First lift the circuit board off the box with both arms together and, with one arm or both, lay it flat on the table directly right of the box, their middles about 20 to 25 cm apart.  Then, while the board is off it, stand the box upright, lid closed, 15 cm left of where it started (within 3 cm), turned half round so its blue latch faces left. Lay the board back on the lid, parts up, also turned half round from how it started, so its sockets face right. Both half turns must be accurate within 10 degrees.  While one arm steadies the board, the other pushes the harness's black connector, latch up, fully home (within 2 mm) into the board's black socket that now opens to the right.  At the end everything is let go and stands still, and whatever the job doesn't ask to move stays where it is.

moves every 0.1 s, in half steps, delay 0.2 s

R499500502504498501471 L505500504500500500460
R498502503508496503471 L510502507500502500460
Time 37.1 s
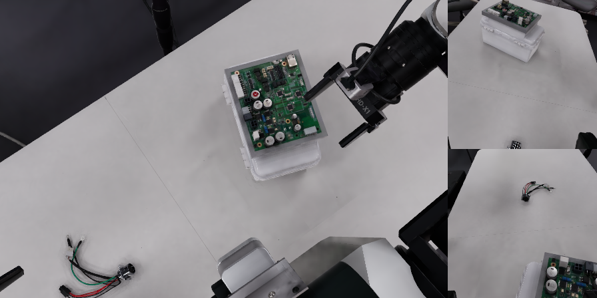C579 R543695301430548447446512583087e620658279 L429691228568546557569485429087e433653149

R491504508529484511483e505478516 L531508525500506503460e487482500
R485508514549472518500e507472520 L549512544499508504475e482478504
R482514514563460522500 L574516558500514507487
R477516521574450525500 L588518573500514507500
R473514523574444525500e490484530 L598516580501516506500
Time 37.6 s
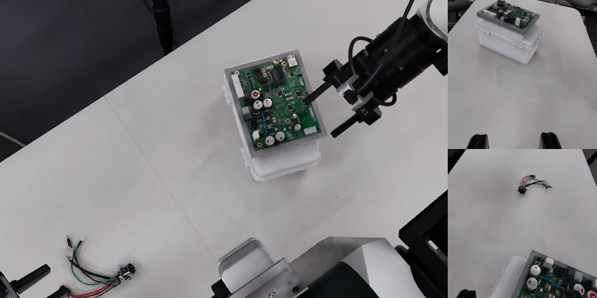C579 R541696304433555451434484573059e620655282 L436692235569548555567488427032e431651151

R472514521572442524500e495474534 L598516580502518507500e476518562
R477516521573438519500 L598518583502518507500e478522573
R477514521571434518500 L596520579500518507500
R473514523567430517500 L598516583501518506500
R473514523564430515500e485466544 L598516583504518505500
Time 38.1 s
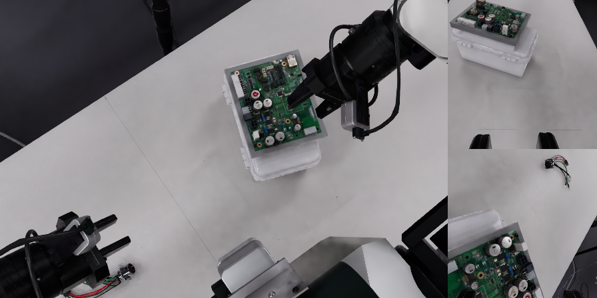C579 R534700309443572461421439502059e617653289 L460698256572552545557492418030e427657165

R475514521562426511500e484456548 L598516583504518505500
R479516522561422508500 L598518583501516506500
R476514522557420507500 L597518584501516506500
R476514522555420503500 L598518583502518504500
R475514521550418500500e461474543 L597516581502518504500
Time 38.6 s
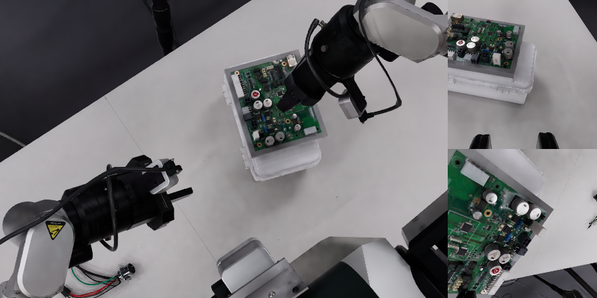C579 R528703315457586474457454422059e611648299 L485703277576556535544496410030e430667192

R475514521547416497500e461470543 L593518579501516506500
R482512524540428497500 L578516565501514506500
R484510515531440495500 L565512553502512504500
R488508509517462497500 L538508533503508502500
R493504502507482498500e489478514 L518504516
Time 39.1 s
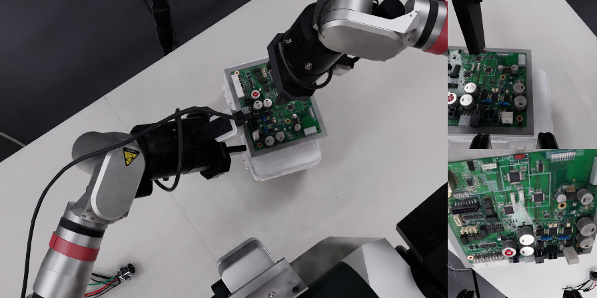C579 R523707320472595487524494403059e602644307 L507707296578558525532498405030e442669217

R500504500501494498500e497478510 L504504505
hold
hold
hold
R498512499 L503508502
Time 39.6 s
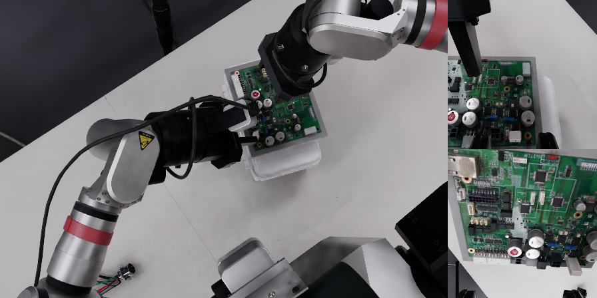C579 R521708321474596488537499407059e599643310 L511708299578558523529499404030e447668223

R495522496 L506516502
R486552489 L514542505499502502500
R481578486500498500500 L521564505
R483576483e476534495 L521562505
R485560486e480524497 L518552503
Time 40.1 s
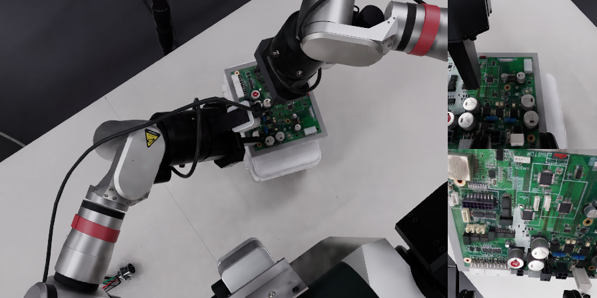C579 R520715320474596489537499407059e597646309 L513714301578559523528500404030e449669224

R489534494 L510532503
R494518495 L506516499e498492509
R496506499502500501460 L502504501498500499470e490488507
R497504498502498501460 L496504499499500502470
R497502498500498500460 L497502500500500500483
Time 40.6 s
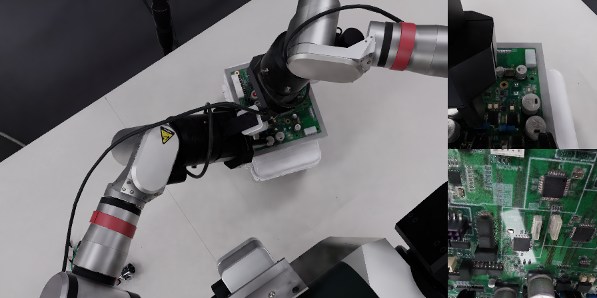C579 R517726319475596489537499407052e594651308 L517722301578559522528499404023e454670226

R498502496500498500460 L497500500500500500486
R498502496500500500460 L497500500500500500486
R498502496500500500460 L498500499500500500486
R498496496 L498496499
R498492496 L498492499
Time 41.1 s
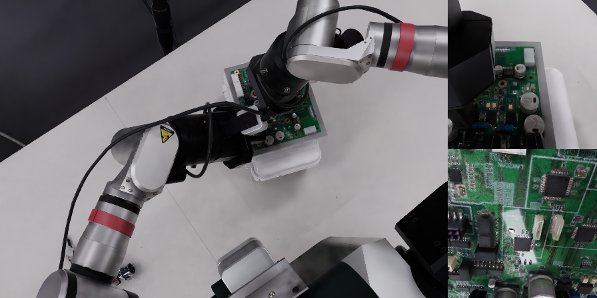C579 R517726319475596489538500407043e594651308 L516723301578559522528499404014e453670227

R500472497 L500472500
R500454500 L500454503
R498446503 L498446506e468476506
R499446502 L498446503e468474506
R499462502 L498462503
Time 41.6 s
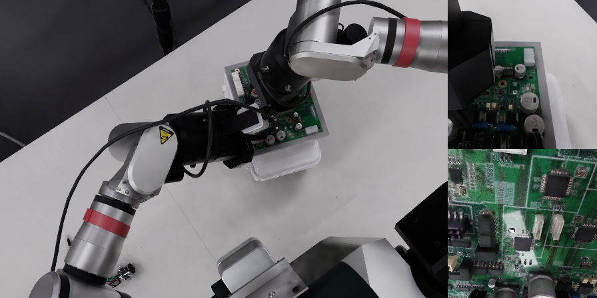C579 R517720318475596489537499407043e594649309 L516717301578559522528499404014e451668226

R500478500 L499478504
R500490500e500482507 L500490503
R500494500e500484507 L499494502
R500496500 L499496502
L499498502
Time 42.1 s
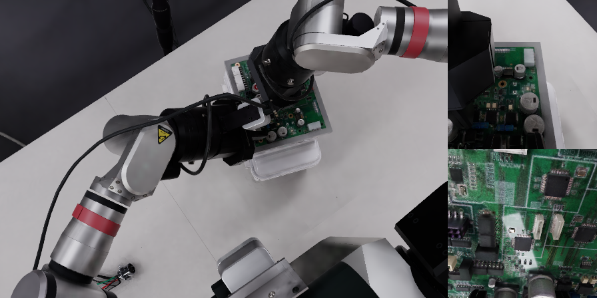C579 R517714318475596489538499407043e595645310 L516711301578559522527499404014e447665227

L499498504
L499498504
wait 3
L499500502500498500520
L497500500500498500520
L494484498499500502516
R498500503 L493468492
R503500510500504500490 L473434490500494503500
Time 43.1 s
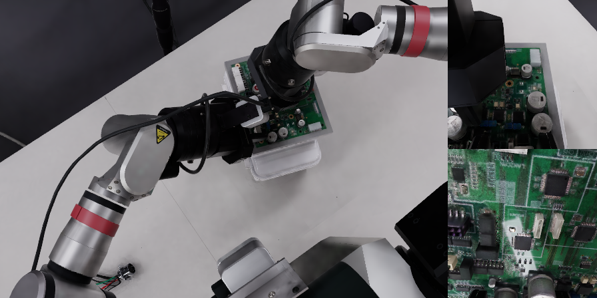C579 R517714318475596489538499407043e596644311 L516710302578559523529499404031e446664226

R508500513500508500490 L455410484499486504500
R536502539500528500490 L440440480500468507467
R559504561500544500490e543466492 L436484475498454509467
R589508588501562496490 L441518469497460508480
R604508602501572496490 L450524470499470504500
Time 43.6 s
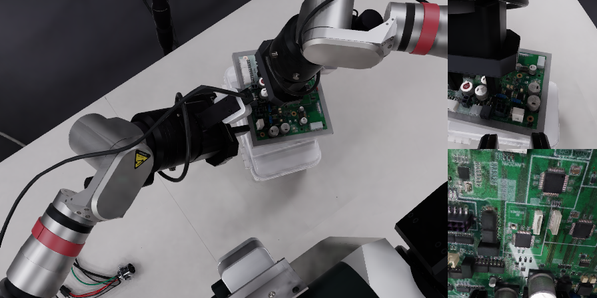C579 R522714323473596492525499403042e599642310 L505695299570562536546499411010e434659220

R618510607501576496490 L468520479499484502500
R620508604501578498490 L485512486
R622510600501576498490 L496504495
R622514598502574497490 L499502494
R597540577502560497490
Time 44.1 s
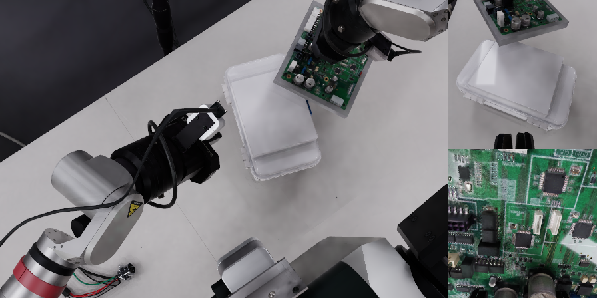C579 R549717348476597509460498409042e610633306 L495699295560564547562500422000e428660209

R574566558501544498490
R538604526500524500490e477586491 L502502497
R518622513500510500490e461600489 L502502497
R497624498
R496616499
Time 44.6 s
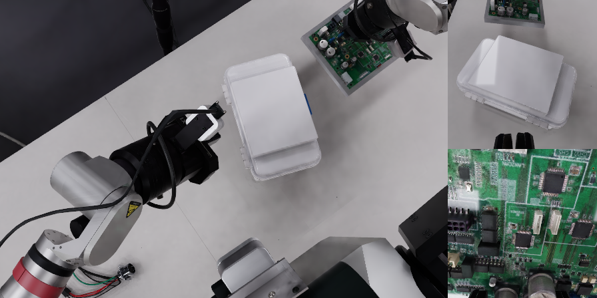C579 R568734363484597518427500432042e609642303 L495699295560564547562500422000e428660208

R489590494
R488562493
R493536500
R500524500
R502516501
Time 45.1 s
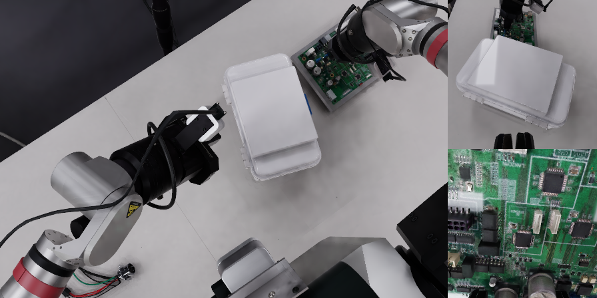C579 R567757362483597518426499433042e596659302 L495699295560564547562500421000e428660208

R500510500
R500504500
hold
R500502500502500501516
R500502500502500501516
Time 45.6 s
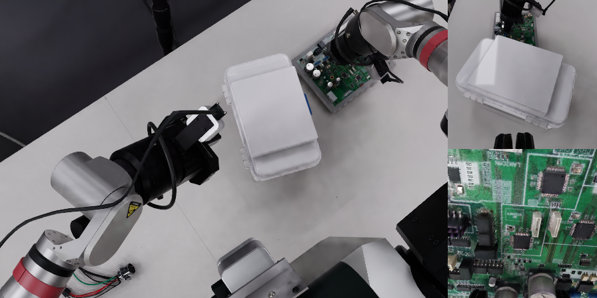C579 R567760362483597518426500433042e594661301 L495699294560564547562500421000e428660208

R504476495500500500515
R506450492
R511400496501498498460
R505364494500498497460
R484366488499488492460
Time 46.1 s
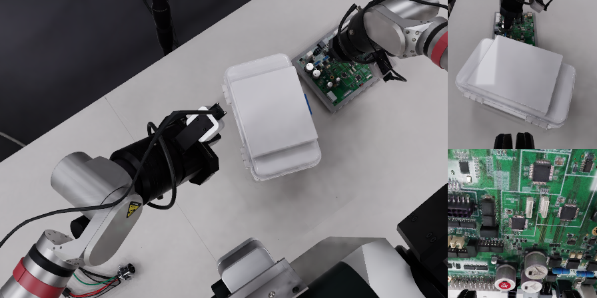C579 R567752362483597518426499433051e600656302 L495699294560564547562500421000e428660208

R465388474496480489475
R438434446490464483489
R419468425487452478500
R417492417484452481500
R425494427486458485500
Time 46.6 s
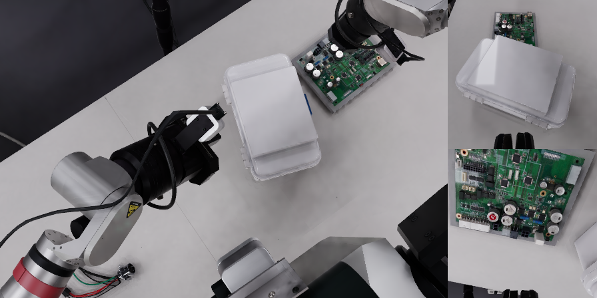C579 R558726353491599510440503420000e608639306 L495699294560564547562500421000e428660208

R453498456490474490500
R472500477495486496500
R494502491497494498500
R499502494
hold
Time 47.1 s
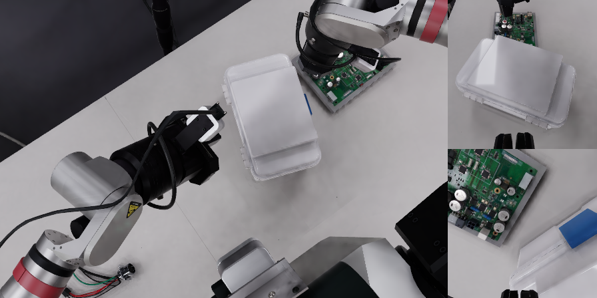C579 R545725340499600500462499407000e599642310 L495699294560564547562500421000e428660208

hold
hold
R501510498 L504508501496500502500
R500518497 L508516499492502504500
R496532495502502501500 L524552498480504510500
R496544495 L537584497468506516500
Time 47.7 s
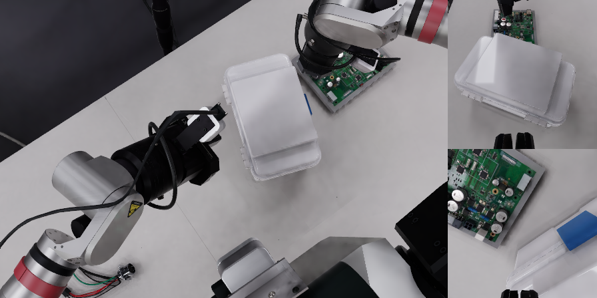C579 R545726340500600499463499407000e599643310 L496701294560566546561499421000e429660210

R499546494 L548606496463506520500
R500540497e486512502 L547614497462506521500
R497528498e488504503 L535608496471504516500
R491516498 L523594499482502511500
R482506497 L518562503491502506500
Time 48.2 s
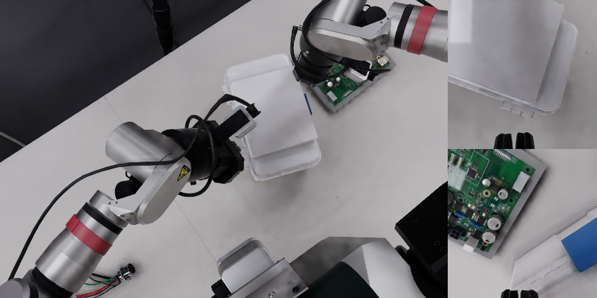C579 R544735339499600500463499407000e596648309 L505724293550584521558485420000e441663224

R479502495 L522528507
R484500495 L521508508
R491502496 L520502507
R491502498 L513498502
R487500498 L510498497
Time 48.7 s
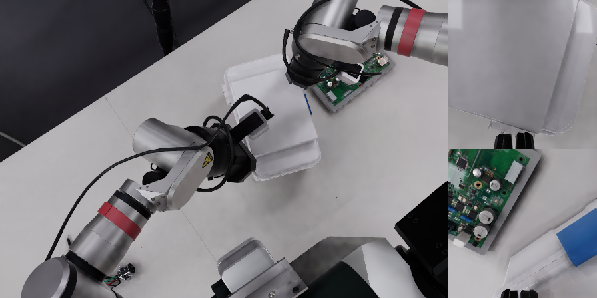C579 R541736338499600500462499407000e593649309 L510735293548587515557482420000e450665229

R466500499 L518498486
R446500500 L525500476
R422500495 L531500471
R414500491e428510514 L531500471
R407500484e424506511 L529500477
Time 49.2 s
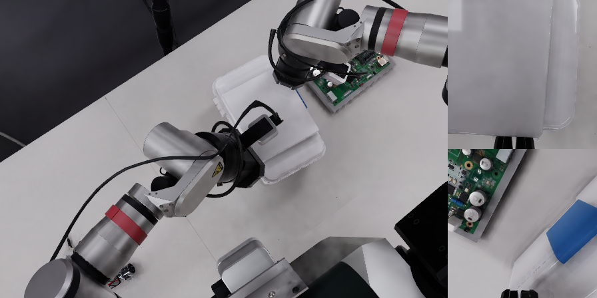C579 R533737338500600500462500407000e587651310 L514735290547587515557483420000e451666228

R408500479 L527498483
R408500469 L526498492
R409500465 L525498496
R413500460 L519498504e506490515
R416500455 L516498509e505488516
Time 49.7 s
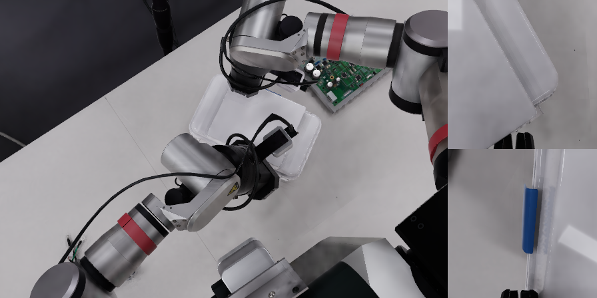C579 R510737333499600500462500407000e569654311 L521736285547587515557483420000e452668227

R427500454e436494492 L508498513
R438500452e443490493 L505498514
R464500471 L503498512
R481502481 L503498510
R510502510 L488498489
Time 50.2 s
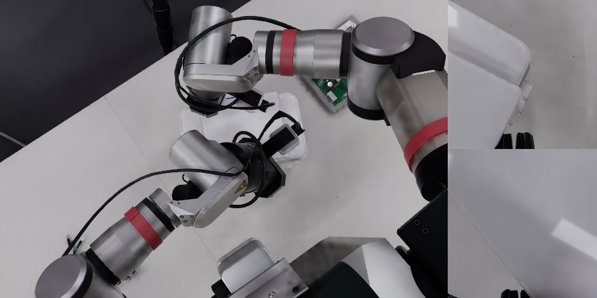C579 R492736323499600500462500407000e554655310 L523736286547587515558482420000e453667229

R527502530 L475496474
R577502547e561478525 L428500459e432490457
R615500550e596470531 L396500453e415484440
R640502546 L372504458
R639502538 L375500464
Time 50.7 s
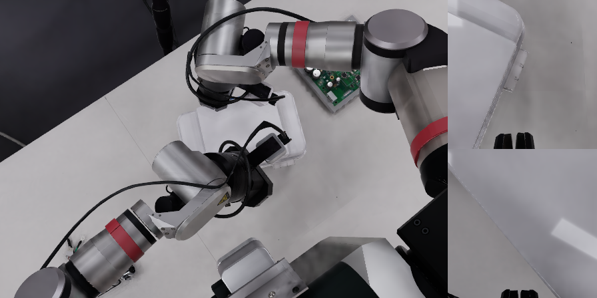C579 R500736328498600500463499407000e560652312 L514735280548587515557483420000e445666224

R615502516 L396498493
R594500497 L423498517
R547500460 L462498549
R518500436 L486500566
R489500447 L516496549
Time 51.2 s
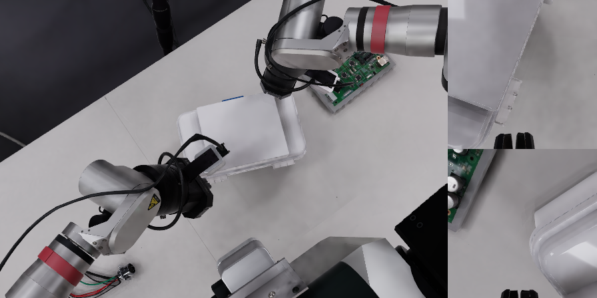C579 R529737333499600500462500407000e584646314 L489736277548587515557482420000e432661214

R485502479 L521496523
R481500496 L516500502
R486500499 L509500494
R468500503 L517498480
R449500505 L524498468
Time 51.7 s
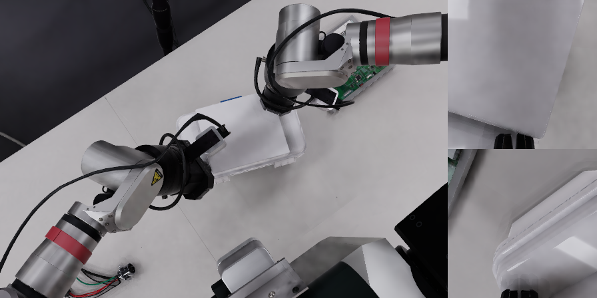C579 R528737325500600500462500407000e585646313 L490736285547587515557483420000e435661219

R427498501 L533500459e497518470
R418500499 L534500458e500520470
R413500493 L535498463
R412500487 L534498471
R411500479 L534498478
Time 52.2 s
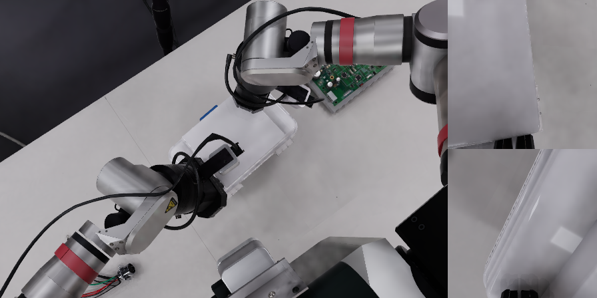C579 R513737326500600500462500407000e572650313 L497736276547587515557483420000e435664214

R413500473 L534498485
R415500467 L533498492
R419500462 L534498498
R428500459e428494479 L526498505
R440500460e437492481 L522498507
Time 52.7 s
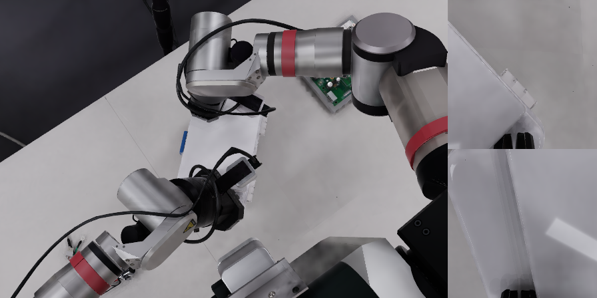C579 R491737321499600500462500407000e553653310 L505736271547587515557483420000e436666213

R463500475 L511500508
R482500484 L505500506
R493488502501500498540 L502494501
R493474512501500498540 L502488497
R509464529500502500540 L501470488
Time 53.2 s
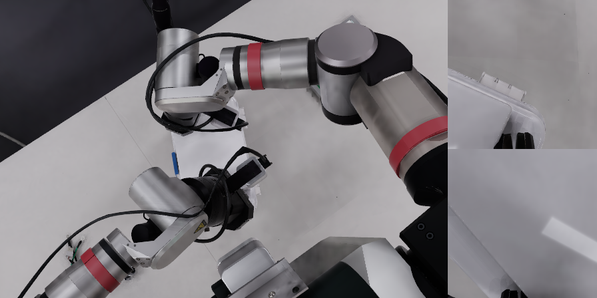C579 R481736315499600500462500407005e543652307 L509735271548587515557482420000e438667214

R526460542500504503529 L497456480503498500500
R564476548504510505515e573468542 L486454485507498498500
R596494546505514506506e602470543 L474462491507496498500
R625504553506516505500 L456462499509496494500
R627502554507518508500 L442458504512496491500
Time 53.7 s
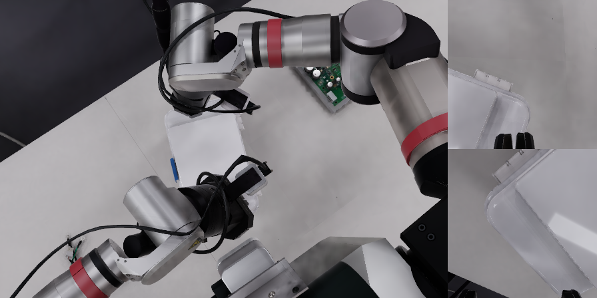C579 R489729323497600502458500409057e552646312 L507727267548586518557484419000e433664210

R627502557507518508500 L427456508516494492500e458472436
R626500556507518508500 L424450506519494491500e460470430
R628504555507518508500 L421450506517494490500
R628510555507518508500 L420450508517496490500
R628532555506518509500 L418450507519494491500
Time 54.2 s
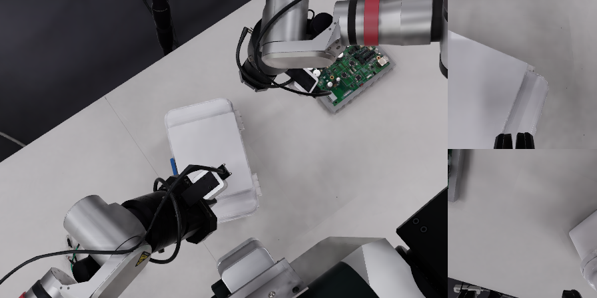C579 R521729338491599509444502417058e582640316 L491716268554579530559490420000e423657197

R628550555506518509500e570502470 L418450507519494491500
R634556554505520506500e557512470 L426454505516494492500
R630552554504520508500 L432460507515494494500
R610532549504518508500 L449470505511496496500
R595512543504516505500 L460478503507496498500
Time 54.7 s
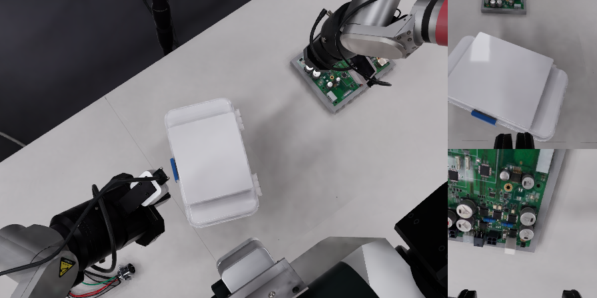C579 R553739352485598515432501427058e601637310 L472703269559568543561498421000e416646183

R557500527504508505500 L478488503
R534500515503506502500 L489496502
R511500506 L496498502
R505498504
R500498503 Le502508497
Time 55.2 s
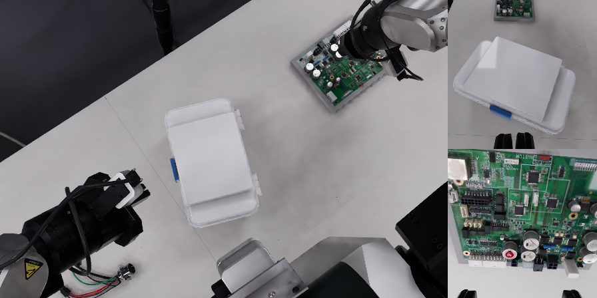C579 R570743359482597519426499433058e606637307 L466699270560565547562500422000e416643179

Le504508495
hold
hold
hold
hold
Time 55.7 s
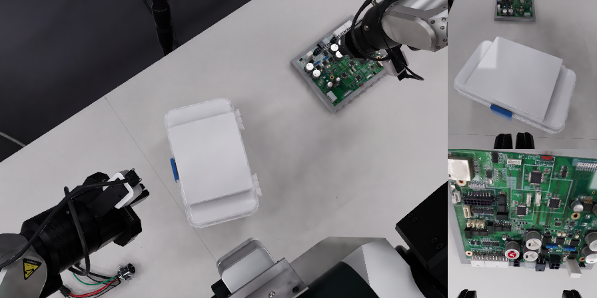C579 R570742359482596519425500433058e606637307 L465699270560565547562500422000e416644178

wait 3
R498510503 L500502497500500500540
R496520505500498500500 L498502496500500500540
R487550508497496500500 L493506490498500503540
R480574513497496500500 L486512485496502509532
R479572512 L479522472492504514519
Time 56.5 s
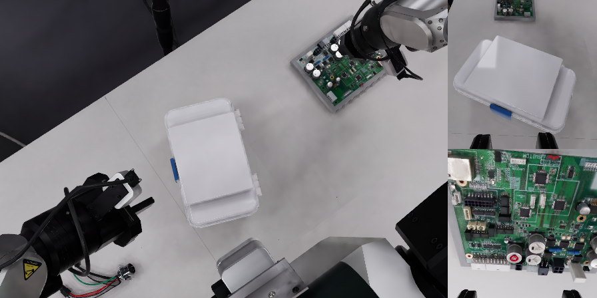C579 R570746360482596519426500433058e604641307 L465700269559565547562500422036e416644178

R483556510500498500500 L475528464489504519508
R490532507 L466536452485504524500
R492518501 L462540447485506526500
R496506502499500502460 L457544443483506527500
R494504498499500502460 L458544442481506529500
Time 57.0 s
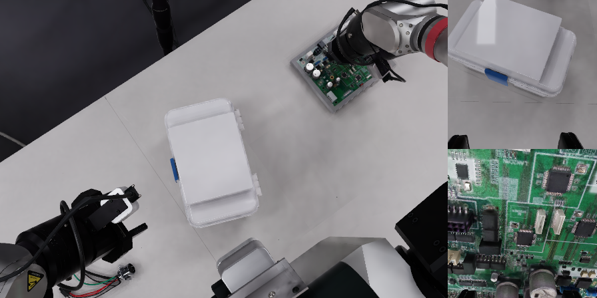C579 R567759363482597519428500431058e594655306 L458707261549578539560503420061e415640176

R498502499500500500460 L457544441481506529500
R498502499500500500460 L457544441481506529500
R498502499500500500460 L457544441481506529500
R498502499500500500460 L458544442480506527500
R498498499 L458544442481506526500
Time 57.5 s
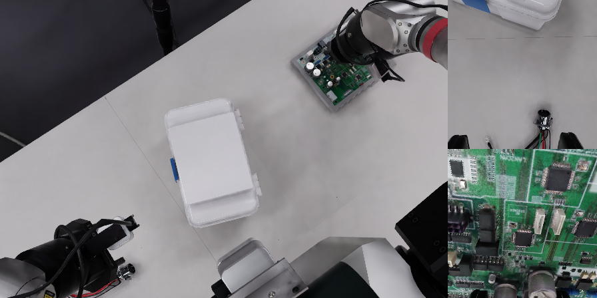C579 R567760363482597518428500431042e593656306 L446718246528593523555504416061e414636174

R498494499 L462542444481508526500
R498478499 L468538449482506521500e506520495
R502464501 L474532458485506516500e506522495
R502458504 L478524469490504513500
R502458501 L484516478493502510500
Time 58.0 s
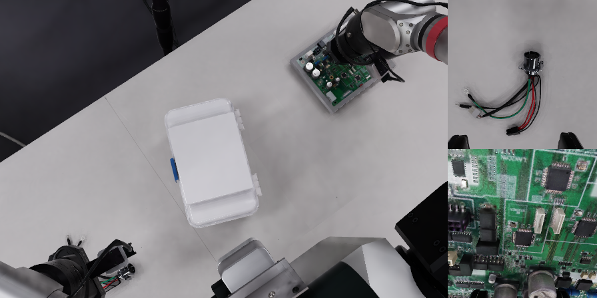C579 R566757362482597518427499431042e595653306 L436729232506600505549501413061e415638174

R503470502 L492510487494500505500
R503484502 L498504493
R502494501
R502496501
hold
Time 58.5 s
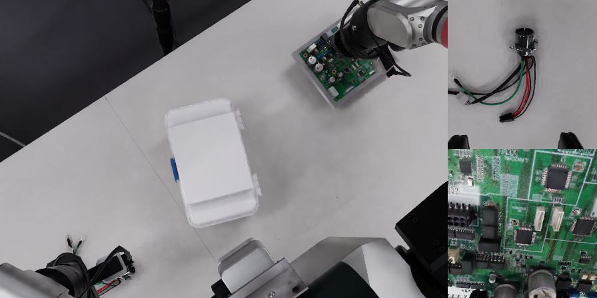C579 R566750363482597518428499431042e599647308 L433732228501600500548500412061e415640173

hold
hold
hold
hold
hold
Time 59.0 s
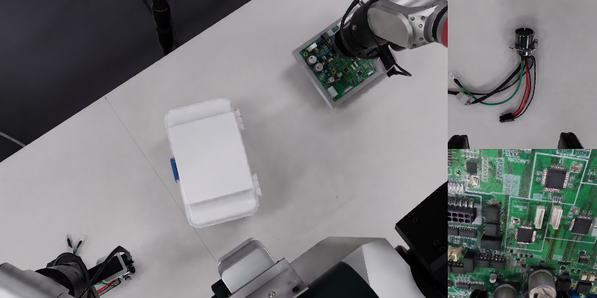C579 R566750363482597518428499431042e599647308 L433732228501600500548500412061e415640174

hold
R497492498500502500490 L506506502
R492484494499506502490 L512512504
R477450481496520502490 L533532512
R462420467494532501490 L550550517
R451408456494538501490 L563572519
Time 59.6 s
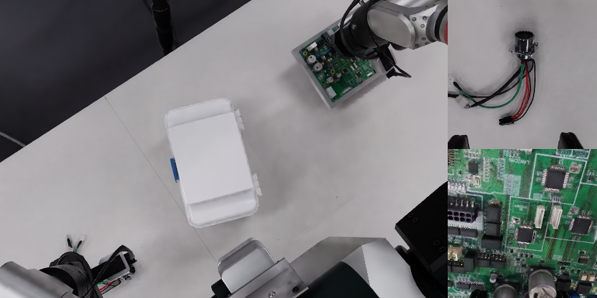C579 R565747361482597518424498435042e601643308 L435734228500600500548500413061e416642175

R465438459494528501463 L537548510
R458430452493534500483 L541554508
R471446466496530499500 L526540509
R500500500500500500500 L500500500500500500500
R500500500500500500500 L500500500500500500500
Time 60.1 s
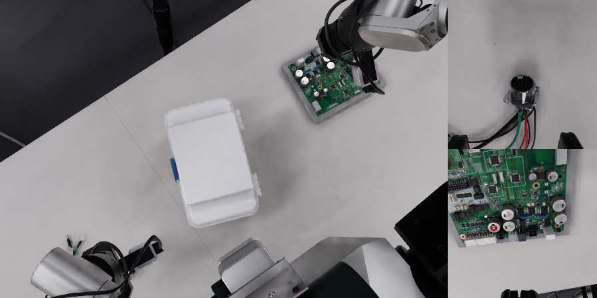C579 R556728351488598518407495464000e605628310 L445747232500600500548500412061e421655180

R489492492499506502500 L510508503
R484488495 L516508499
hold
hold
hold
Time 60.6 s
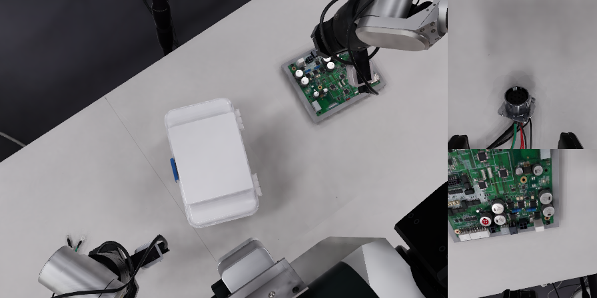C579 R554726351487597518406494465000e605627310 L447748232501600500548500412061e422657181

hold
R504508498498498499531
R507514498497498498531
R518538496490494490522
R529558494482488484505
R529564494479486485500
R531562495481486486500
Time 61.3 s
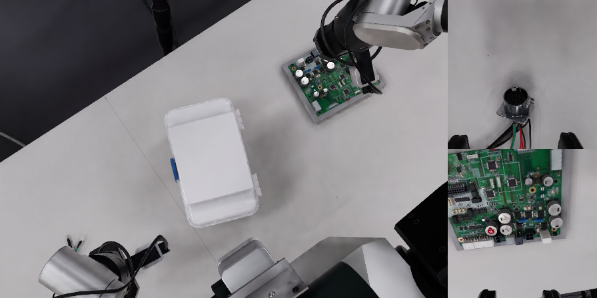C579 R557731351491599512408497461030e603630311 L447748232501600500548500412061e422657181

R521544495487492490500
R510524497494498495500
R502508501
hold
hold
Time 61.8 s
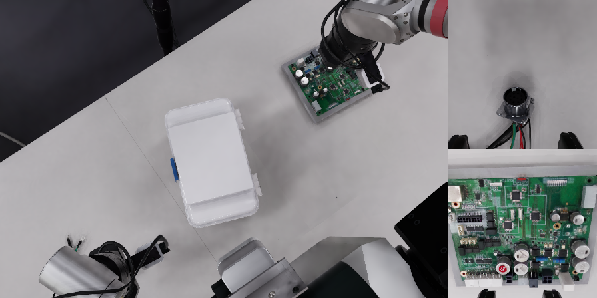C579 R562742350500600500411500454031e597639312 L447748232501600500548500412061e422657181

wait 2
R498512499
R500522497
R498552499
R501580498
R501578496
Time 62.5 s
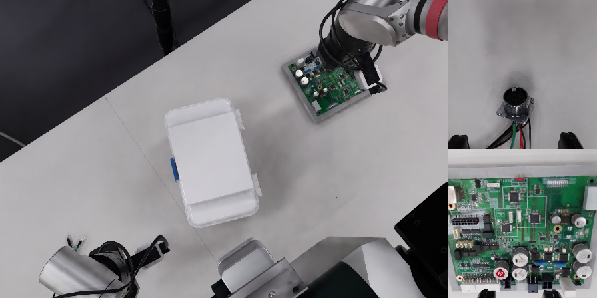C579 R562746350500600500411500454031e595642311 L447748232501600500548500412061e422657181

R501562498
R500536500
R501518498
R502506501500500500469
R500502500499500502469
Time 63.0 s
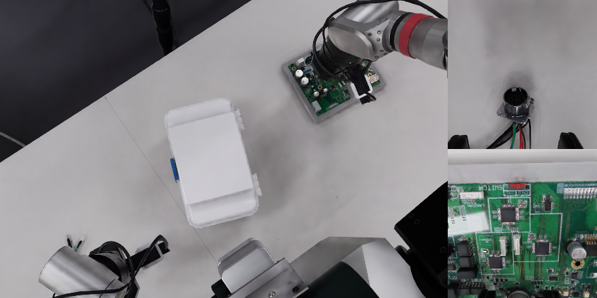C579 R562760349500600500411500454031e588654309 L447748232501600500548500412061e422657181

R497500500499500502482
R497500500502500501483
R497500500502500501483
hold
hold
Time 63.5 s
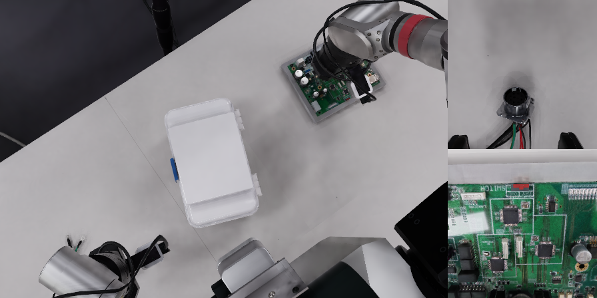C579 R562761349500600500411500454018e587654309 L447748232501600500548500412061e422657181

hold
R502496501
R500492500
R502482501
R502472504
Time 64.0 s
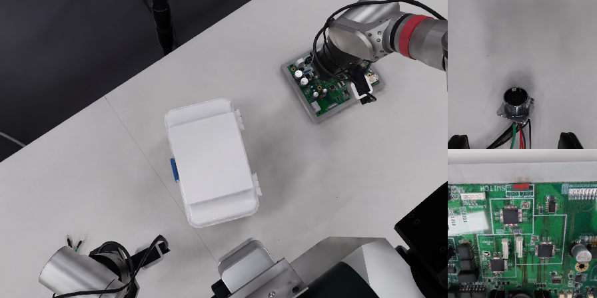C579 R562761349499600500412499453018e588654309 L447748232501600500548500412061e422657181

R505476504
R503484502
R500492503
R502496504
R502498504
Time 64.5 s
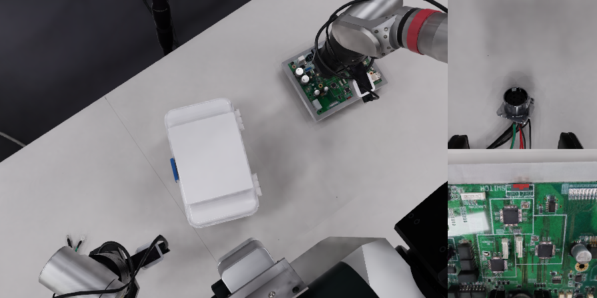C579 R562756349499600500411499454018e591650310 L447748232501600500548500412061e422657181

R502498504
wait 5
R500496500 L508508503
R500494500 L514516508
R500484500 L512542504
R498474499 L504562501
R495454496500504500490 L501562496
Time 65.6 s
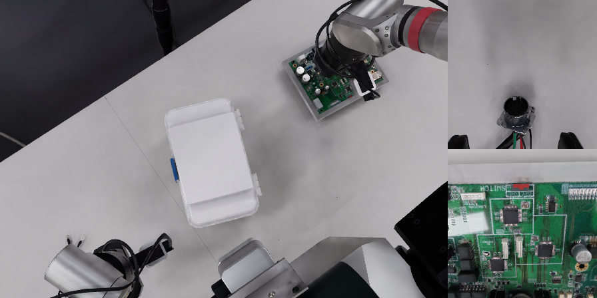C579 R562755349499600500411499453018e591649310 L449751234501600501548500412061e424659182

R490440493500508500490 L500552497
R478430486500516500490 L500532497
R467424478500524500490 L500516497
R449422465502534501490 L498506499499502502460
R442420457502542501490 L500504497499502502460
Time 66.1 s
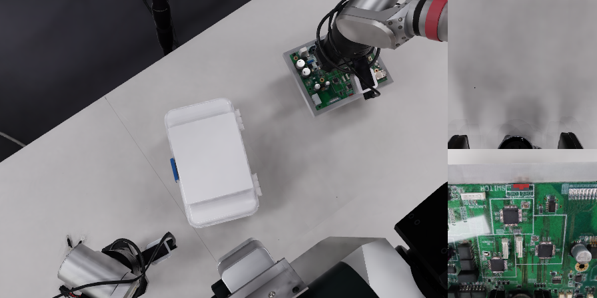C579 R560742347500600500407500463018e596639312 L449762234501600500549500413061e428665184

R432422447500546503490 L500502500500500500460
R429424445502550501490 L498500499500500500466
R426436442500552500490 L498500499500500500466
R426446442502552501490 L498500499500500500466
R424464439500552503490e470524507
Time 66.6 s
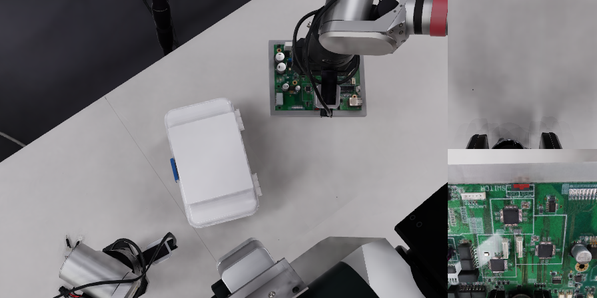C579 R545722334501600500400501507018e597630314 L449763233500600500549500413034e428665184

R423478436500550503490e461532509 L498498499
R424492434500552503490 L498488499
R423496433502552501490 L500480500
R427498431500552500490 L500468503
R425498430499550502490 L499458504
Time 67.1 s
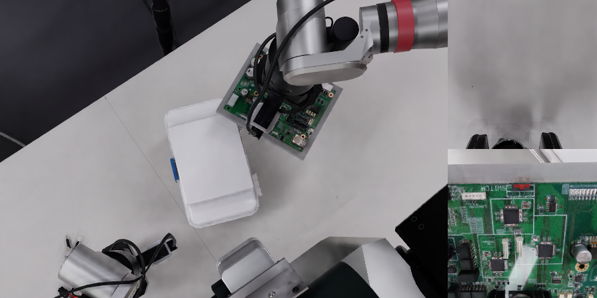C579 R527716319501600501417500556018e588636316 L449762233500600500548500412034e427664184

R427500431499550502490e424516506 L500448507502494497490
R425500430499550502490e418508504 L503444510504490495490
R432498440502546501490 L504446515502488494490
R440500446502540501490 L507450518502484491490
R455508459500530500490 L506456522504478488490
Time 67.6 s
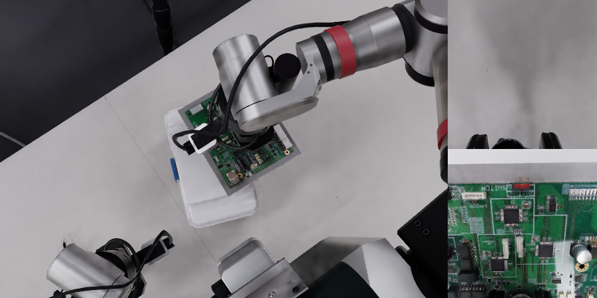C579 R509716303501600501454500589018e569642317 L450750234503600501552499415034e424660182

R465516467499520502490e455494497 L508464523505476486490
R480526480500512500490e467484501 L511472526505472484490
R488530489500506500490 L514476528503470480490
R498532493 L513478530500470480490
R498530493e488494499 L511478528500468480490
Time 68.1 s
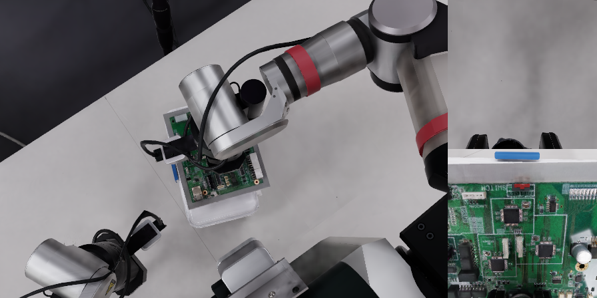C579 R500720295501600502474499597018e558644315 L453741239516599505569493428034e422656181

R499526494e486484502 L515476531501468478490
R498518499 L515478531498468479490
R500512497 L515478531497470478473
R496508495 L516476532497470478475
R498506493e489484502 L515476531495470476475
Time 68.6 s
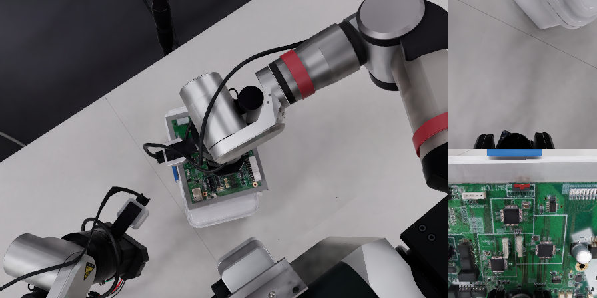C579 R500726295502600502476499597018e555643315 L457735246532594511583477449025e422657181

R498502496e489480504 L517478530493470475475
R500500497500498500514 L515478531493470475490
R500500497500500500514 L516476532493472475490
R500482497500500500512 L515476531491472476490
R501464496 L515476531489474474490
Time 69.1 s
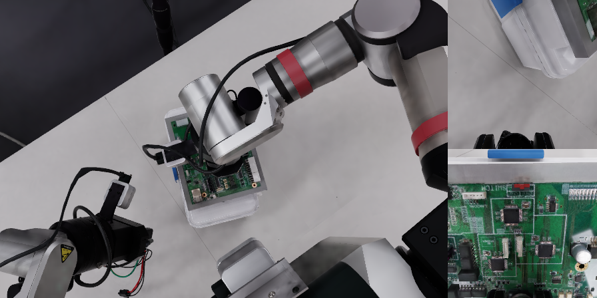C579 R500727295501600502475499597024e554641316 L461729254548586517586456474025e423659183

R497442498499494502500e498448513 L515476531489474474490
R498432493496490502500e499440514 L515476531489474474490
R498444486491470506500 L517476530487476473490
R499460477487452508500 L516476532486476475490
R498460469483436513500 L515476531485478474490
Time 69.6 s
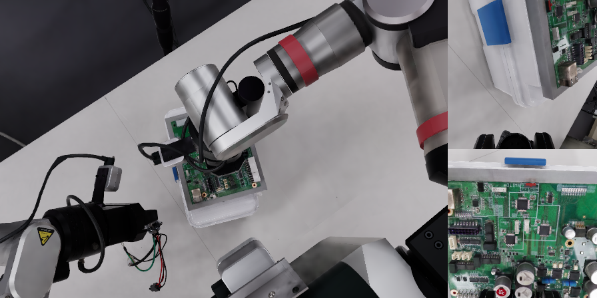C579 R500715293500600499468501595031e555633318 L465723261563575522577436500025e425661186

R497452463481426516500 L515476531486478472490
R497448460482424521500 L516476532483478473490
R497448460482424524500 L516476529483480473490
R497450460484424528500 L515474531483482473490
R497450460485426531500 L515476531481482471490
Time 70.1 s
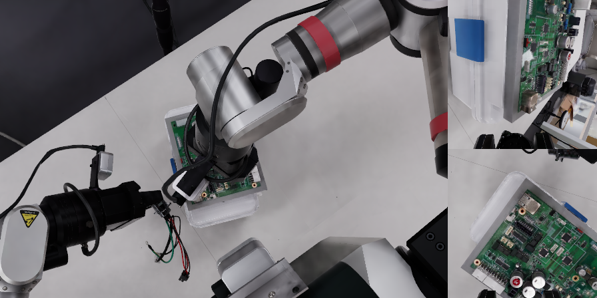C579 R499703284493598481417505555031e561627320 L470717268575561526557421524025e427664191

R500450460485428534500 L516474532481482471490
R500450460485428536500 L516474529481484471490
R498450459489430539500 L516476529483486473490
R498450459491432543500 L516478529482488474490e504496528
R498452459491434546500e526520499 L514478525483490475490e500494527
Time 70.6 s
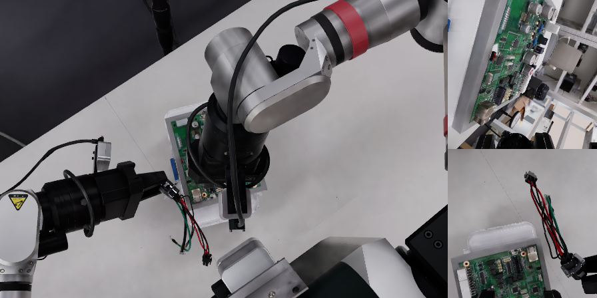C579 R498690274484590460403478488031e568625320 L473711276584546530530416545025e430666197

R498456459493436547500e522528497 L510482520485492479490
R498476459495448541500 L511486516487494483490
R495492459495458534500 L509488514488496486490
R494510468495476521500 L507492510493496490490
R495520476496490509500 L505494506495498494490
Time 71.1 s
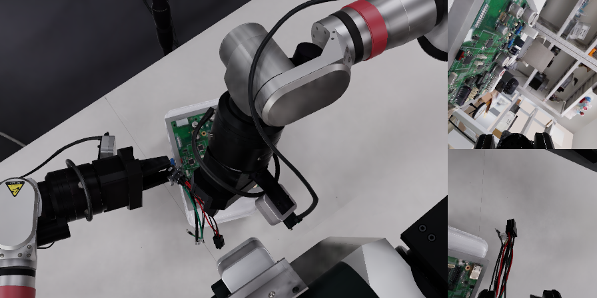C579 R497680263477580445440443444031e573630320 L476707281589533531510419558025e431666202

R498518486 L504496505e494490505
R500510490 L503496502e491488506
R499504494
R501502496
L500496503
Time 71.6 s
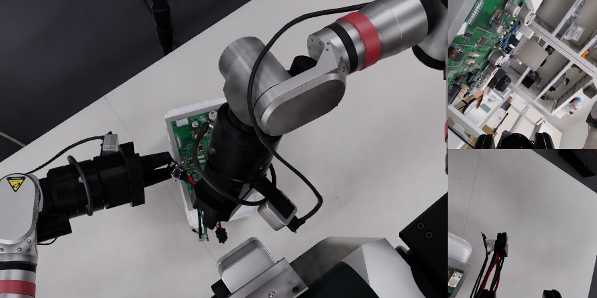C579 R496683260476577441449438440031e572634319 L477706282590531531506421561025e431665204

hold
hold
hold
hold
hold
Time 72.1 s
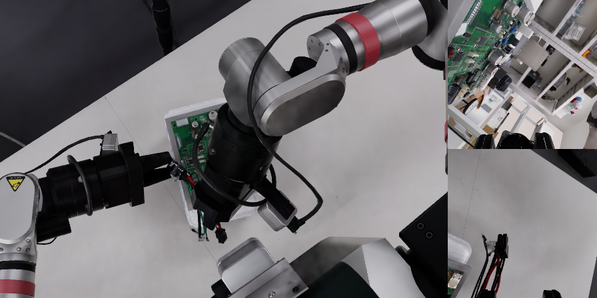C579 R496683259476577441449438440031e572634319 L477706282590531531506421561025e431665204

hold
R502506497501502498500
R505514494502504497500
R514530485506510495500
R521542478506514492500
R521544478505512494500
R514540481504510495500
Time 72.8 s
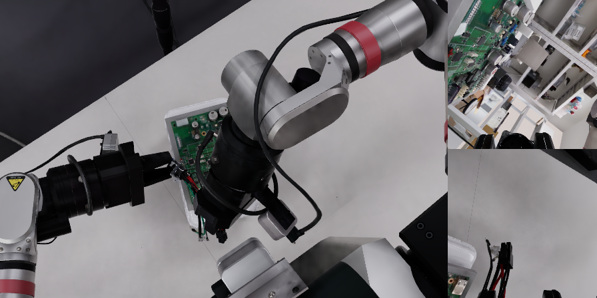C579 R498687257475579445443442442031e572635319 L477705282590531531506421561025e431665204

R504532481
R497526483
R496518489
R498512493
R498506499501500498469
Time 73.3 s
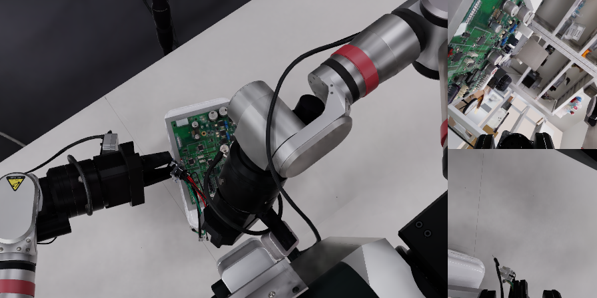C579 R499696252474581448439444444031e571639318 L477705282590531531506421561025e431665204

R499504502501500498469
R499502502500500500482
R500502503500500500488
R500502503500500500488
R500502503500500500488
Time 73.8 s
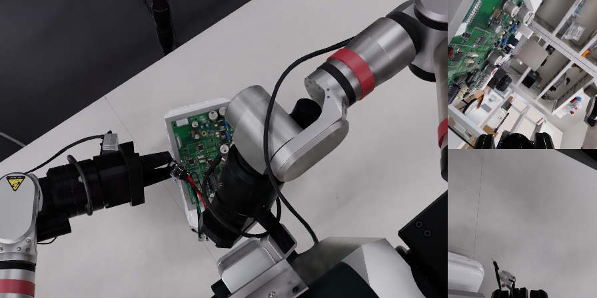C579 R499697252475581448439445444013e570640318 L477705282590531531506421561025e431665204

hold
hold
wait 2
R499500502500502500518
R499500502500502500518
R500496503500498503514
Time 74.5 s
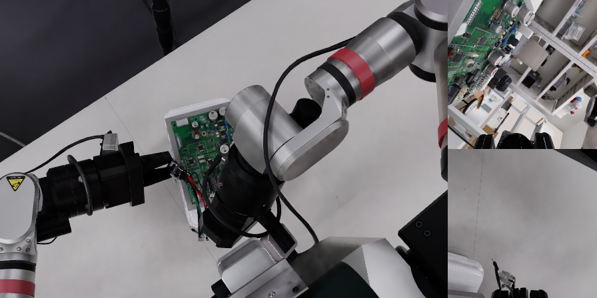C579 R499697252475581447439445444014e571640318 L477706282590531531506421561025e431665204

R503492502501496506500
R507482508499490514500
R510476513499484522500
R513474517499484524500
R511472516499484524500
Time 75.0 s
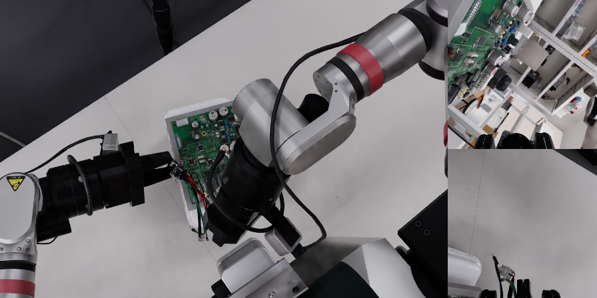C579 R500695254472580446446441441030e574638318 L477705282590531531506421561025e431665204

R507480510500490517500
R505488504500494510500
R504494498
R500496497
R500496497
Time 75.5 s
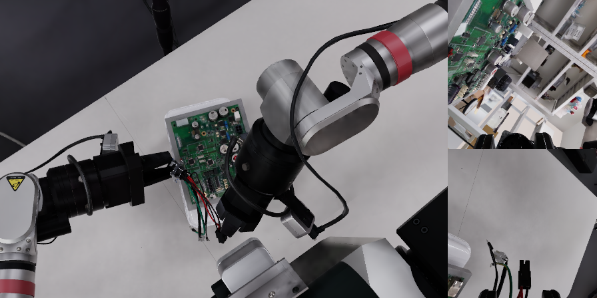C579 R502691257466575443461434436030e583635317 L477705282590531531506421561025e431665204

R500496497
R500498497
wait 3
R498502493500502500500
R497506488500506497500
R496514482
R493518482
R494518485
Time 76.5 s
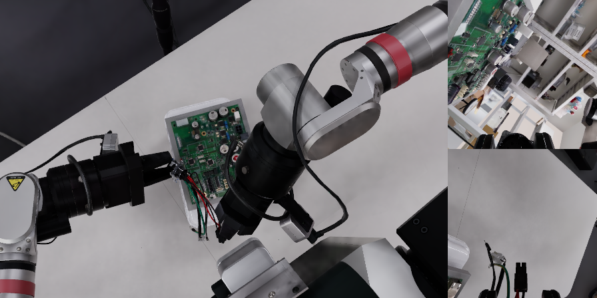C579 R502691255465575444460434437030e583636317 L477705282590531531506421561025e431665204

R494518488
R496512492
R498508493
R500506497501502498470
R501504498500500497470
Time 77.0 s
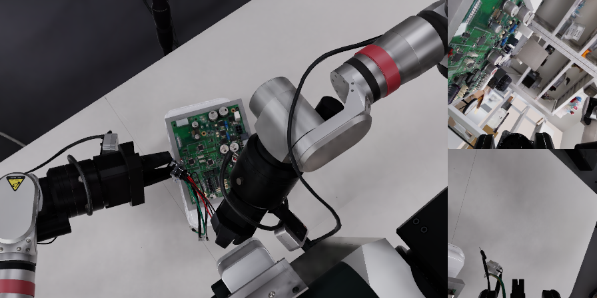C579 R500694252465575444460434437030e580639317 L477705282590531531506421561025e431665204

R501502498498500499484
R501500498500500500490
R501500498500500500490
R501500498500500500490
hold
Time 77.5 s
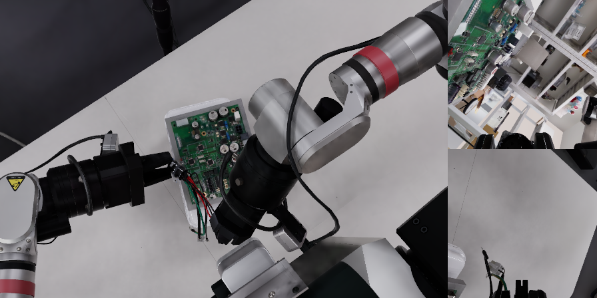C579 R500695253465575445459434437011e579640317 L477705282590531531506421561025e431665204

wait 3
L500500500500500500527
L500500500500500500527
L483494493500500500522
L468488486500500500505
L447484481503500502494
L439482475506504505494
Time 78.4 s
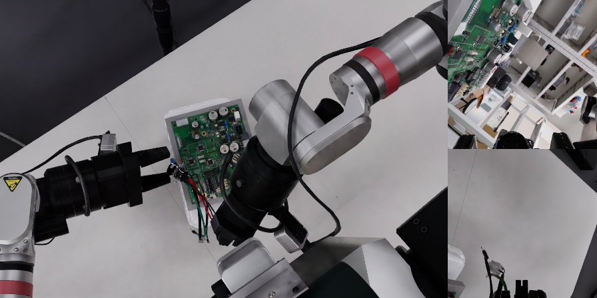C579 R500695252465575444459434437011e579640317 L475704282590531531506421561050e430664203

R499496504497502498490 L468492479522510521500e473470483
R501492506495506496490 L504502488538518536500e474474478
R505476526484518491490 L527508483552534548500
R515460541474530485490 L529510481560542557500
R525458573467544481490 L531510481559548558500
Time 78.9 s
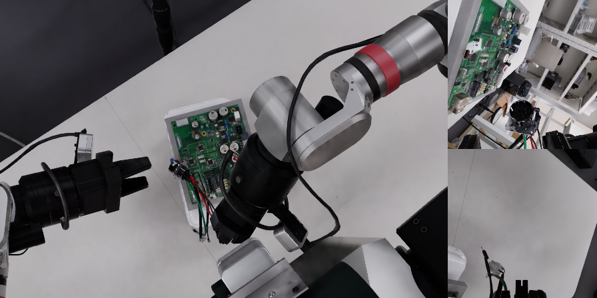C579 R501693253465574442455433441011e582638317 L468703278586541530527413541045e424659199

R541458590462552477490 L533512482558552560500
R551470605462556477490 L533510482556560559500
R558480607465556479490 L533510482553564556500
R561494610467556481490 L532508484547568554500
R562502608469556482490e556452462 L531508481542572554500
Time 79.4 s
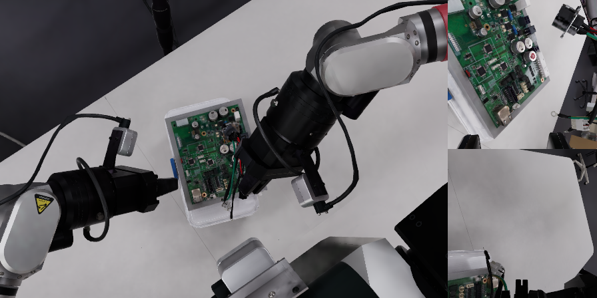C579 R510683274451561438427432490011e602625312 L475706274568569524573438472045e421654198

R566514606469558485490 L531508481538578550500
R567522602471558486490 L533510482532580548500
R565534598469562485490 L530508487525570541500
R561540590470564487490 L526506489518560533500
R556556579468568489490 L513504492509538522500
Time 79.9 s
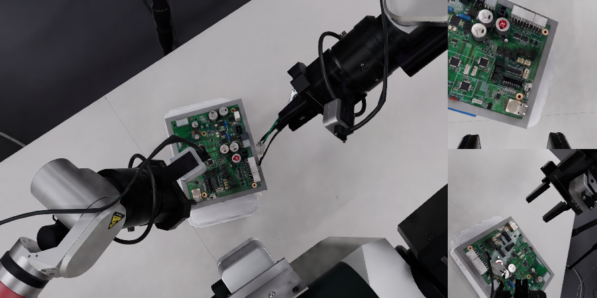C579 R526686302429553453429448548011e614614304 L482709270544589514550489414045e421649207

R552564568468570489490 L506502495504518511500
R540576547467572491490 L502504497502508504500
R529582531468572493490 L502502497
R515590506467572498490 Le494480508
R502592491468574499490 Le494478508
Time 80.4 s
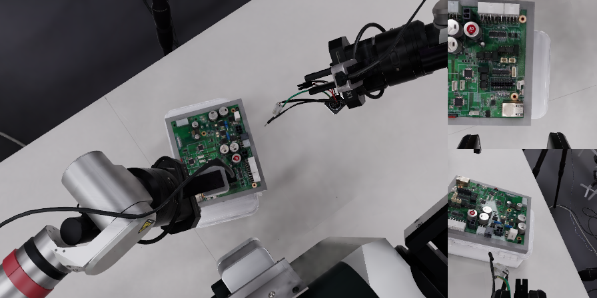C579 R539702320415551490473474593011e618617299 L485710269535593511529501404045e423648213

R491578476472562501490e547604420 L495502496
R487564470478550503490e541610401
R489536484488530503490
R493516490493516502490
R493500500
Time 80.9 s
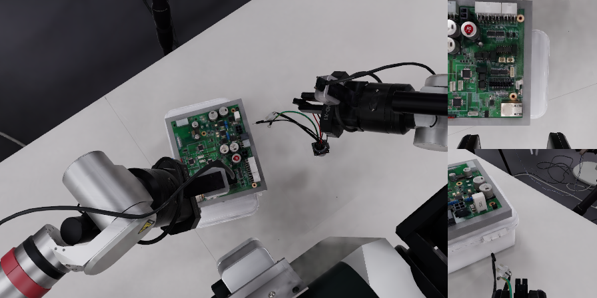C579 R539723317419554524526497596011e627638284 L485710269534593511528501404045e422646214

R497498498 Le498488506
R497496500 Le498488506
hold
hold
hold
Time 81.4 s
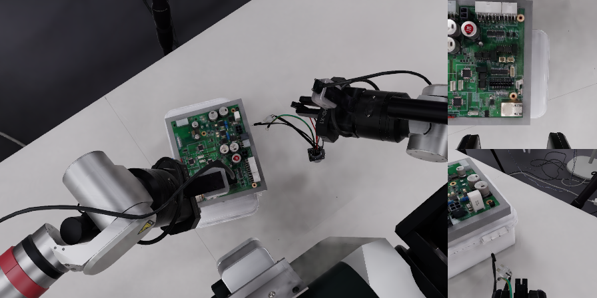C579 R539724316420554527531498595011e628643280 L484710269534593511528501404045e422644214

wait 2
L500510503
L502520504
L505552506
L508576509500504500500
L509574504
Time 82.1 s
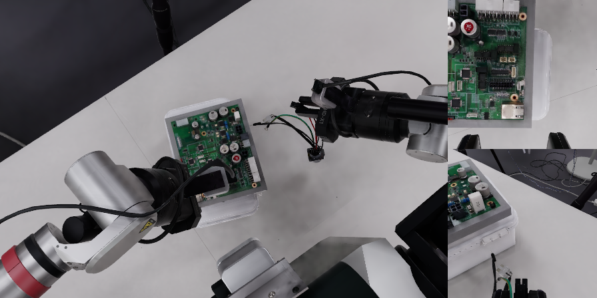C579 R538724316420554527531498595011e628643280 L485713270534593511529501404045e423645215

L509558504
L506536502
L504520501
L502508501502504501460
L502504501502504501460
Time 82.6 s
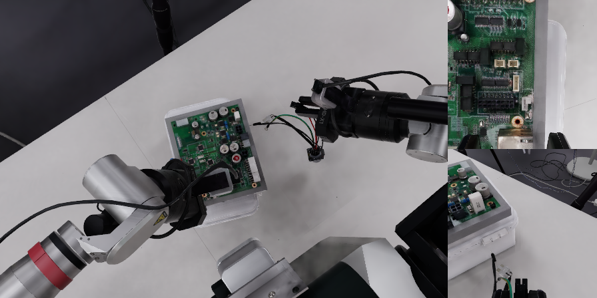C579 R538724316420554527531498595011e628643280 L486727271535593510528500404045e427652216

R496500499 L502502501500502500468
R491502498 L502502501500502500475
R478504493 L500502500502502501475
R464504491 L500504500502502501475
R456502489 L500504500
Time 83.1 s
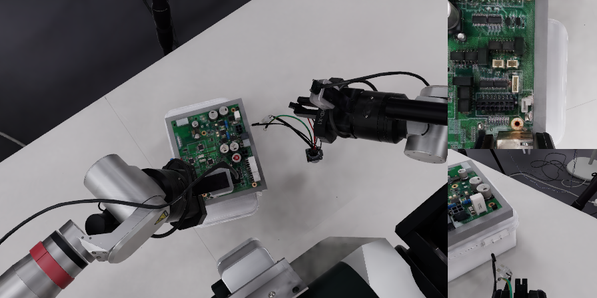C579 R537724316420554527531498595011e628644279 L486727271534593510528500404026e427653216

R456502489 L500504500
R456502489
R456502489500502500490
R465500487500494500490
R475500487499484502490
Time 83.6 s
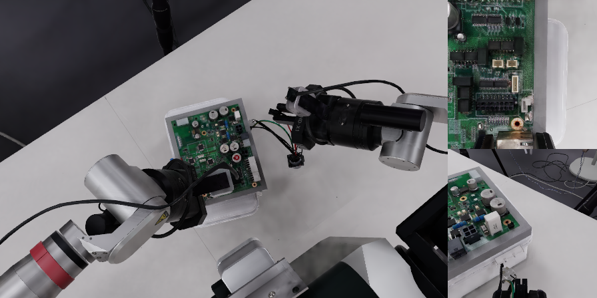C579 R527725313420554527531498595011e625653276 L486727271534593510527501404026e427653216

R486504485500468500490
R493504480500458497490
R499504482501454496490
R499504482502454497490
R499504484502456497490
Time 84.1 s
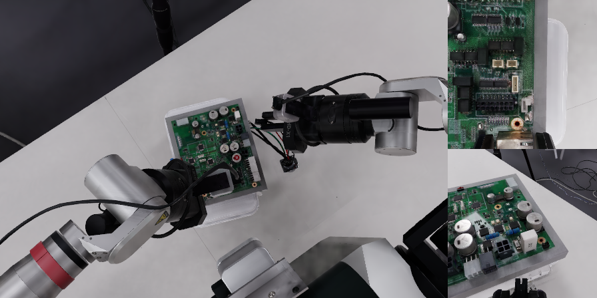C579 R521725308415553506508500600011e618646293 L486727271534593510527501404026e427653216

R496502485501458498490
R498502493501472498490
R498502499501486498490
R500502497501494498490
hold
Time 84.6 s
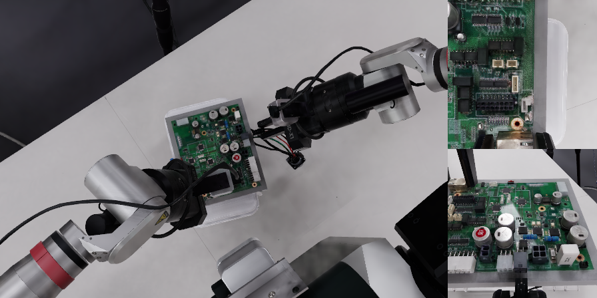C579 R519725304418554479475500597011e604636309 L486727271534593510527501404026e427653216

hold
hold
hold
hold
hold
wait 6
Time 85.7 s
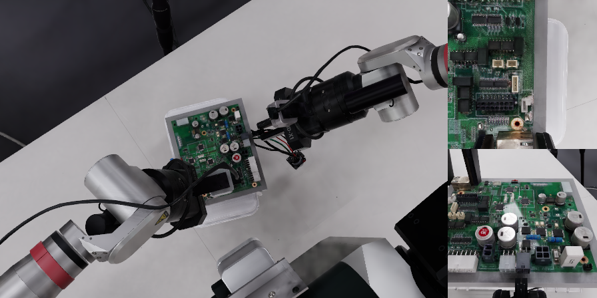C579 R519725304419554478474499596011e603636309 L486727271534593510527501404026e427653216

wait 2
R497500500
R496498499
R494498498
R491498498
R491500498
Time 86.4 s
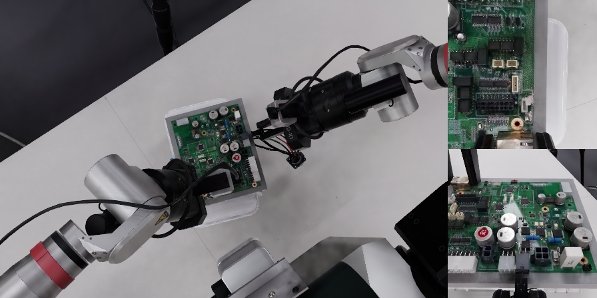C579 R519725304419555478474499596011e603636309 L486727271534593510527501404026e427653216

R491500496
R491500496
R491498496
R490498500
R490498503
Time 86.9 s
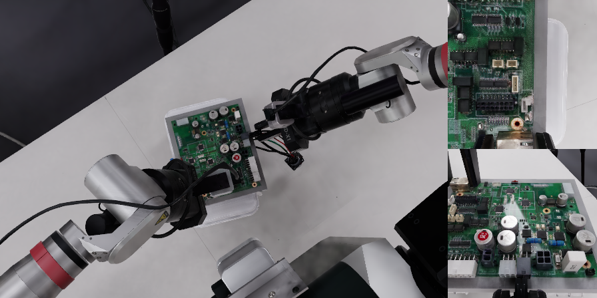C579 R518725303419555478474499596011e603637309 L486727271534593510527501404026e427653216

R492500501
R494500495
R492500497
R491500498
R487500498
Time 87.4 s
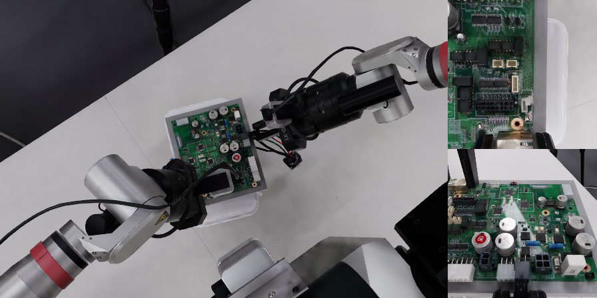C579 R517726303419555479474499596011e602637310 L486727271534593510527501404026e427653216

R488500496
R488500496
R486500495
R486502495
R490502497
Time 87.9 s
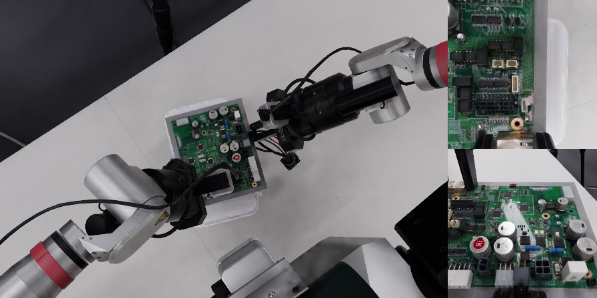C579 R515726303419555478474499596011e602638310 L486727271534593510527501404026e427653216

R490502497
R491500496
R492500494 L501504498
R492502494 L501504498
R492502494 L501504498
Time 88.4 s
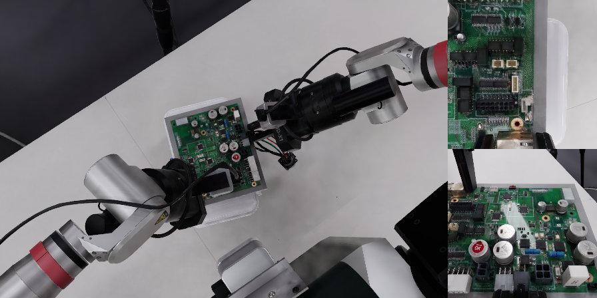C579 R514726303419555479474499596011e601638310 L486727271534593511527501404026e427653216

R492500494 L501504498
R492500494 L501504498
R492500494 L501504498
R492500494 L501504498
R492500494 L501504498
R492500494 L501504498
R492500494 L501504498
R492500494 L501504498
R494500495500500500520 L501502498500500500519
R495500496500500500520 L501500498500500500519
R503494500499500502515 L500494497500502500516
R512490504 L498488499
R534464511 L490462500
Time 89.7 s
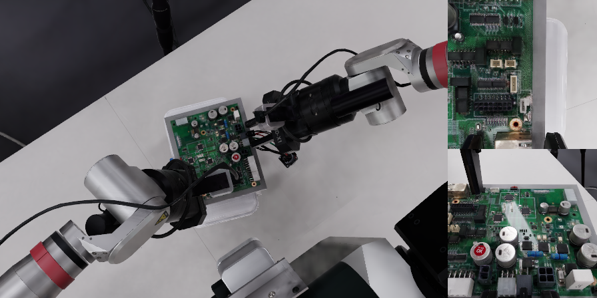C579 R514726302419555478474499596029e602637310 L486727271534593510527501404042e427652216

R552440514 L484440498
R553432516 L481416499
R543432512 L480402497
R527452507 L483404500
R514474505 L486416499
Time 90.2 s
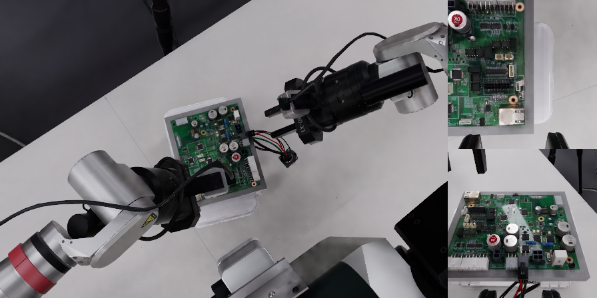C579 R524713305419555478474500597030e608626308 L484714270535593509526500404043e423646215

R504490501 L490446500
L492472501
L496488499
L500494500
hold
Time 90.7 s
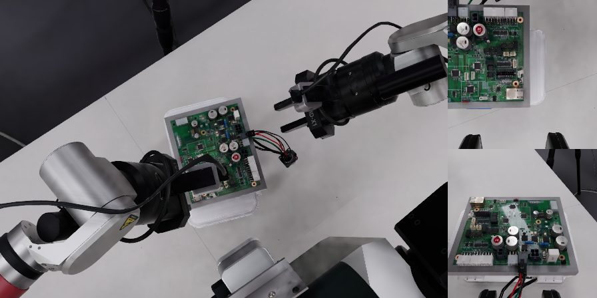C579 R526708306419555478474499597030e610619307 L481699270534593510526501403043e419638214

hold
hold
hold
hold
hold
hold
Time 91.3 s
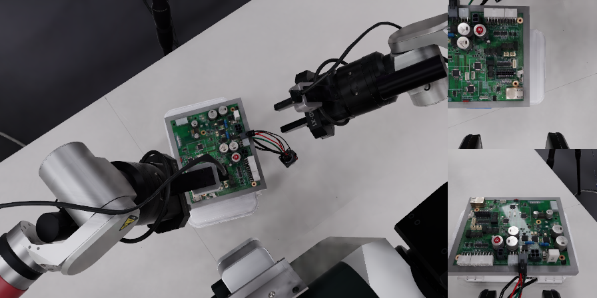C579 R526708306419555478474499597030e610619307 L481699270534593510526501404043e419637214

hold
hold
hold
hold
hold
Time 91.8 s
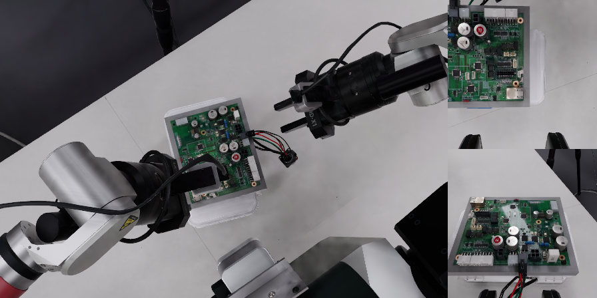C579 R526708306419555478474499597030e610619307 L481699270534593510526501404043e419637214

hold
hold
hold
hold
hold
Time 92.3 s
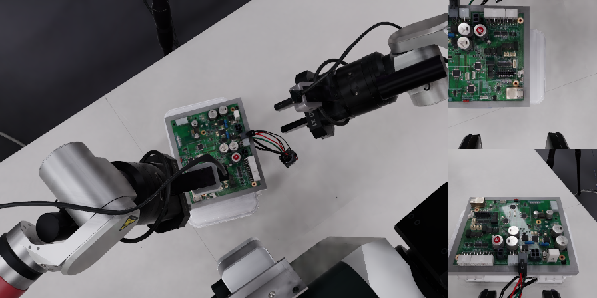C579 R526708306419555478474499597030e610619307 L481699270534593510526501404043e419637214

done
